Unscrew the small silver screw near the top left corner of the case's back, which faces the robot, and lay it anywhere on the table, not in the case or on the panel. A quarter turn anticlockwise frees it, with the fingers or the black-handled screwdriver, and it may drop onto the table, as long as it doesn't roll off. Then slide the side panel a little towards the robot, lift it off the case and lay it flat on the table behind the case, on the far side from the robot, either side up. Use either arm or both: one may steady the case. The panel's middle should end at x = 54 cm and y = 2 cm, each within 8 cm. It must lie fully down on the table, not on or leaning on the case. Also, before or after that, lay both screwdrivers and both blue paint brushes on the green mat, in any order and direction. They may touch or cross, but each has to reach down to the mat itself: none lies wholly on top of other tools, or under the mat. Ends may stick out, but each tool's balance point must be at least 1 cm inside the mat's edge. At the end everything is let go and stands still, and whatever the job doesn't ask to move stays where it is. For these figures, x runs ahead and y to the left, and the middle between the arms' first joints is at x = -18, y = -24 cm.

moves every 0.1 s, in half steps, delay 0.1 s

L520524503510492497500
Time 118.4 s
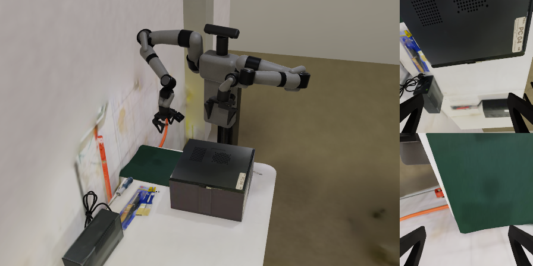C535 R452783669500600503451503413089e427683731 L517729601484596476589504455089e607692637

R505504506 L540548504520482494500
R505504506 L533540503516486496500
R503502505 L536538504516486496500e508460525
R501502502 L542546508522482495500e507456526
L545548504521480493500
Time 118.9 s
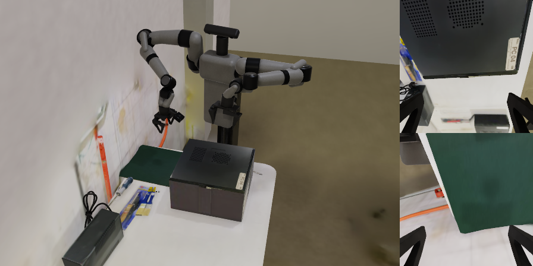C535 R452783669500600503451503413089e427683731 L524737603488598487593507464089e609687641

L541542497518480495500
L545544499520478494500
L542548503520480494500
L541546510521480498500
L548550514523478497500
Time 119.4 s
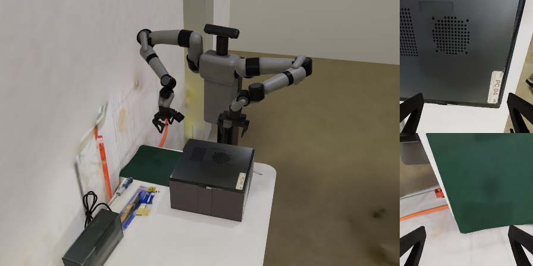C535 R452783669500600503451503413089e427683731 L534749605492600504598508481089e610681645

L544544511521480496500
L540542517519480497500
L546544524520476499500
L544542520517478498500
L543538523514478497460
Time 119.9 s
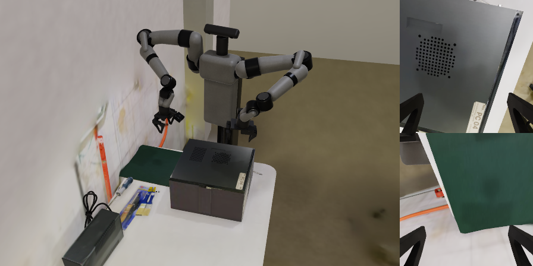C535 R452783669500600503451503413089e427683731 L544760610492597521600509500089e609676648

L546540533517474498460
L546538533517476498473
L542532534513478500494
L544530542512476501500e499476528
L547530543511476499500e499480530
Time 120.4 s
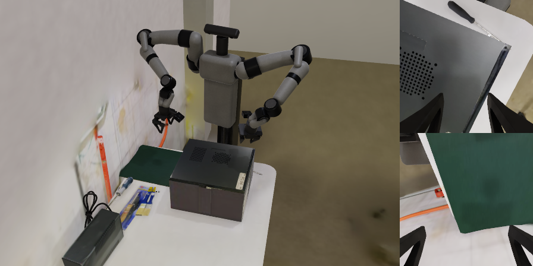C535 R452783669500600503451503413089e427683731 L554770621486593533598508521046e608671652

L537520542505476502500
L537516542504474503500
L541520558507474501500
L527510531504484500500
L524512533503482501500
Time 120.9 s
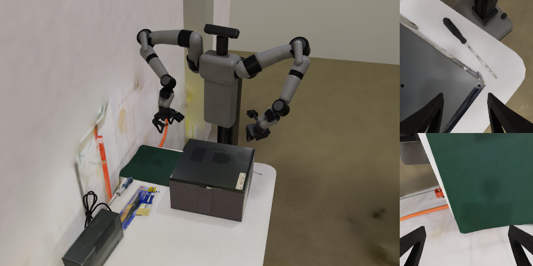C535 R452783669500600503451503413089e427683731 L561774632477591535592509538046e607666658

L522520547504476503500e500488531
L528524560505474502500e502490535
L512524545501472502500
L507532544501468502500
L504526543503476501500
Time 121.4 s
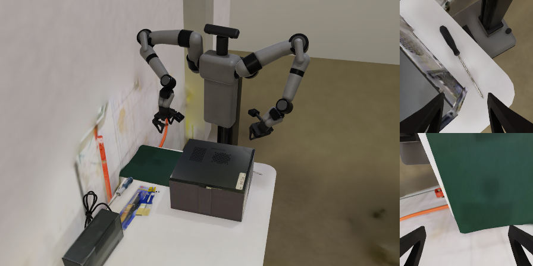C535 R452783669500600503451503413089e427683731 L564781646465588532580510559046e608664663

L497534538502474499500
L486544539500468500500e514522506
L487536540504476503500e515524508
L476534519499480503500
L469546509495472498500
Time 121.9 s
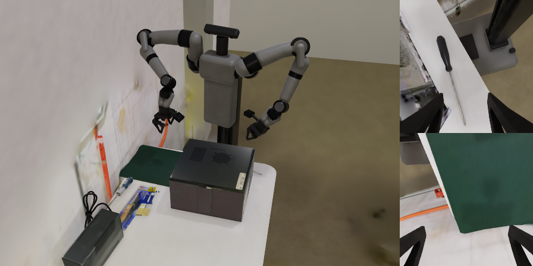C535 R452783669500600503451503413089e427683731 L561789655458587527567509574046e609668664

L468544530502474499500
L459538526501478502500
L463540515500476500500
L462536517503478501500e513554482
L469530514500484500500e509546486
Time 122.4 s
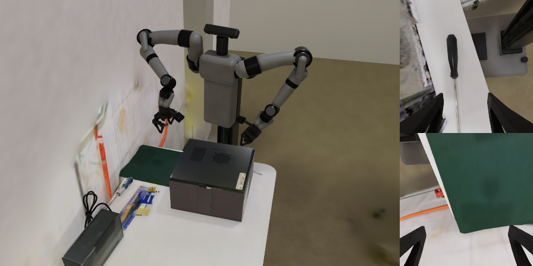C535 R452783669500600503451503413089e427683731 L551800661453587517548509587046e612679658

L484518495496492500500
L487514493496492500500
L493516499499490498500
L491518505501492497500
L494516505501492497500
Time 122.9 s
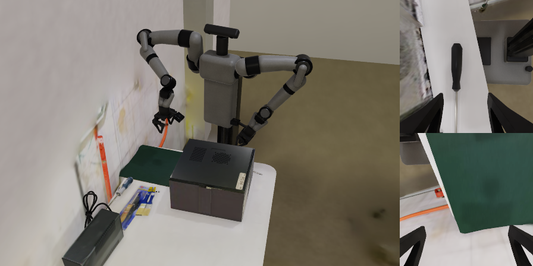C535 R452783669500600503451503413089e427683731 L546804660452587512542511590046e613686655

L497512504501494497500
L497510504502494499500
L497512504502494499500
L499512503499494498500
L501512502498494496500
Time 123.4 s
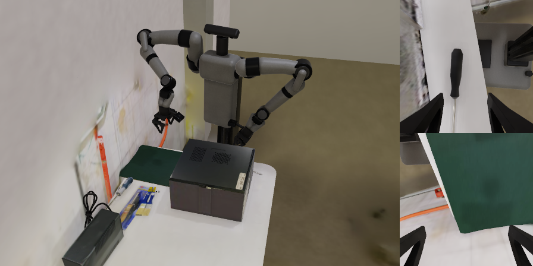C535 R452783669500600503451503413089e427683731 L543806661451587510539511591046e613690653

L503508501
L505504502
L507504501
L509504500
L507504501
L507502501
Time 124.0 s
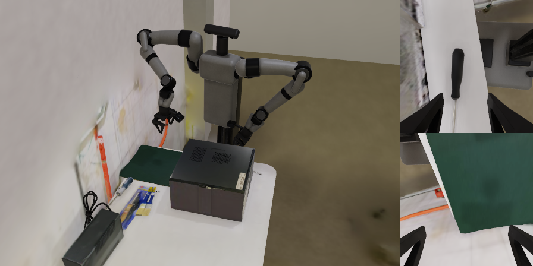C535 R452783669500600503451503413089e427683731 L543807661452587509538512592046e613692652

L506502499
L504502500
hold
L489526497488502499489
L474552493477504498489
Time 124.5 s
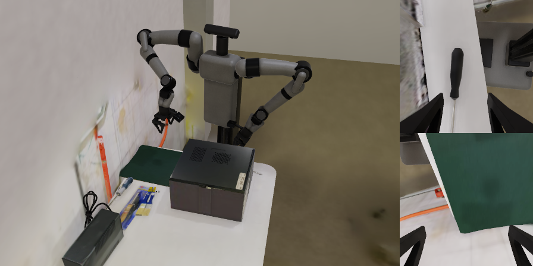C535 R452783669500600503451503413089e427683731 L543809660453588505537514592043e612696651

L461564498474508502493
L457562500474508502500
L470552495482506500500
L477538498492504502500
L487532489
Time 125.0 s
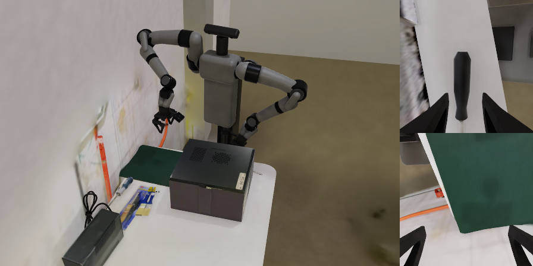C535 R452783669500600503451503413089e427683731 L536822660453588492541529587035e609714646

L494534488
L491532491
L492532493
L495518496501500502464
L496506502501500502464
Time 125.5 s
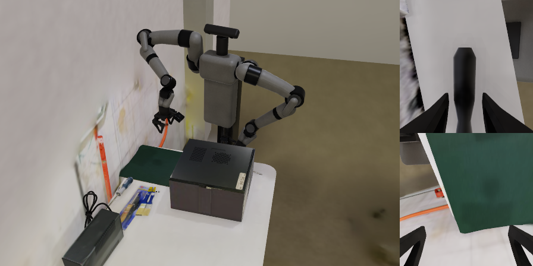C535 R452783669500600503451503413089e427683731 L536830657454588490541531586029e608720645

L497500504501500502479
L496500502501500502479
L496500502501500502479
L498486505
L498472510
L499462512e517474511
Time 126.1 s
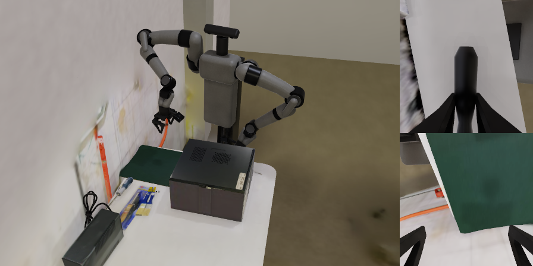C535 R452783669500600503451503413089e427683731 L535828659453588492540530586022e608720645

L506464504e517472511
L510482502
L509496504
hold
hold
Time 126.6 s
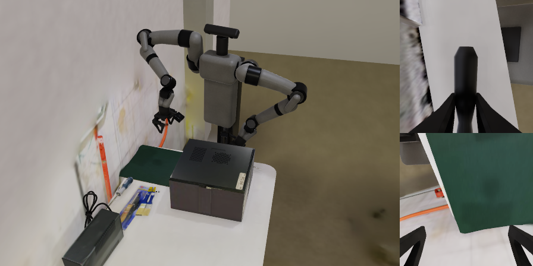C535 R452783669500600503451503413089e427683731 L535823658452587490539532586022e610717646

hold
hold
hold
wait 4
L477502512512492494490
L453502522524484490490
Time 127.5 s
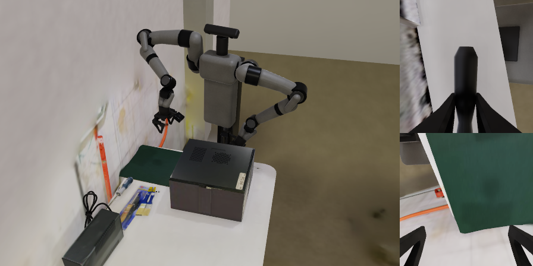C535 R452783669500600503451503413089e427683731 L536823659455589491540529587022e610718646

L425498529529482494490
L421500530527482495490
L441502530522486495490
L437500526515492499490
L430500522511494499490
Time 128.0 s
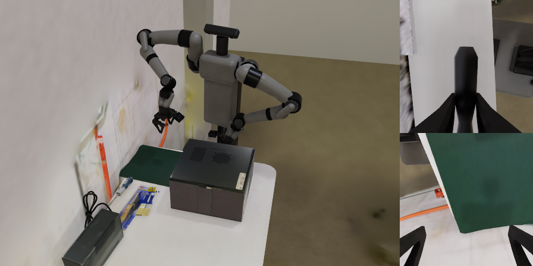C535 R452783669500600503451503413089e427683731 L522824664462592503529509595022e605730645

L419500522507494501490
L442500519505496502490
L446502517
L439504513
L417500518
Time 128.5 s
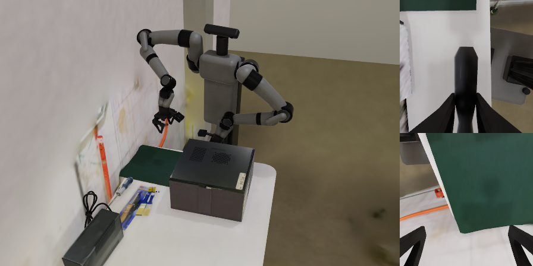C535 R452783669500600503451503413089e427683731 L508824668464593506527504596022e596743646

L438496514
L443500511
L438504511502496499490
L419500517
L439496513
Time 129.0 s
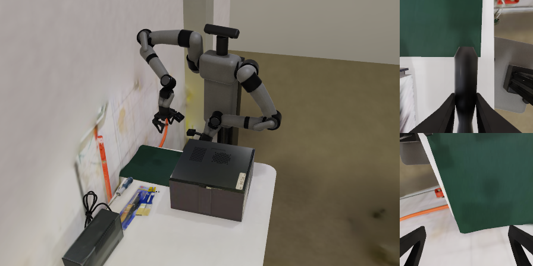C535 R452783669500600503451503413089e427683731 L490824672463593506526504597022e582757649

L444498513
L437502512e444540531
L419498517501496502490e431544536
L443494516
L449502510
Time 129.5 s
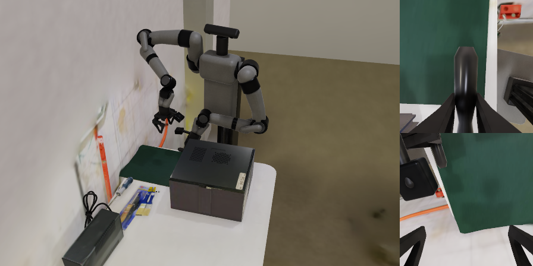C535 R452783669500600503451503413089e427683731 L477824675462592506525504597022e570765654

L441510503
L439510500
L451508496
L467518488
L472522485
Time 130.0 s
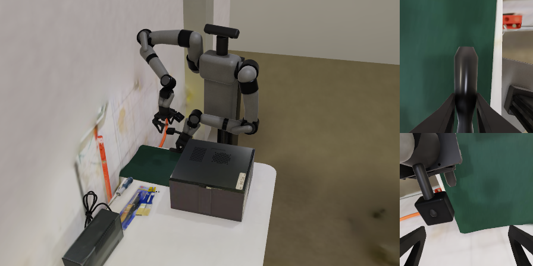C535 R452783669500600503451503413089e427683731 L466828675463593506525503597022e559767656

L480512488499498503519
L486498494499498503519
L494498496501498502516
L494498496
L496500497
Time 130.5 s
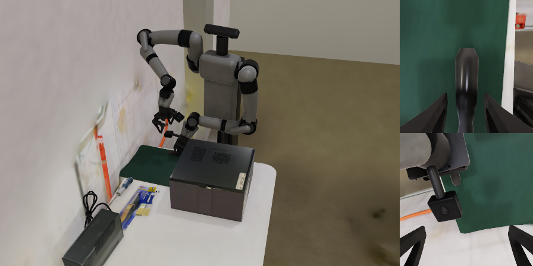C535 R452783669500600503451503413089e427683731 L464830673463593505524504597038e557767656

hold
hold
L500478504
L501458511
L502450517
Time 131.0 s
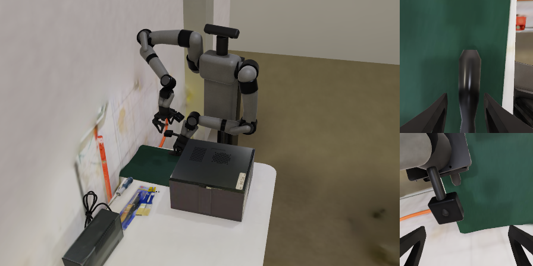C535 R452783669500600503451503413089e427683731 L463825673462592506523504597038e557767656

L506454515
L503472514
L501490506
L504502503
L504502503
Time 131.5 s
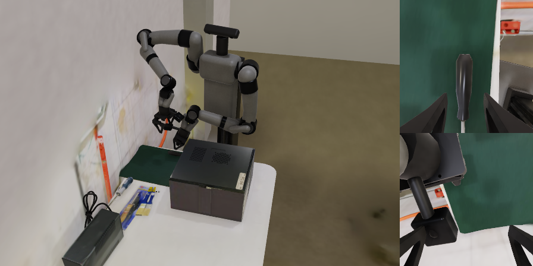C535 R452783669500600503451503413089e427683731 L463819675461592506523504597038e557768656

L504502503
L504502503
L504502503
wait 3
L529500496502500508477
L557500493504500516477
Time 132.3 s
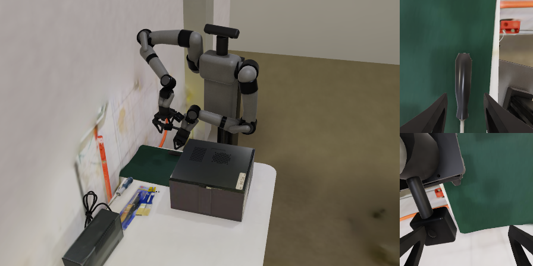C535 R452783669500600503452503413089e427683731 L464819675460592506523504597033e559767656

L551506494501500511488
R494500501 L550504492502498508500
L555496490503498514500
L579502482503498514500
L555508485
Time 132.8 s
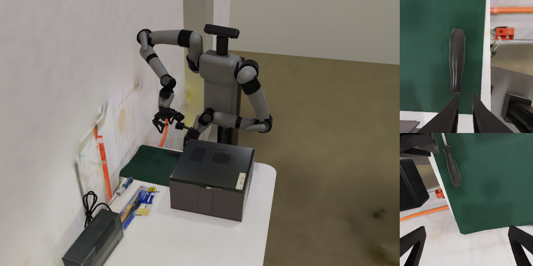C535 R452783669500600503452503413089e427683731 L477818675449586510523503597014e578762654

L551502485500496504500
L553490484500496509500
L578498480502496508500
L553504481
L550500483501496502500
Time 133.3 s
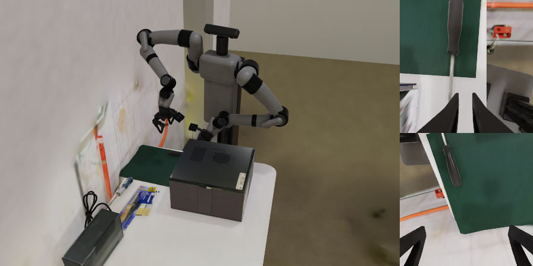C535 R452783669500600503452503413089e427683731 L492818673444582511520501598014e595751652

L553490481500494504500
L577496479501494502500
L552502487
L548494484501494502500
L553486481503492505500e528426484
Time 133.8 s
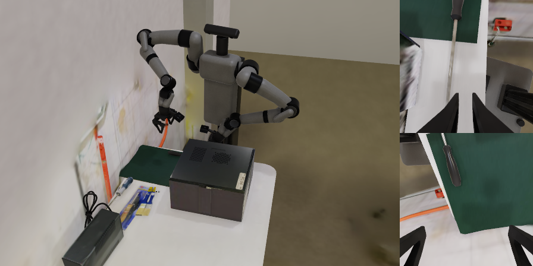C535 R452783669500600503452503413089e427683731 L505816670440580510516500599014e607736650

L576490477503490501500e528408481
L552496478499494498500
L545490474500490500500
L553480480504482503500
L572480474504478498500
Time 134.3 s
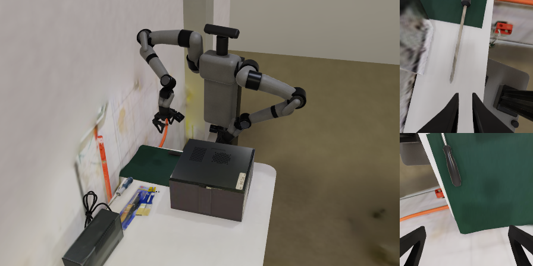C535 R452783669500600503452503413089e427683731 L518814666438579507507497600014e611722648

L569474476506474499500
L565468473508468498500
L544478480505478497500
L537476481504478498500
L538464474504468500500
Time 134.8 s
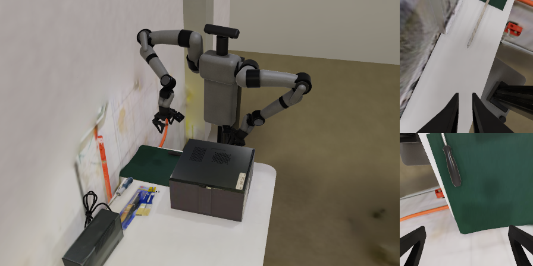C535 R452783669500600503452503413089e427683731 L533808661439579497483490598014e614702649

L554462470505462497500
L555462467505464497500
L552464469508464498500e495426534
L546464467506464499500e497432542
L535464455505466504500
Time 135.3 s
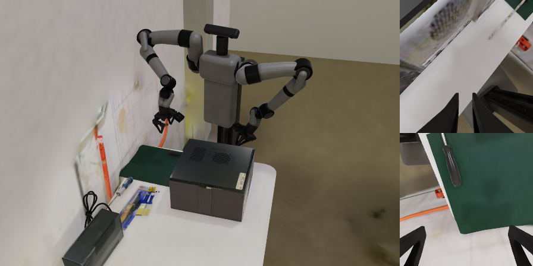C535 R452783669500600503452503413089e427683731 L546801657445582486453483587014e613688653

L524464451505466509500
L527474470509466509500
L519478477512466510500
L511480478513468511500
L507482478512468514500e501480529
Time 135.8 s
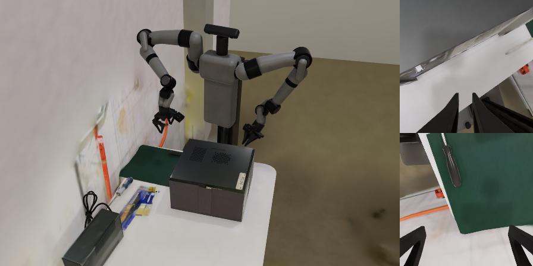C535 R452783669500600503452503413089e427683731 L554794648447581475428472563014e611677659

L505484479510468515500e502484530
L504482469508470516500
L500482469508474516500
L502486479506476512500
L501486479503480510500
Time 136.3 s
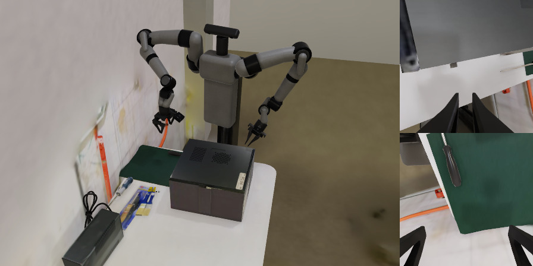C535 R452783669500600503452503413089e427683731 L557792645446579470418459539014e611674664

L495488487502490508500
L498490487502492508500e504494521
L500490487502488508500e506494524
L501490484504486507500
L494488480503486510500
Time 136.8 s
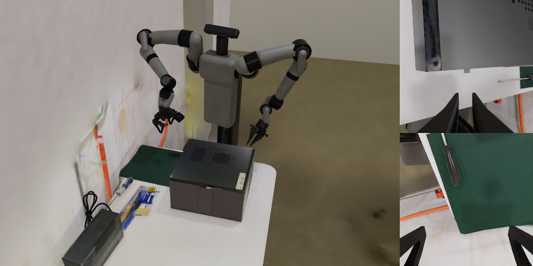C535 R452783669500600503452503413089e427683731 L558790643447578466415453524014e611672667

L496492488502492508500
L495492489
L495492491
L494494492
L494494492
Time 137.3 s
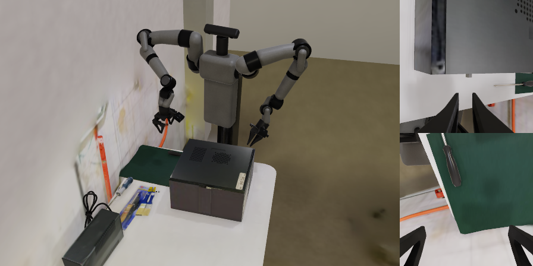C535 R452783669500600503452503413089e427683731 L558790642447577465415450520014e611671667

L494494492
L495496494
L496496497
hold
hold
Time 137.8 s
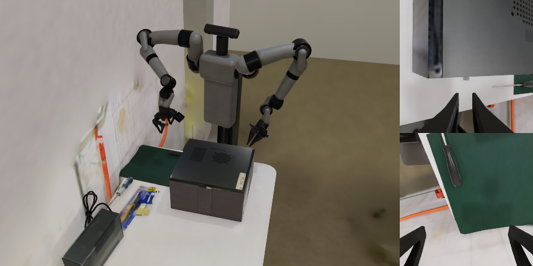C535 R452783669500600503452503413089e427683731 L557789641445576465416449521014e611672667

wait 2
L495508496493498495500
L491514491486494489500
L488518499487494489500
L496516506495498494500
L499514503497498495500
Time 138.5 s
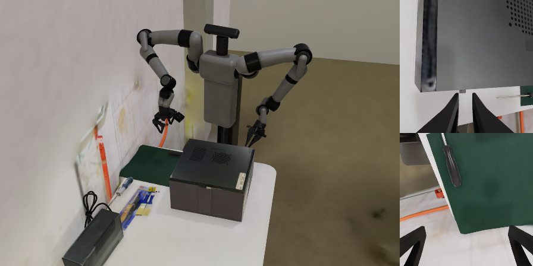C535 R452783669500600503452503413089e427683731 L555790639450575456413455522014e612677663

L500512500495496494500
L496512502494496492500
L499512503497498495500
L499508498
L503504496
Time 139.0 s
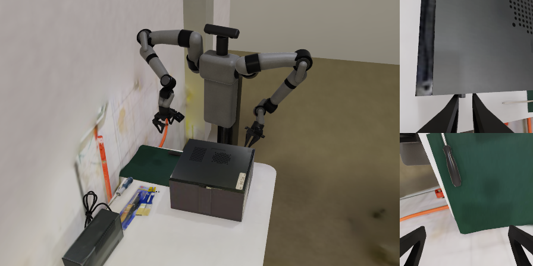C535 R452783669500600503452503413089e427683731 L554792638453574452412459523014e613682660

L503504496501500497485
L503504496499498498485
L501502497499498498495
L499502498499500498495
L500502500499500498495
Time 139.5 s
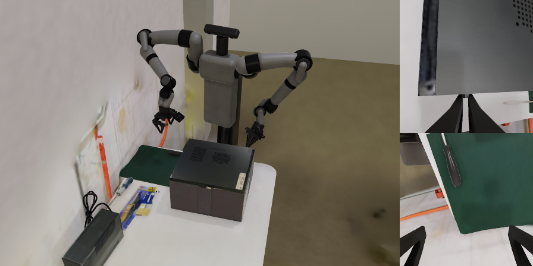C535 R452783669500600503452503413089e427683731 L555793638454575452411460522005e613682660

hold
hold
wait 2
L498502501504500516495
L498500501508500534495
L498500501509500540495
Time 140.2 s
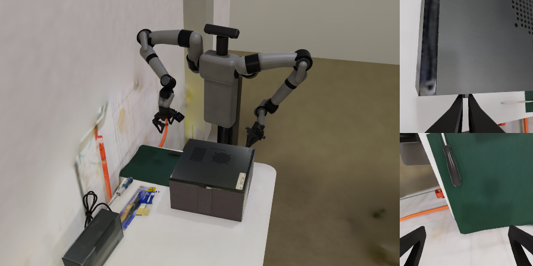C535 R452783669500600503452503413089e427683731 L555793638446570454416449521005e613681660

L500500500510500537495
L500500500510500537495
L500500500510500537495
L498500501508500538495
L498500501509500540495
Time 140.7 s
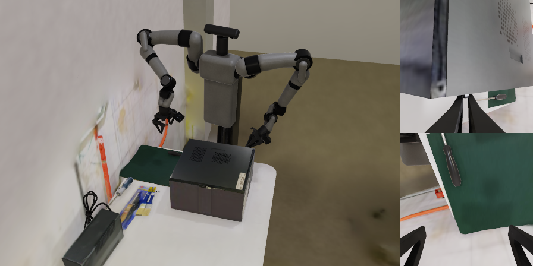C535 R452783669500600503452503413089e427683731 L554792638426554459436424516005e613682659

L498500501509500540495
L498500501508500538495
L498500501511500539495
L499500503511500539495
L498500501509500540495
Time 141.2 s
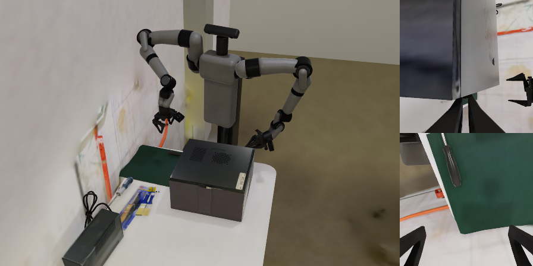C535 R452783669500600503452503413089e427683731 L554791638411527463467406508005e613689654

L498500501509500540495
L499500503511500539495
L499500503511500539495
L499500503509500540495
L500500500509498540495
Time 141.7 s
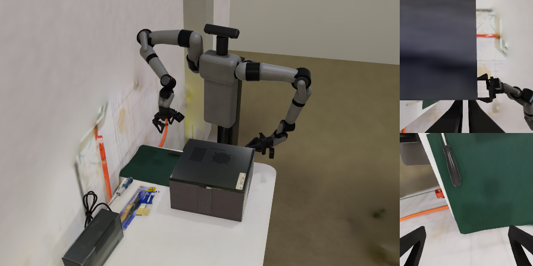C535 R452783669500600503452503413089e427683731 L554790638407498464502400500005e613701650

L500500500511498539495
L498502501511500539495
L500502504506500524495
L500504509502498508495e509516509
L501504515502500499495
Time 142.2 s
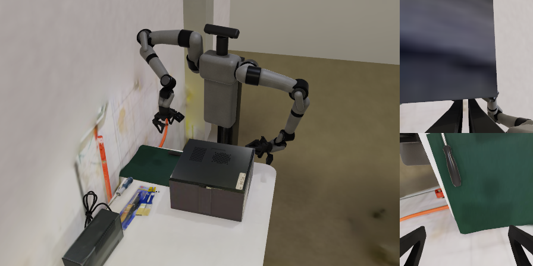C535 R452783669500600503452503413089e427683731 L554790638411473463531405494005e612713648

L503504519503500496495
L502504517
L502502517501500493495
L503504519500500491495
L504506521502502490495
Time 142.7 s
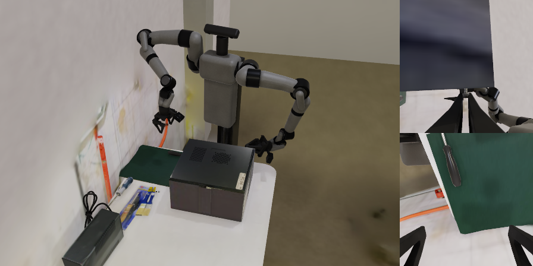C535 R452783669500600503452503413089e427683731 L554789641411475463529404495005e613712649

L502506513502502495495
L501506511
L501506506
L501506506
L501506506
L499504507
L500504504
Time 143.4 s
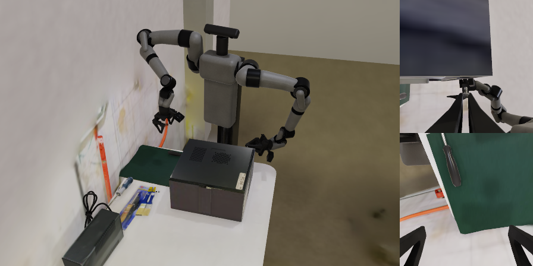C535 R452783669500600503452503413089e427683731 L555790642410476463527404495005e613711649

L500504504
L499502503
hold
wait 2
L509512500492498484495
L518522500483496471495
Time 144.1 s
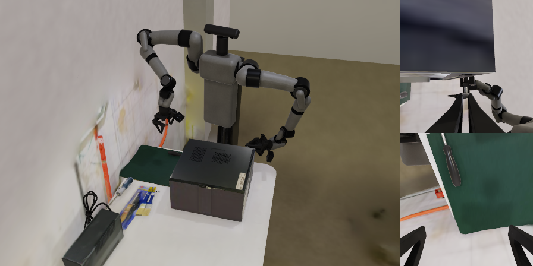C535 R452783669500600503452503413089e427683731 L555791642409480463523403497005e613711649

L524522499480494465495
L523522497483494466495
L523522497483494466495
L522522495480496465495
L521522498480496465495
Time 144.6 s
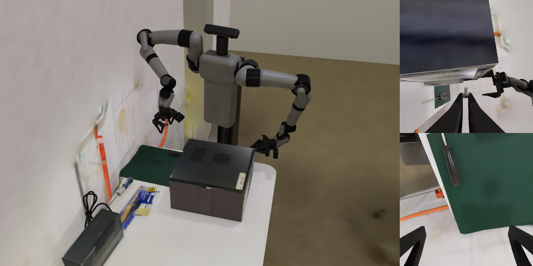C535 R452783669500600503452503413089e427683731 L561798642408503461491402515005e614707650

L521522498481496467495
L522522500483494466495
L521522498483496466495
L520524499483500466495
L519528497484504465495
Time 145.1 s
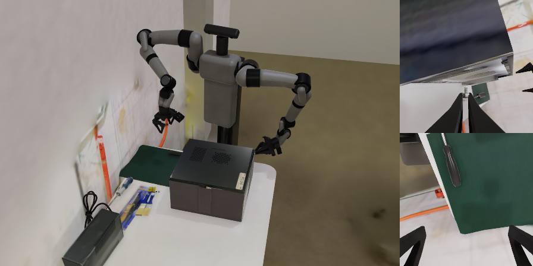C535 R452783669500600503452503413089e427683731 L567804642413524456461413530005e614706651

L518530495489508465495
L517532494491512464495
L515530486489516465495
L512532485492516466495
L512532485492516466495
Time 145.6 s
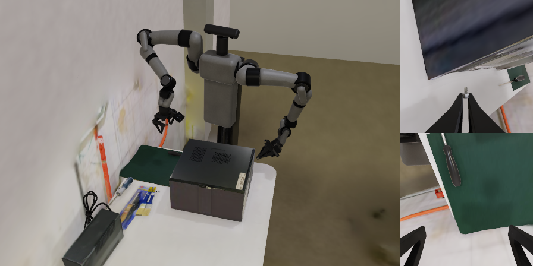C535 R452783669500600503452503413089e427683731 L571812641421548462439433543005e614705650

L511532487494518467495
L512532489494518467495
L513532486492518466495
L511532487493518465495
L511532487493516465495
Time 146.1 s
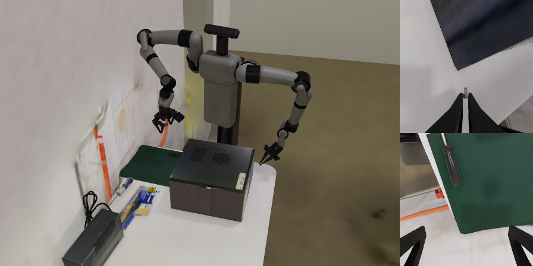C535 R452783669500600503452503413089e427683731 L575821640434569471429457556005e613705649

L511534486493514472495
L506538490496512479495
L502538495499506489495e506528499
L497534490e507532501
L504522512502500499514
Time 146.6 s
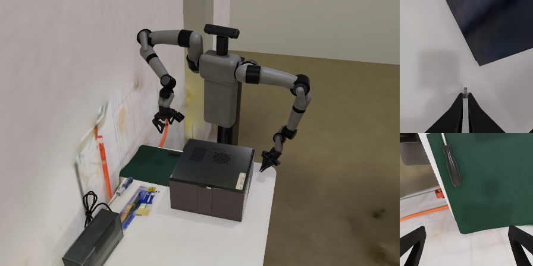C535 R452783669500600503452503413089e427683731 L575829634442576471429470564005e612708648

L513514525504500495507
hold
L502502495
L502500495
L504500495
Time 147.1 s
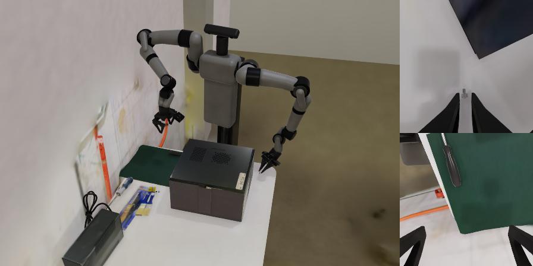C535 R452783669500600503452503413089e427683731 L576831639443578473429470563012e613710649

L503482496
L501464497
L500454496
L502456499
L499472498
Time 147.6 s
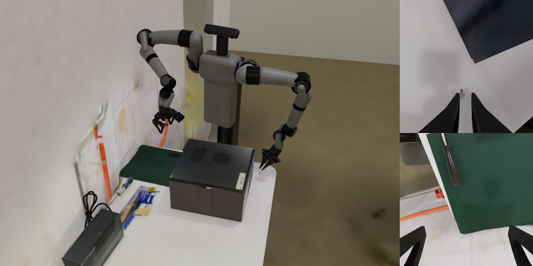C535 R452783669500600503452503413089e427683731 L577825638444578472428471563012e613704649

L499488498
hold
L496498502
L495498503
L495498503
hold
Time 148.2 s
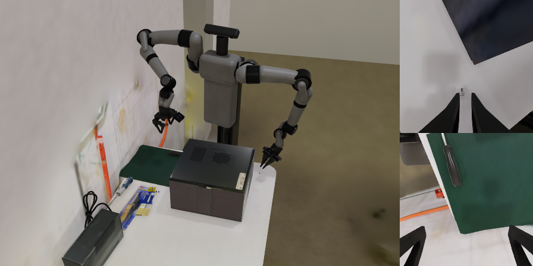C535 R452783669500600503452503413089e427684730 L577823638444578472428471563012e613701649

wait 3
R513502491498496496500e498502492
R551506465493488486500e493508470
R605506433485480472500e491516439
R654498410480474456500e493522412
R686482402476472449500e501522396
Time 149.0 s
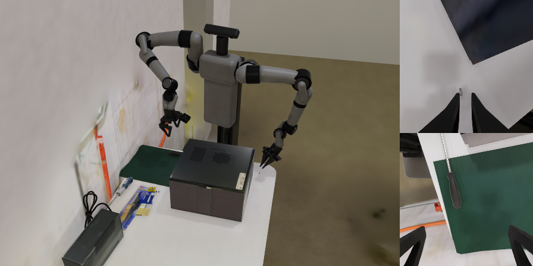C535 R466785662514599498460504408089e426686723 L577823638444578472428471563012e613701649

R699464402475476448500e509520387
R699448415477482447500e519516389
R678442431480488452500e527512403
R638448449485494463500e526508424
R586464469493498477500e520504451
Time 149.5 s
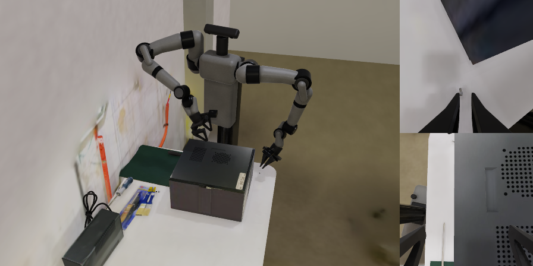C535 R516773641559579486476500403089e429690699 L577823638444578472428471563012e613701649

R534484487498500492500e510500479
R505496493
R498498492
R498498492
R499498494
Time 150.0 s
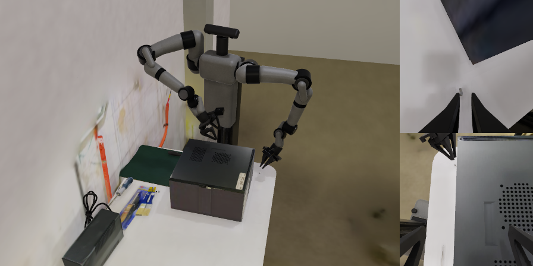C535 R520772640562577486477500403089e431690694 L577823638444578472428471563012e613701649

R500498496
R500498496
R500498496
hold
hold
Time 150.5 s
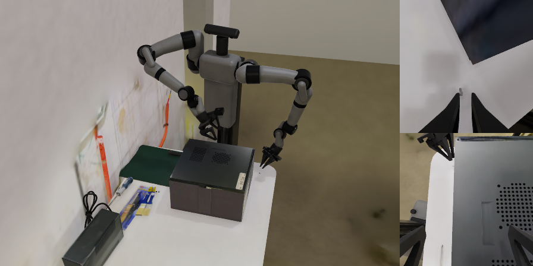C535 R520771639562577485477500403089e431690694 L577823638444578472428471563012e613701649

hold
R503512501500500500468
R504522500500500500468
R505526502500500500482
R507528505
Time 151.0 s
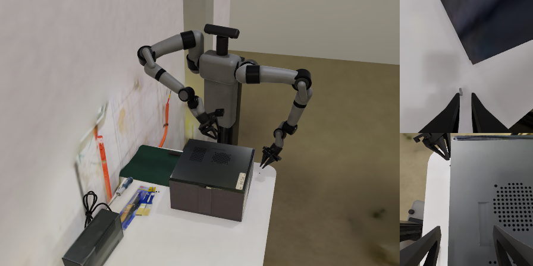C535 R520773638562577484476499403055e431691693 L577823638444578472428471563012e613701649

R507526505
R506522504
R506520504
R505518504
R505518504
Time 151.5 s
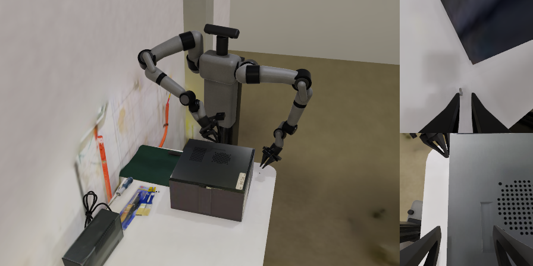C535 R521778638562577484475500403056e432695690 L577823638444578472428471563012e613701649

R504516503
R504516503
R505514504
R503514505
R505512504
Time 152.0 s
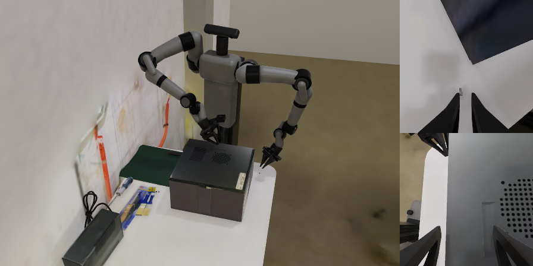C535 R522781638562577484475500403056e432697689 L577823638444578472428471563012e613701649

R502512504
R503512505
R502512504
R505512504
R505512504
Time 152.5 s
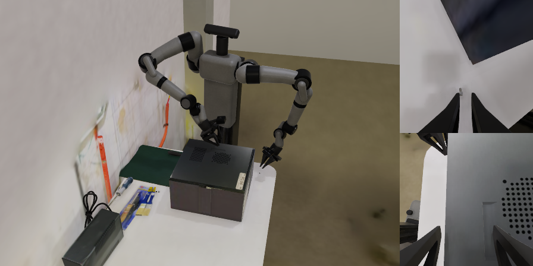C535 R522782637562577484475500403056e433699688 L577823638444578472428471563012e613701649

R503512505
R502512504
R502512504
R503512505
R503508505
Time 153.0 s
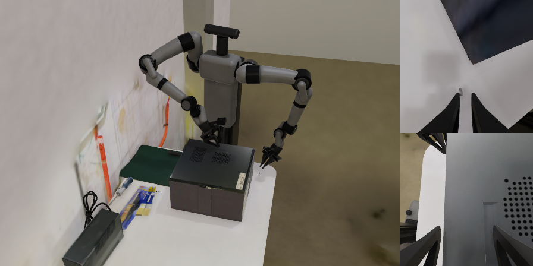C535 R523784637562577484475500403056e433700688 L577823638444578472428471563012e613701649

R503506505
R502504504
R502504504
R500504504
R500504504
R500504504
hold
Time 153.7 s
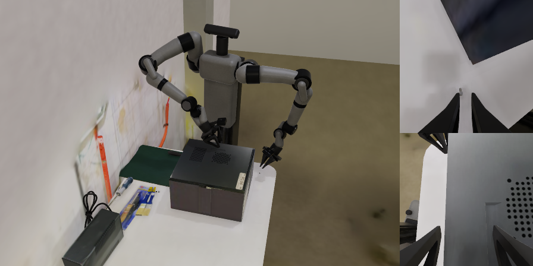C535 R523785638562577484476500403056e433701687 L577823638444578472428471563012e613701649

hold
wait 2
R502508499
R504516500
R503516501
R505510502
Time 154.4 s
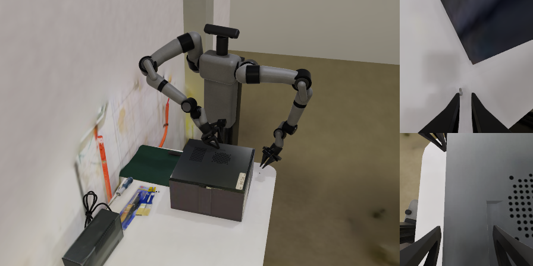C535 R523787638562577484476500403056e433702687 L577823638444578472428471563012e613701649

R502508499
R502510499
R502508499
R502508499
R500508500
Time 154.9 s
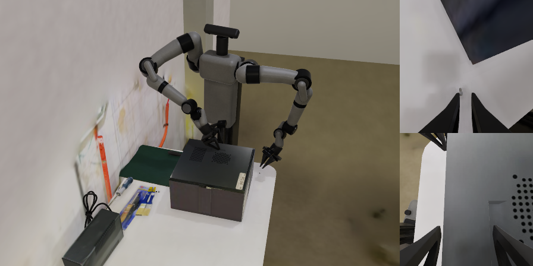C535 R523789638562577484476499403056e433703687 L577823638444578472428471563012e613701649

R500510500
R501510502500502500460
R501508502500502500460
R500500500500500500460
R500500500500500500460
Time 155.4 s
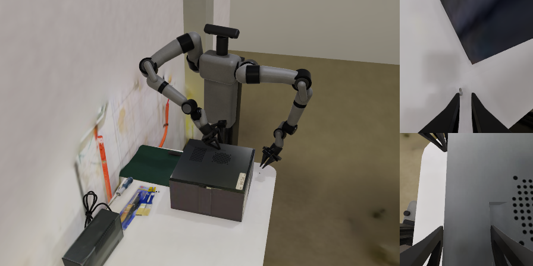C535 R524789638562576484476499403050e433704687 L577823638444578472428471563012e613701649

R501502502500500500460
hold
R502502504
R502502508
R506500520
R506500529
R509494536
R511488539
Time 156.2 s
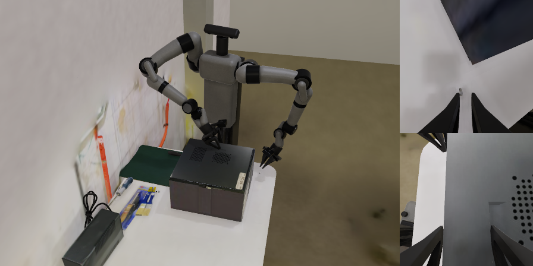C535 R525788641562576482475497403050e433703687 L577823638444578472428471563012e613701649

R507478519
R505470509
R504464503
R504462498
R501470493
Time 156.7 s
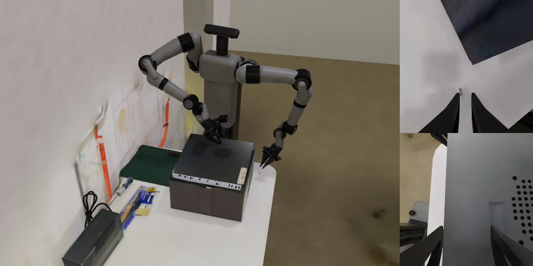C535 R525785645562577484476499403050e432701689 L577823638444578472428471563012e613701649

R501466493
R502464495
R504458494
R503458492
R502472495
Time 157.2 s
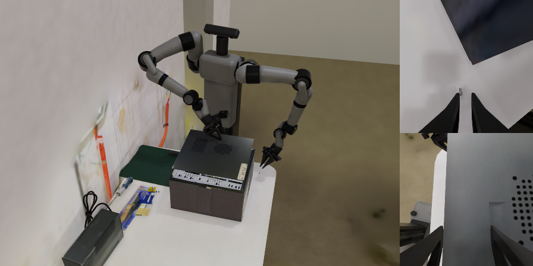C535 R525778645562577484476499403050e432697691 L577823638444578472428471563012e613701649

R502484495
R502490495
R502490495
R502490495
R503492496
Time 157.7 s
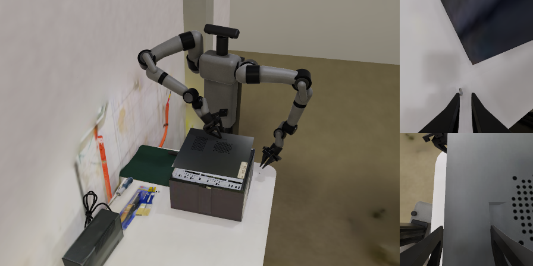C535 R525777645562577484476499403050e432695691 L577823638444578472428471563012e613701649

R502494499
hold
hold
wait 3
R499502494e501502497
R498506474496498502490e503506489
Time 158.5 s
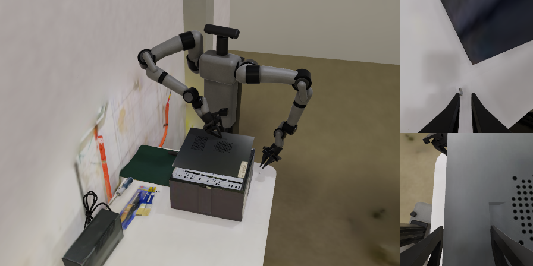C535 R526776644562576484476499403050e432695691 L577823638444578472428471563012e613701649

R495510446493496504490e509512478
R495514420489494505490e516518465
R496512401488490506490e521524458
R499510384487490505490e526528451
R500502369487492505490e533530447
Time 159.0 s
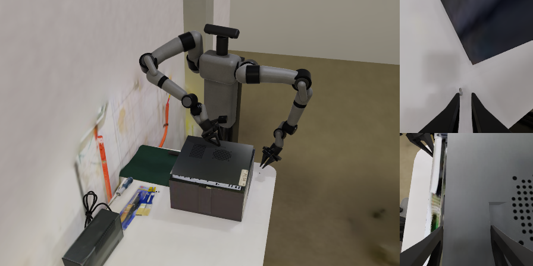C535 R522778623559578481481491402050e436699683 L577823638444578472428471563012e613701649

R502496364487494505490e539532444
R504488363488496504490e543532444
R505486369492496502490e549532446
R505484378496498500490e552530448
R504486390498502501490e554528452
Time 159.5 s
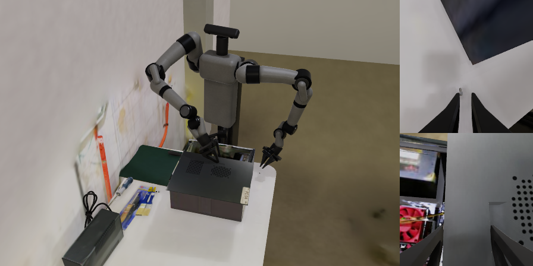C535 R519775589557579476482484403050e446706671 L577823638444578472428471563012e613701649

R502490407502502499490e554526456
R504494424505502497490e552522462
R506498441509502495490e549518468
R508502458509502495490e544516473
R510504472509502495490e536512479
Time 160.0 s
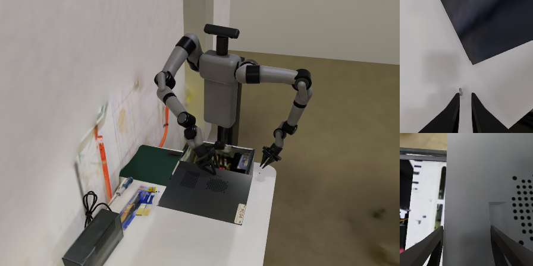C535 R516774571557579478477490403050e456710662 L577823638444578472428471563012e613701649

R511506483507500496490e528508485
R511504490e520504490
R512502496e509502495
R511498499
R508498498
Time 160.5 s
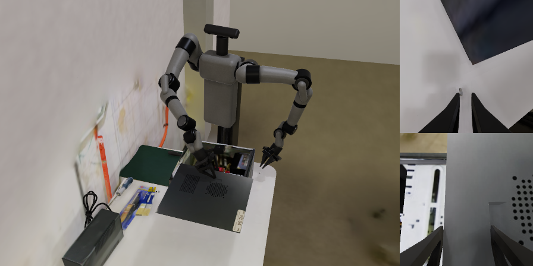C535 R516775568558579481475495403050e461712660 L577823638444578472428471563012e613701649

R508498498
R508498498
R506498499
hold
hold
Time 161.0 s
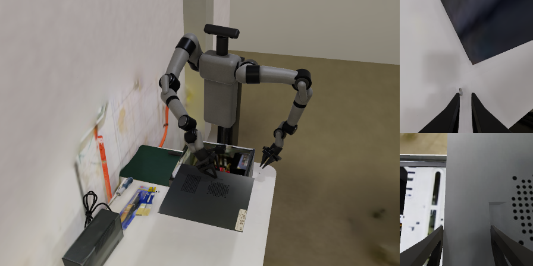C535 R517774567558579481476494403050e461712659 L577823638444578472428471563012e613701649

hold
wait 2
L497498468503492505528
L494496440504484512528
L493494443500486509516
L495496446502486508500
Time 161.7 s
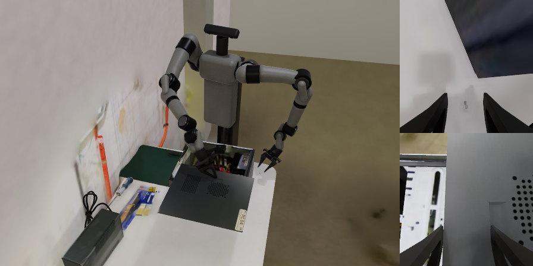C535 R517774567558579481476494403050e461712659 L576821629443575468425467557038e613701649

L495498442504482512500
L492494423501480515500
L491494448501488511500
L493496452503488510500
L491496439505482513500
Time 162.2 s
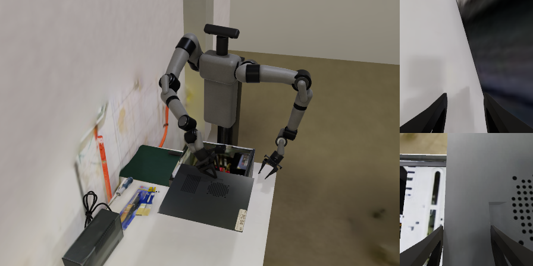C535 R517774567558579481476494403050e461712659 L575821617441572463421458545038e613701648

L490492420503478514500
L490494446500486509500
L493496452501488511500
L493498438505482513500
L491494421503478514500
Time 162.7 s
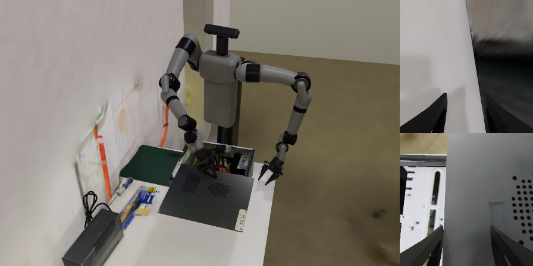C535 R517774567558579481476494403050e461712659 L573820603440567456420450533038e612703646

L488494450501488511500
L490496454501488511500
L493496438505482513500
L488492421503478514500
L490494449501486511500
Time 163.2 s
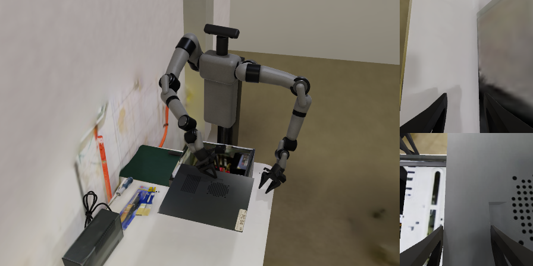C535 R517774567558579481476494403050e461712659 L571818585441562448422440517038e611707644

L491496453502486513500
L492496441504482516500
L487490423500480518500
L483490428500482522500
L486490429500482527500
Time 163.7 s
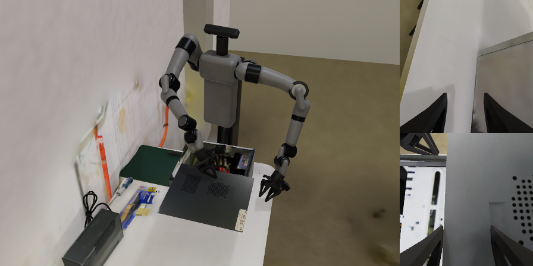C535 R517774567558579481476494403050e461712659 L569817570442555440429430505038e609712641

L489492443500484522500
L487494448500486527500
L484494447499486537500e496554500
L485490449496488540500e496560505
L489498470495492539500
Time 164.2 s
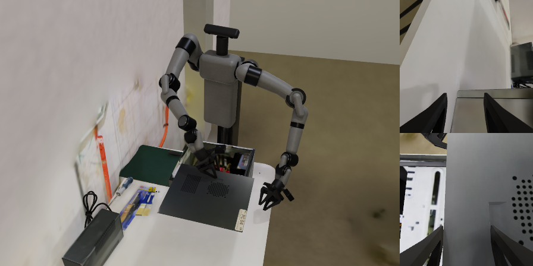C535 R517774567558579481476494403050e461712659 L565810552437535431450413501038e606722640

L494506483498494539500
L489494479496494540500
L488468477492494542500
L490452480492494542500e509548527
L500432504499498537500
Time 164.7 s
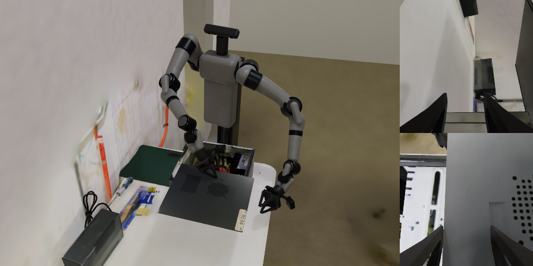C535 R517774567558579481476494403050e461712659 L563803545432508427483402505038e605735644

L507422528503504532500
L514422554507508523500e525598627
L519416560509506518500e496604623
L497434555509506513500e472592595
L481460541507504510500
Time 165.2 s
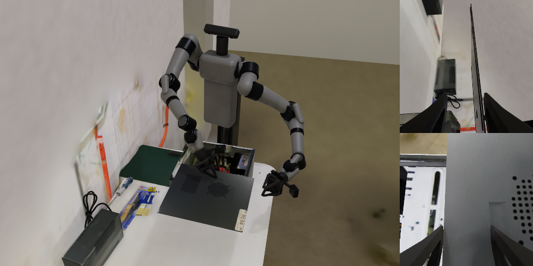C535 R517774567558579481476494403050e461712659 L565778551429494430502400506038e607752662

L460486523504502507493
L462488508500500504493e463538515
L469496500501498502495e457538509
L482496500
L484494499
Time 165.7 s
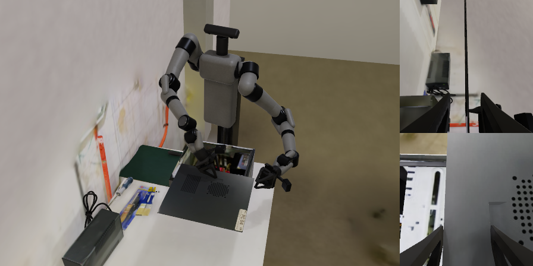C535 R517774567558579481476494403050e461712659 L556777554429494430506400503032e600763669

L486496498e467522501
L483496498e457528500
L486496498
L488498499
L491498500e468518499
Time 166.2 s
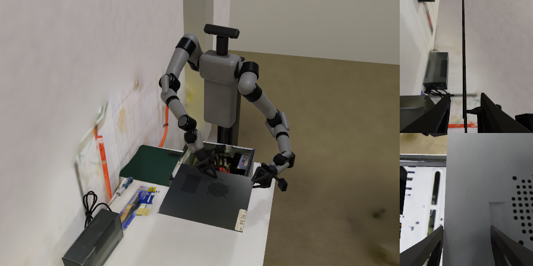C535 R517774567558579481476494403050e461712659 L552776554429493430506400503032e593767669

L488498499e461520498
L490498498
L496500500500500500468
L498500501502500499468e490504498
L498500501502500499483e490504498
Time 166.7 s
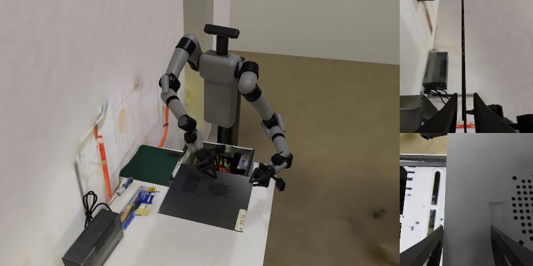C535 R517774567558579481476494403050e461712659 L550776554429494430506400503004e588769669

L499496498
L499496498
hold
hold
hold
hold
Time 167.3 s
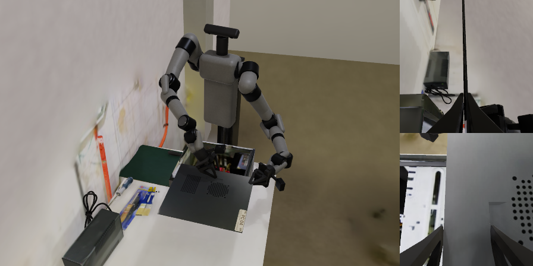C535 R517774567558579481476495403050e461712659 L550776554429494430506400502004e587770669

hold
R503502501500500500514
R503502501500500500509
R503500501500500500508
R494506501 L500488500496500505496
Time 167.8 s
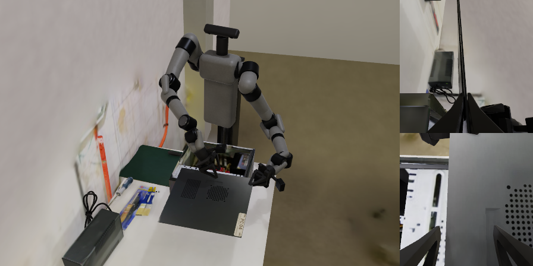C535 R519774567559579481477494403057e461712659 L550778554429498430502400500004e587770669

R489508501 L499486498496500505496
R491506500 L500492500
R491494500502502499509 L500494500
R487482502502502499509 L500494500
R486474503500500500505
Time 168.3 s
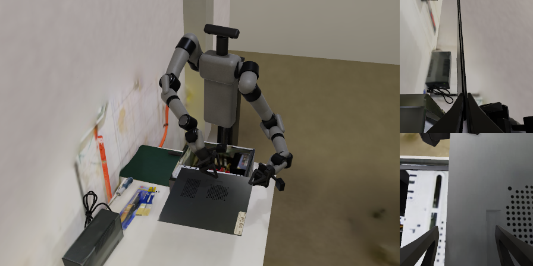C535 R518772567559579481477493403065e461711659 L550777554428495430504400502004e587770669

R487468505
R490478503
R492490502
R496498505
R497500504
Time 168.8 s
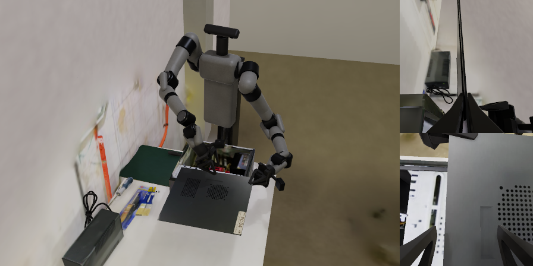C535 R516768567558579479477492403065e459709660 L550776554428495430505400502004e587770669

R497500504
R500500504
R500498504
hold
hold
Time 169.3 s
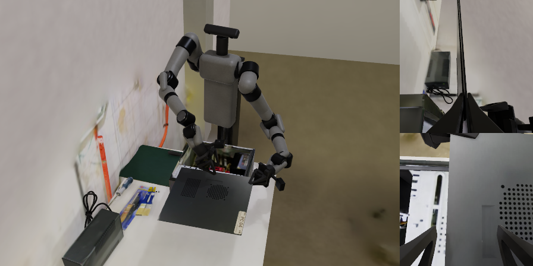C535 R516768567559579480477493403065e459709660 L550776554429495430505400502004e587770669

hold
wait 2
R491500500501504497500e493506504
R459502499502516490500e469526518
R411506497502532483500e439550538
R355526503504546482500e419574562
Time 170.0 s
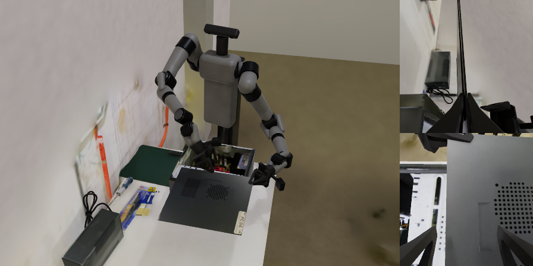C535 R510764567562574475468495405065e452713666 L550776554429495430505400502004e587770669

R308542516505554488500e411584584
R285550536506558495500e415584602
R284554557505556502500e426574610
R307554570506550508500e442558606
R349548569505538511500e460540588
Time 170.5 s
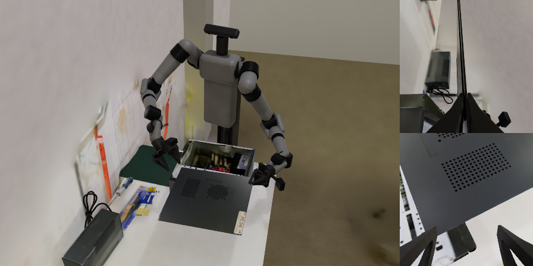C535 R466770574552571452431502427065e435728683 L550776554429495430505400502004e587770669

R408532548503522510500e477524557
R461518520501510506500e493510522
R490508503
hold
hold
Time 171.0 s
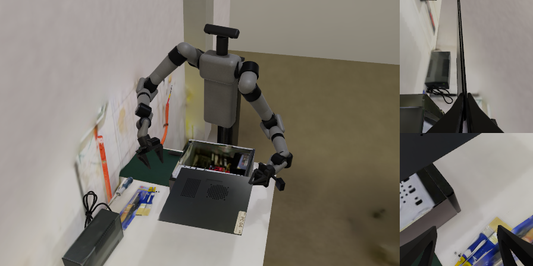C535 R449775582543574448422501437065e430733695 L550776554429495430505400502004e587770669

hold
hold
hold
hold
L498498470501494502496
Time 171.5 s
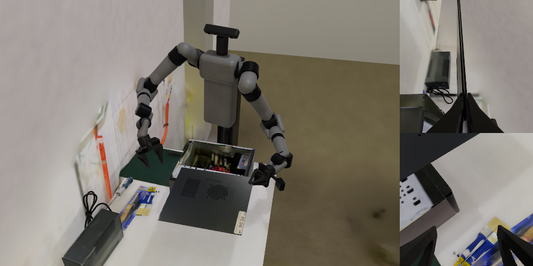C535 R449775582542574447422500438065e430733695 L550776554429495430505400502004e587770668

L495496442501490502496
L493496420500486500496
L487496421500486500496e458492441
L488500425500486500496e455490442
L490530451502492499496
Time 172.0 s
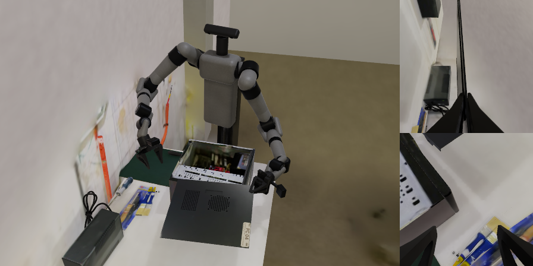C535 R449775582541574447421499438065e430733695 L549778538437496422505400501004e582768658

L493554472502496495496
L496572484505498493496
L496576493506498490496
L497566495503500492496
L500564496501500493496
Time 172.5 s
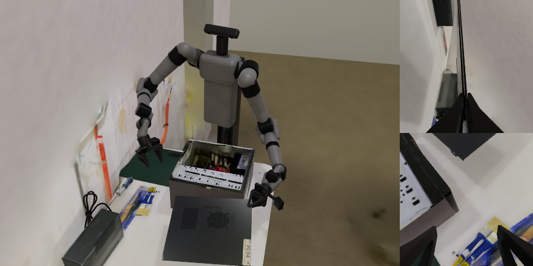C535 R449775582541574447421499438065e430733695 L549794535439500421501400498004e579766652

L498568496503500492496
L497570499503502489496
L496550497503502492496
L498540496503502492496
L501538493503500492496
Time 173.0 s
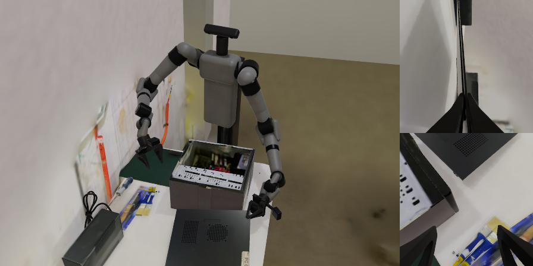C535 R449775582541574447421499438065e430733695 L548811535439507421496400495004e578762647

L498544496505502488496
L497546499507502487496
L498546501519502479524
L497544504527502475525
L499546507531502473519
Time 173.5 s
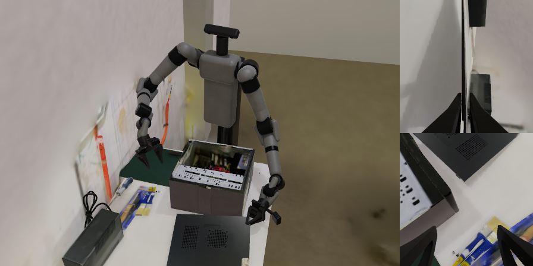C535 R449775582541574447421499438065e430733695 L548819534440521423485402486025e576758641

L505546509529502474500
L504544507529502474500
L501542506529502474500
L511532512519502481500
L523520519511502490500
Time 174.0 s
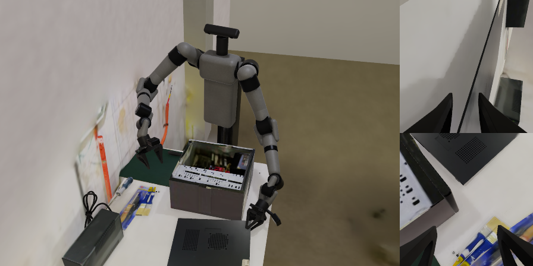C535 R449775582541574447421499438065e430733695 L549825534445543428470410468027e576757639

L535522525507502492500
L548526527507500492500
L547524525507500492500
L542520525506502495500
L540510525504502495500
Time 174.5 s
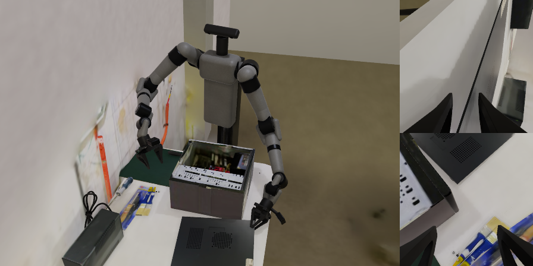C535 R449775582541574447421499438065e430733695 L556826537446545429469411467027e579758642

L540500525
L532478531503500496500
L526466538503502496500
L523466540
L522474538504502495500
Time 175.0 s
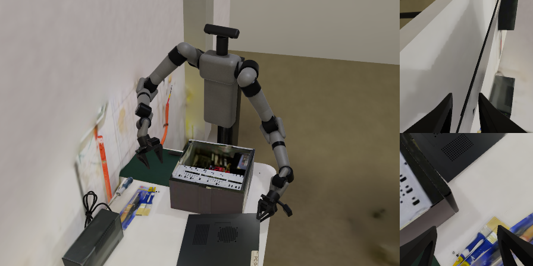C535 R449775582541574447421499438065e430733695 L562814541444541428471409471027e585763651

L515496528504500495500
L509518518506500495500
L505526513508500494500
L505524511508500494500
L506524512508500494500
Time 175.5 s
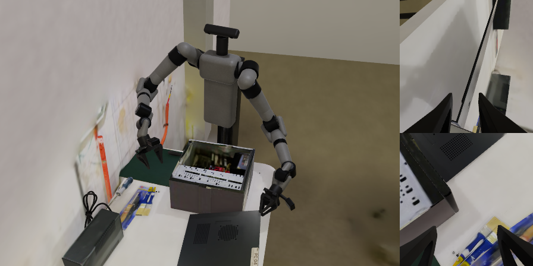C535 R449775582541574447421499438065e430733695 L564810543444540427471408472027e587765656

L505524511508500494500
L503518510504500495500
L503512505
L503510505
L501504502
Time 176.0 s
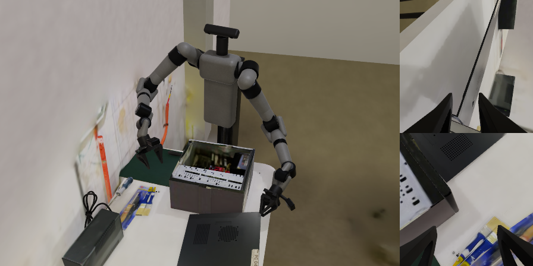C535 R449775582541574447421499438065e430733695 L565812544445543428470410470027e587765656

hold
hold
hold
L497518499502500499500
L495534498
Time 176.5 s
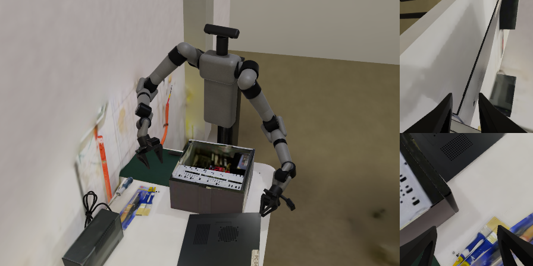C535 R449775582541574447421499438065e430733695 L565813544446544429469410469027e586765656

L495540494504500498500
L495530489
L492524484499500498500
L489524483
L478516480501500497500
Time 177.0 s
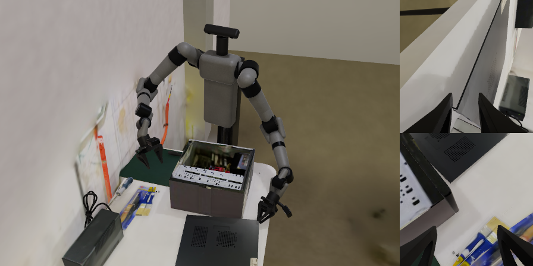C535 R449775582541574447421499438065e430733695 L563827545447549431466413464027e584763651

L473508478503500496500
L478494480
L477492482502500499500
L480498488
L477494485501500497500
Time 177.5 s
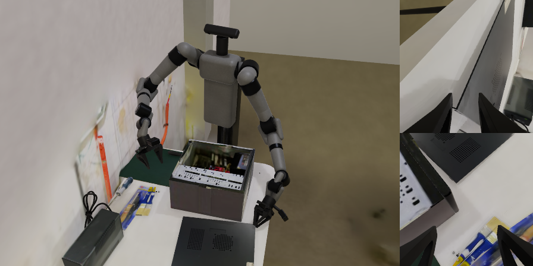C535 R449775582541574447421499438065e430733695 L559828542448552432464415462027e581761646

L481494489
L487492489502500499500
L488494490
L485492488
L484494490499500498500
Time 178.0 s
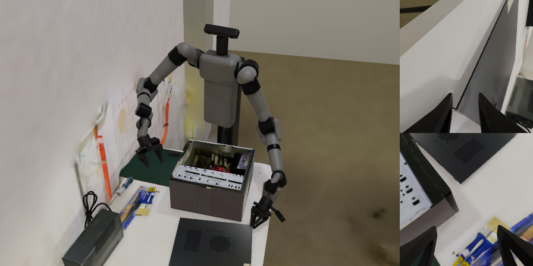C535 R449775582541574447421499438065e430733695 L555828541448554434463416460027e579760645

L486494489501500497500
L486494489
L488494490
L495494494
L499494494
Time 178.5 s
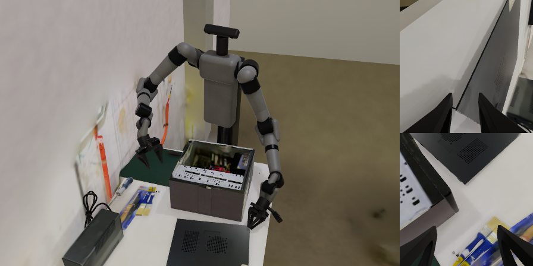C535 R449775582541574447421499438065e430733695 L553829540449556434462417459027e578760643

L500494496
L499494494
L500494496
L500494496
L500496496
L501496497
L501496497
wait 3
L513500498
L526500498
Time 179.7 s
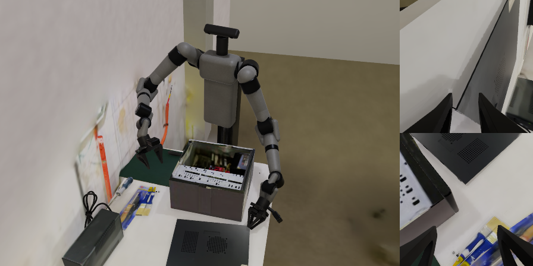C535 R449775582541574447421499438065e430733695 L553828539449555434462417459027e578760643

L533498499
L534496501
L537482510499500503500
L538464517496500505500
L541460526496500505500
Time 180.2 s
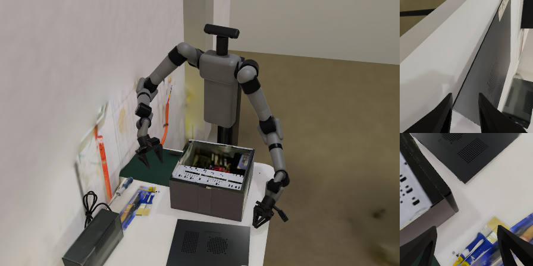C535 R449775582541574447421499438065e430733695 L559823538448552432463415462027e581759643

L537468537497500504500
L524492530
L512510519
L502516513
L501512511
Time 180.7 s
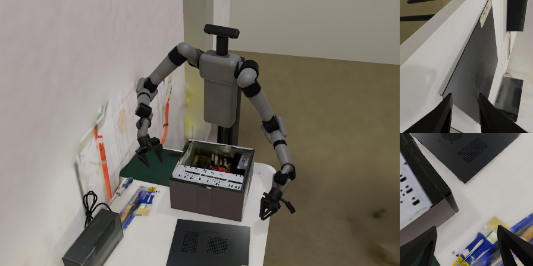C535 R449775582541574447421499438065e430733695 L565815541447548430466413466027e586762651

L501512511
L503514510
L502510508
L500506504
L499504503
hold
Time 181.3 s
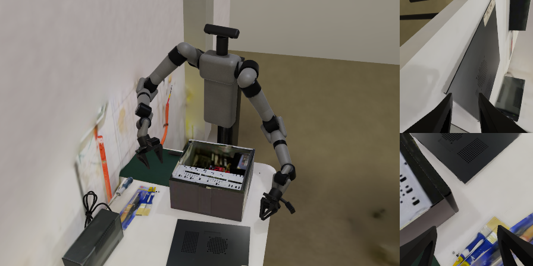C535 R449775582541574447421499438065e431734695 L565816542447549431465413465027e586763651

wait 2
R500504496500502500500e504506498
R496520484496512497500e513524495
R491542473492524497500e527548495
R481570472491536496500e541572497
R477590478495546494500e558586499
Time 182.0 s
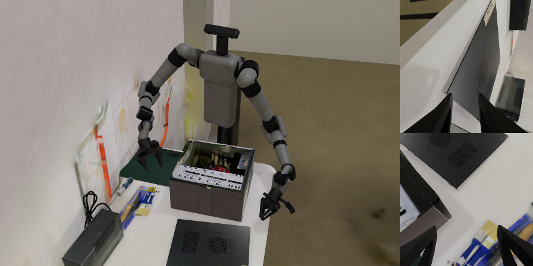C535 R447779577535571439415496447065e434739694 L565816542447549431465413465027e586763651

R472604490496554493500e568590501
R471616506501556493500e577588505
R471624526506558495500e582580510
R475622542511554495500e580570511
R484610548513546495500e573556512
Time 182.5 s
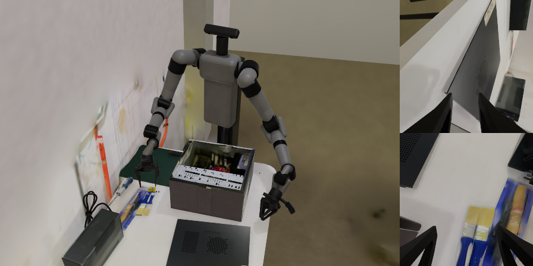C535 R438804577504569428400498493065e450759695 L565816542447549431465413465027e586763651

R489590548512538496500e558540508
R499558534508522498500e535522507
R501524515504508498500e515508503
R497508504
R493498499
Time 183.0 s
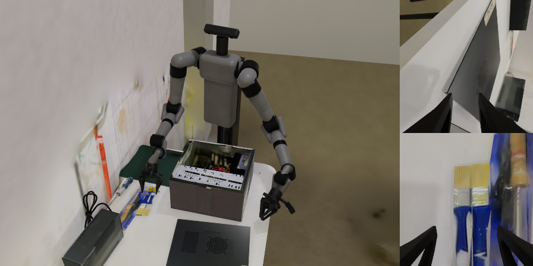C535 R437821586490574434401500515065e461767697 L565816542447549431465413465027e586763651

hold
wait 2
R495510496
R494520488
R494526485
R496522484
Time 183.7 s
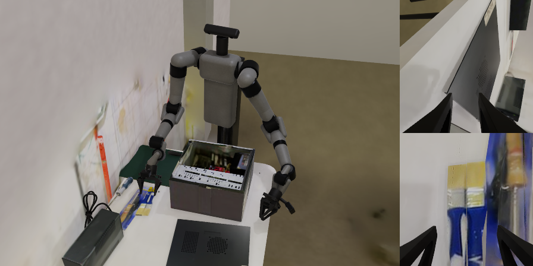C535 R435824585489575435401499516065e461767695 L565816542447549431465413465027e586763651

R499522485
R499524489
R502518495
R502518499
R500522500
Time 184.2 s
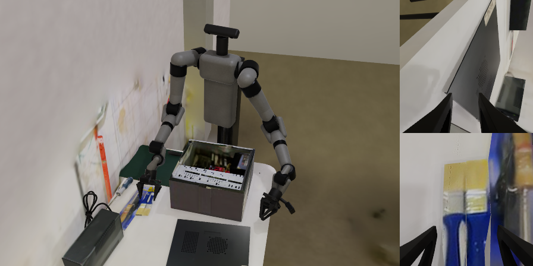C535 R434829582489574434401499516065e462765691 L565816542447549431465413465027e586763651

R501524502
R500516504501500497495
R501510506501500497495
R503510505502500499492
R505508504502500499492
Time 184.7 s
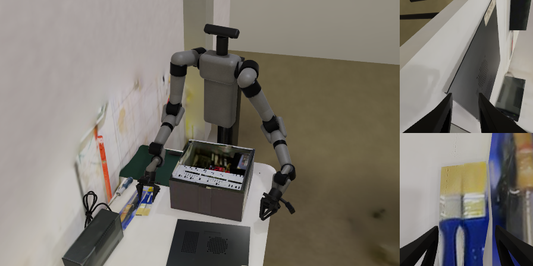C535 R433830581488574433401499516058e462764690 L565816542447549431465413465027e586763651

R505508504502500499492
R504506503502500499492
R504504503502500499495
R504504503502500499495
R501490502500500500506
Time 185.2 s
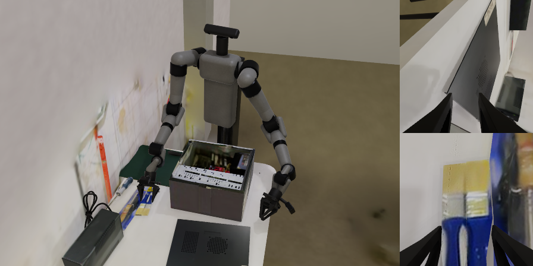C535 R434830581488574433401499516053e462764690 L565816542447549431465413465027e586763651

R501478502
R500470500
R500476500
R499474498
R500470500
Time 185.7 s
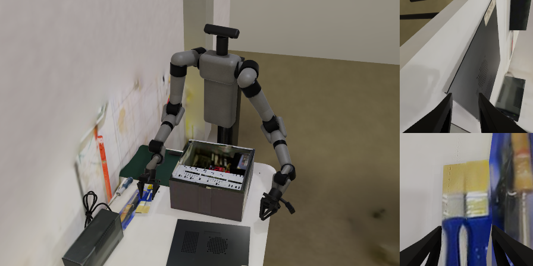C535 R434826582489574434401500516053e462765691 L565816542447549431465413465027e586763651

R499466498
R499478498
R498490501
R499496503
R500494500
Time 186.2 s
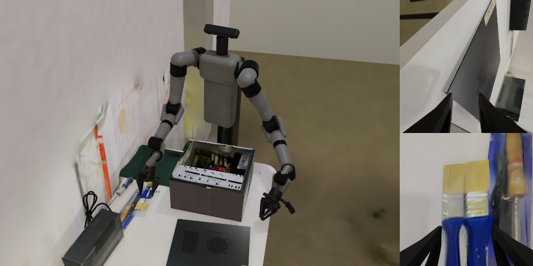C535 R434822582489574434401499516053e461765692 L565816542447549431465413465027e586763651

R502496499
hold
R499496498
hold
hold
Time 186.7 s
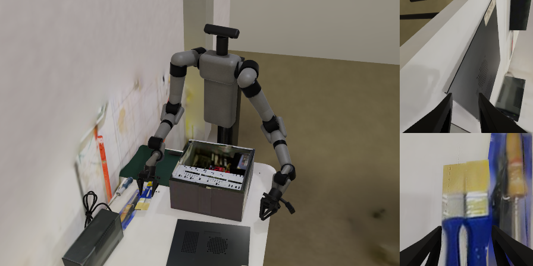C535 R434822582489574434401500516053e462766694 L565816542447549431465413465027e586763651

R501504506e501504506
R503512523e507516523
R507524548498500496500e518530549
R512542579e531542574
R513548604504504498500e541546593
R520544618e550542605
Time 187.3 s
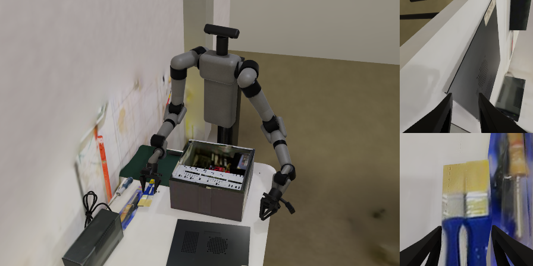C535 R436825594489573432402501517053e467772706 L565816542447549431465413465027e586763651

R526534626e557534615
R529526631e559524618
R532518628e561512615
R534508615504500500500e558502603
R530498597e549494587
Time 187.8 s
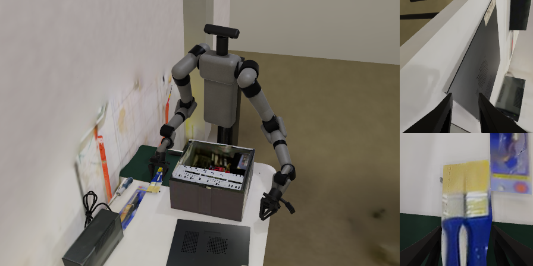C535 R443829621488573433402501518053e479778729 L565816542447549431465413465027e586763651

R523496576e537490567
R513498547e523492540
R502500521e508496516
R496500506
R494500501
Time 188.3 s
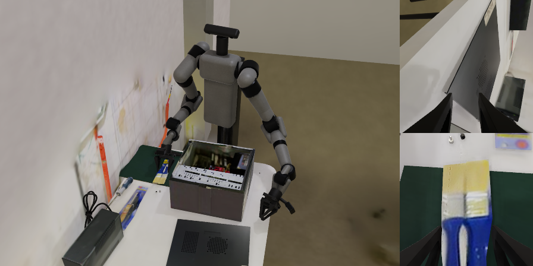C535 R449828634488574434402501519053e486777742 L565816542447549431465413465027e586763651

R494500501
R494502501
R494502501
R497500499
hold
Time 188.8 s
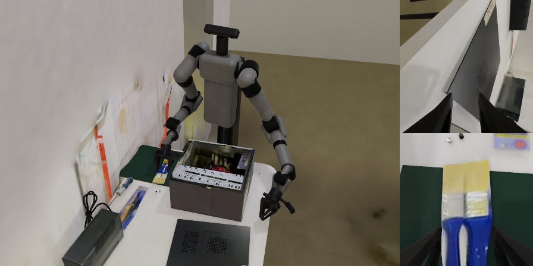C535 R448828634488574434402501519053e486777742 L565816542447549431465413465027e586763651

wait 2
R500510500
R500518500
R501522502
R501512502501500502514
R500512504503502501514
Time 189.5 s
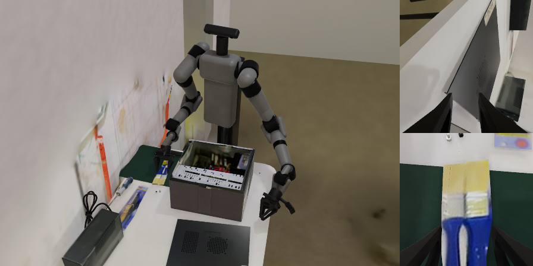C535 R447830634488574434402500518055e486777742 L565816542447549431465413465027e586763651

R501506502500502500509
hold
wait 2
R502488499
R500476500
R500468500
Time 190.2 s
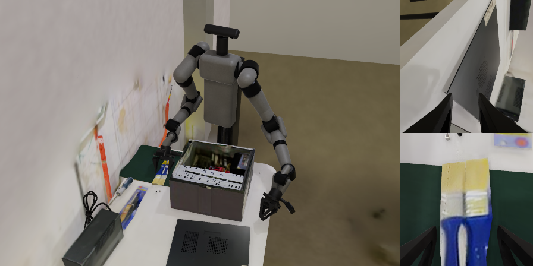C535 R447829634488574434402500518065e486777742 L565816542447549431465413465027e586763651

R503472501e483496506
R502474504e479496507
R502476504
R502482499
R502494499
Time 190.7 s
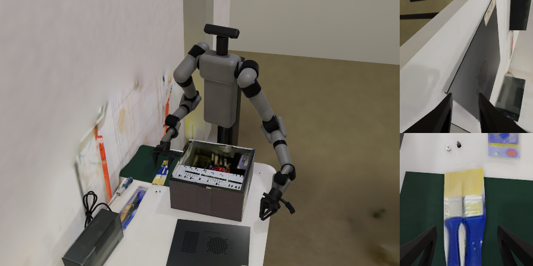C535 R447823634487574434402500519065e484776743 L565816542447549431465413465027e586763651

R505500502
R505500502
R504500500
hold
hold
hold
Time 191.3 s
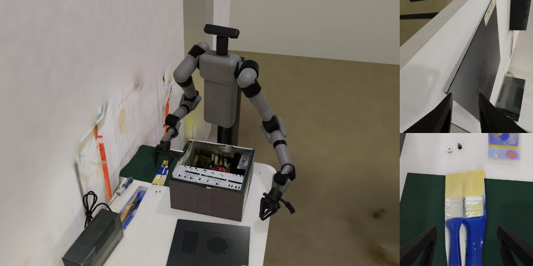C535 R447823634487574434402500519065e483776742 L565816542447549431465413465027e586763651

hold
R487502493501500502500e493502490
R454506476503504505500e478506466
R413510453504510507500e459510433
R377502431502516508500e446506404
R357484414500518509500e437498386
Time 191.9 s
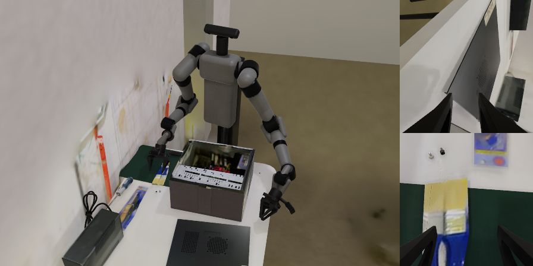C535 R437825629483576437403497522065e478777735 L565816542447549431465413465027e586763651

R363468409499518507500e437488382
R384458414497518504500e444478392
R412458429496514500500e457476412
R448472455496508500500e476482445
R478486480e490492476
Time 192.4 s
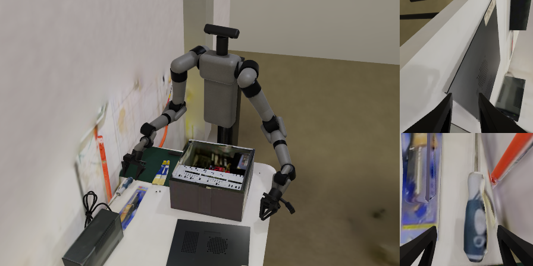C535 R407816608470573439407492535065e465773711 L565816542447549431465413465027e586763651

R498504496
R501508502
R499504503
R499504503
hold
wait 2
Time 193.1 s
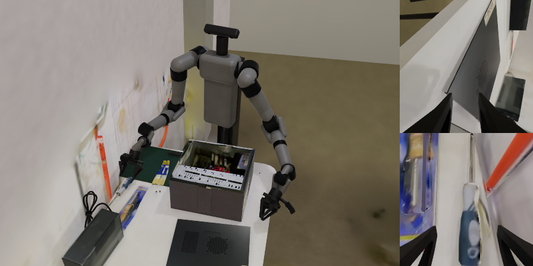C535 R407817608471574439407492536065e463773708 L565816542447549431465413465027e586763651

hold
hold
hold
R497512495500502500483
R494522492500504500483
R489526492500506500491
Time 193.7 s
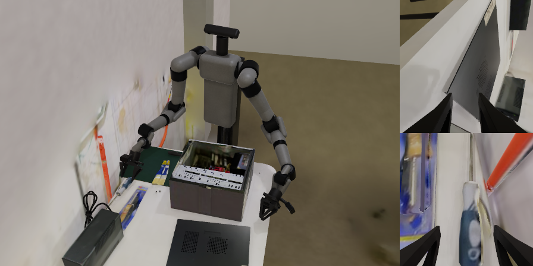C535 R407821608471575440407494537047e464773707 L565816542447549431465413465027e586763651

R486516491
R486516491501504502500
R489516492
R491512496
R491512500
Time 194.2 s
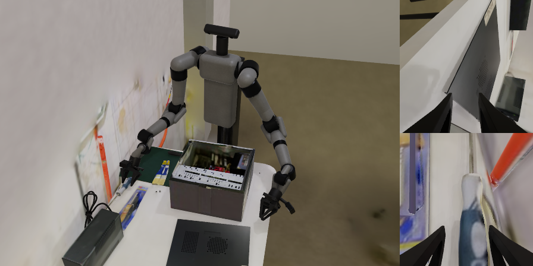C535 R406827607471575441408495539047e465772704 L565816542447549431465413465027e586763651

R488514499
R489516501
R493508499
R493498499500500504460
R493494499500500504460
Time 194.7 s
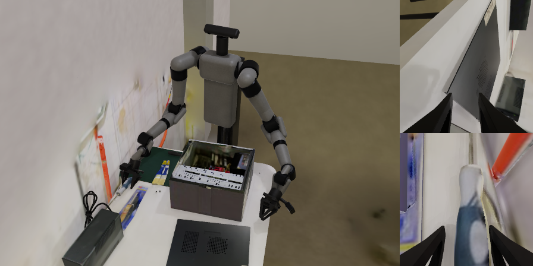C535 R406831607471575441408495539040e465772704 L565816542447549431465413465027e586763651

R494494501502500504468
R493494499502500504468
R494496501502500504468
R497484499
R499472498
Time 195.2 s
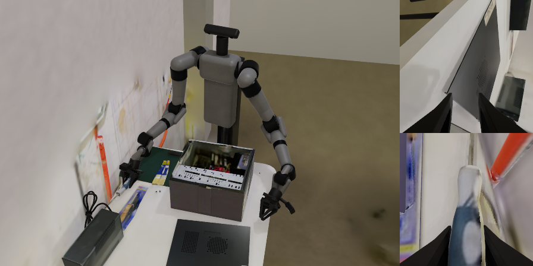C535 R405830607470575441408494539033e465772704 L565816542447549431465413465027e586763651

R501466497
R502470499
R505472502
R506474499
R504484500
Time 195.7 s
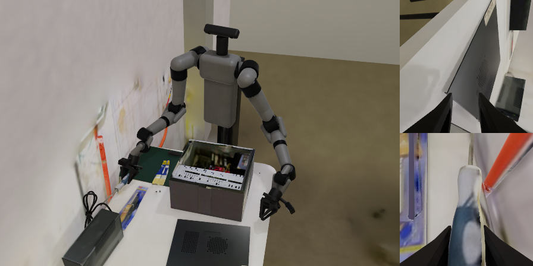C535 R404821606468574440409493540033e465772704 L565816542447549431465413465027e586763651

R504498500
hold
R503502501
R505502502
R505502502
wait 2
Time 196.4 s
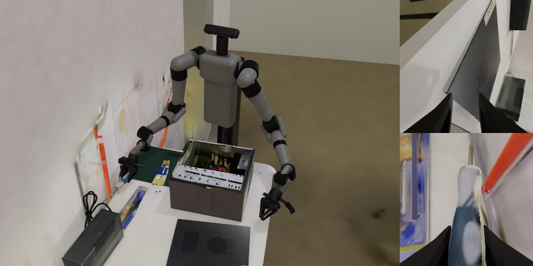C535 R405820606468574441409493540033e465772705 L565816542447549431465413465027e586763651

hold
R505504509e507504510
R515516537499502498490e520516535
R529530577e538528570
R544544612e557532599
R554542632e568526615
R564530629e572514618
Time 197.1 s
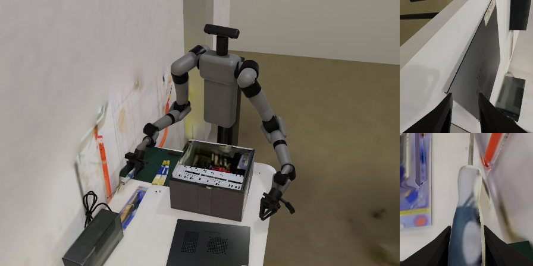C535 R411824621468573440409494541033e473777718 L565816542447549431465413465027e586763651

R564514616e569502608
R555506593e556494588
R535500559e536492556
R511498526e515496524
R497500508
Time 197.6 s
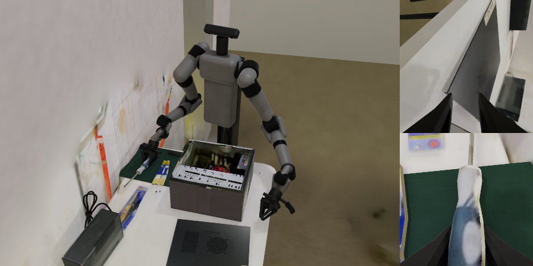C535 R425826643469574441409494541033e486777740 L565816542447549431465413465027e586763651

R494498501
R496498500
R496498500
R496498500
R496498500
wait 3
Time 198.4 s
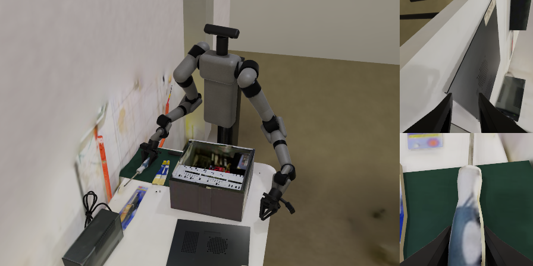C535 R425826643469574441409494541033e486777740 L565816542447549431465413465027e586763651

R498512501
R500524500
R501522502501498502518
R501508502501498502518
R501500497498500501517
hold
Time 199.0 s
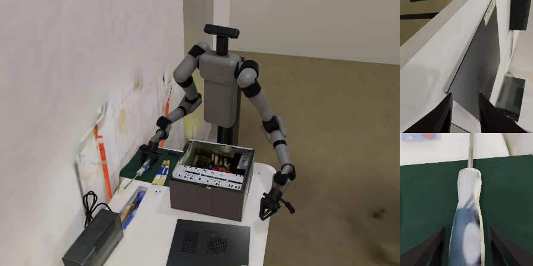C535 R424829644468575441409493540048e486777740 L565816542447549431465413465027e586763651

hold
hold
hold
R501490497
R500478496
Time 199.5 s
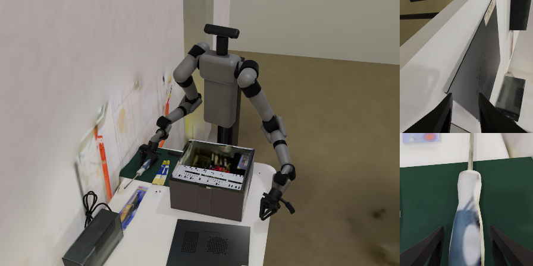C535 R424829644468574441409493540049e486777740 L565816542447549431465413465027e586763651

R499470494
R498468492
R499470494
R502480495
R502480495e483498502
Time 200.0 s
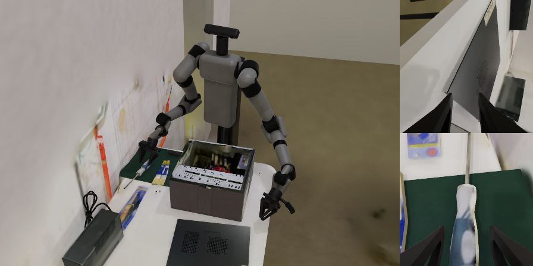C535 R423822643467574441409492541049e485777739 L565816542447549431465413465027e586763651

R504476494e480498501
R500468491
R500468491
R504472494
R504482494
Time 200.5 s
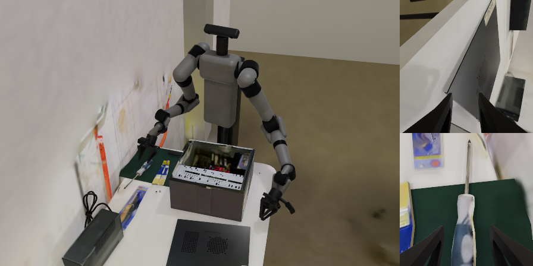C535 R423815641467574441409492541049e482777739 L565816542447549431465413465027e586763651

R504494495
R504502500
R505504502
R504502500
R504502500
R503502501
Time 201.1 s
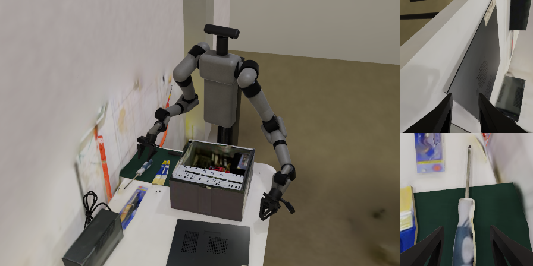C535 R423814641468574441409493540049e482777738 L565816542447549431465413465027e586763651

hold
hold
hold
hold
hold
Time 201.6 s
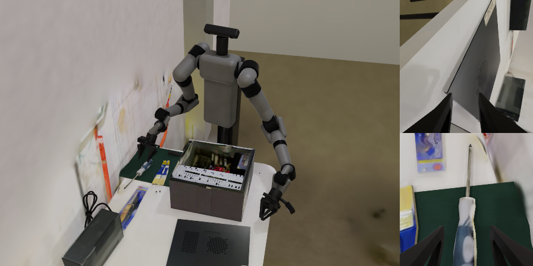C535 R423814641468574441409493540049e482777738 L565816542447549431465413465027e586763651

hold
hold
hold
hold
hold
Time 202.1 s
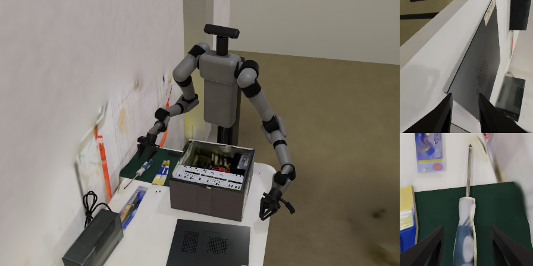C535 R423814641468574441409493540049e482777738 L565816542447549431465413465027e586763651

hold
hold
hold
hold
hold
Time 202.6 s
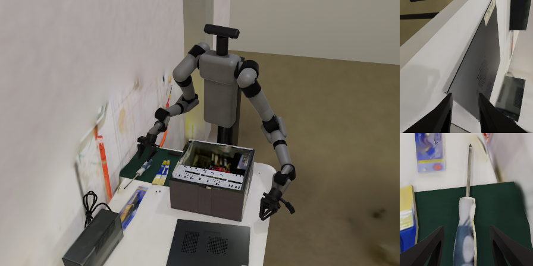C535 R423814641468574441409493540049e482777738 L565816542447549431465413465027e586763651

done
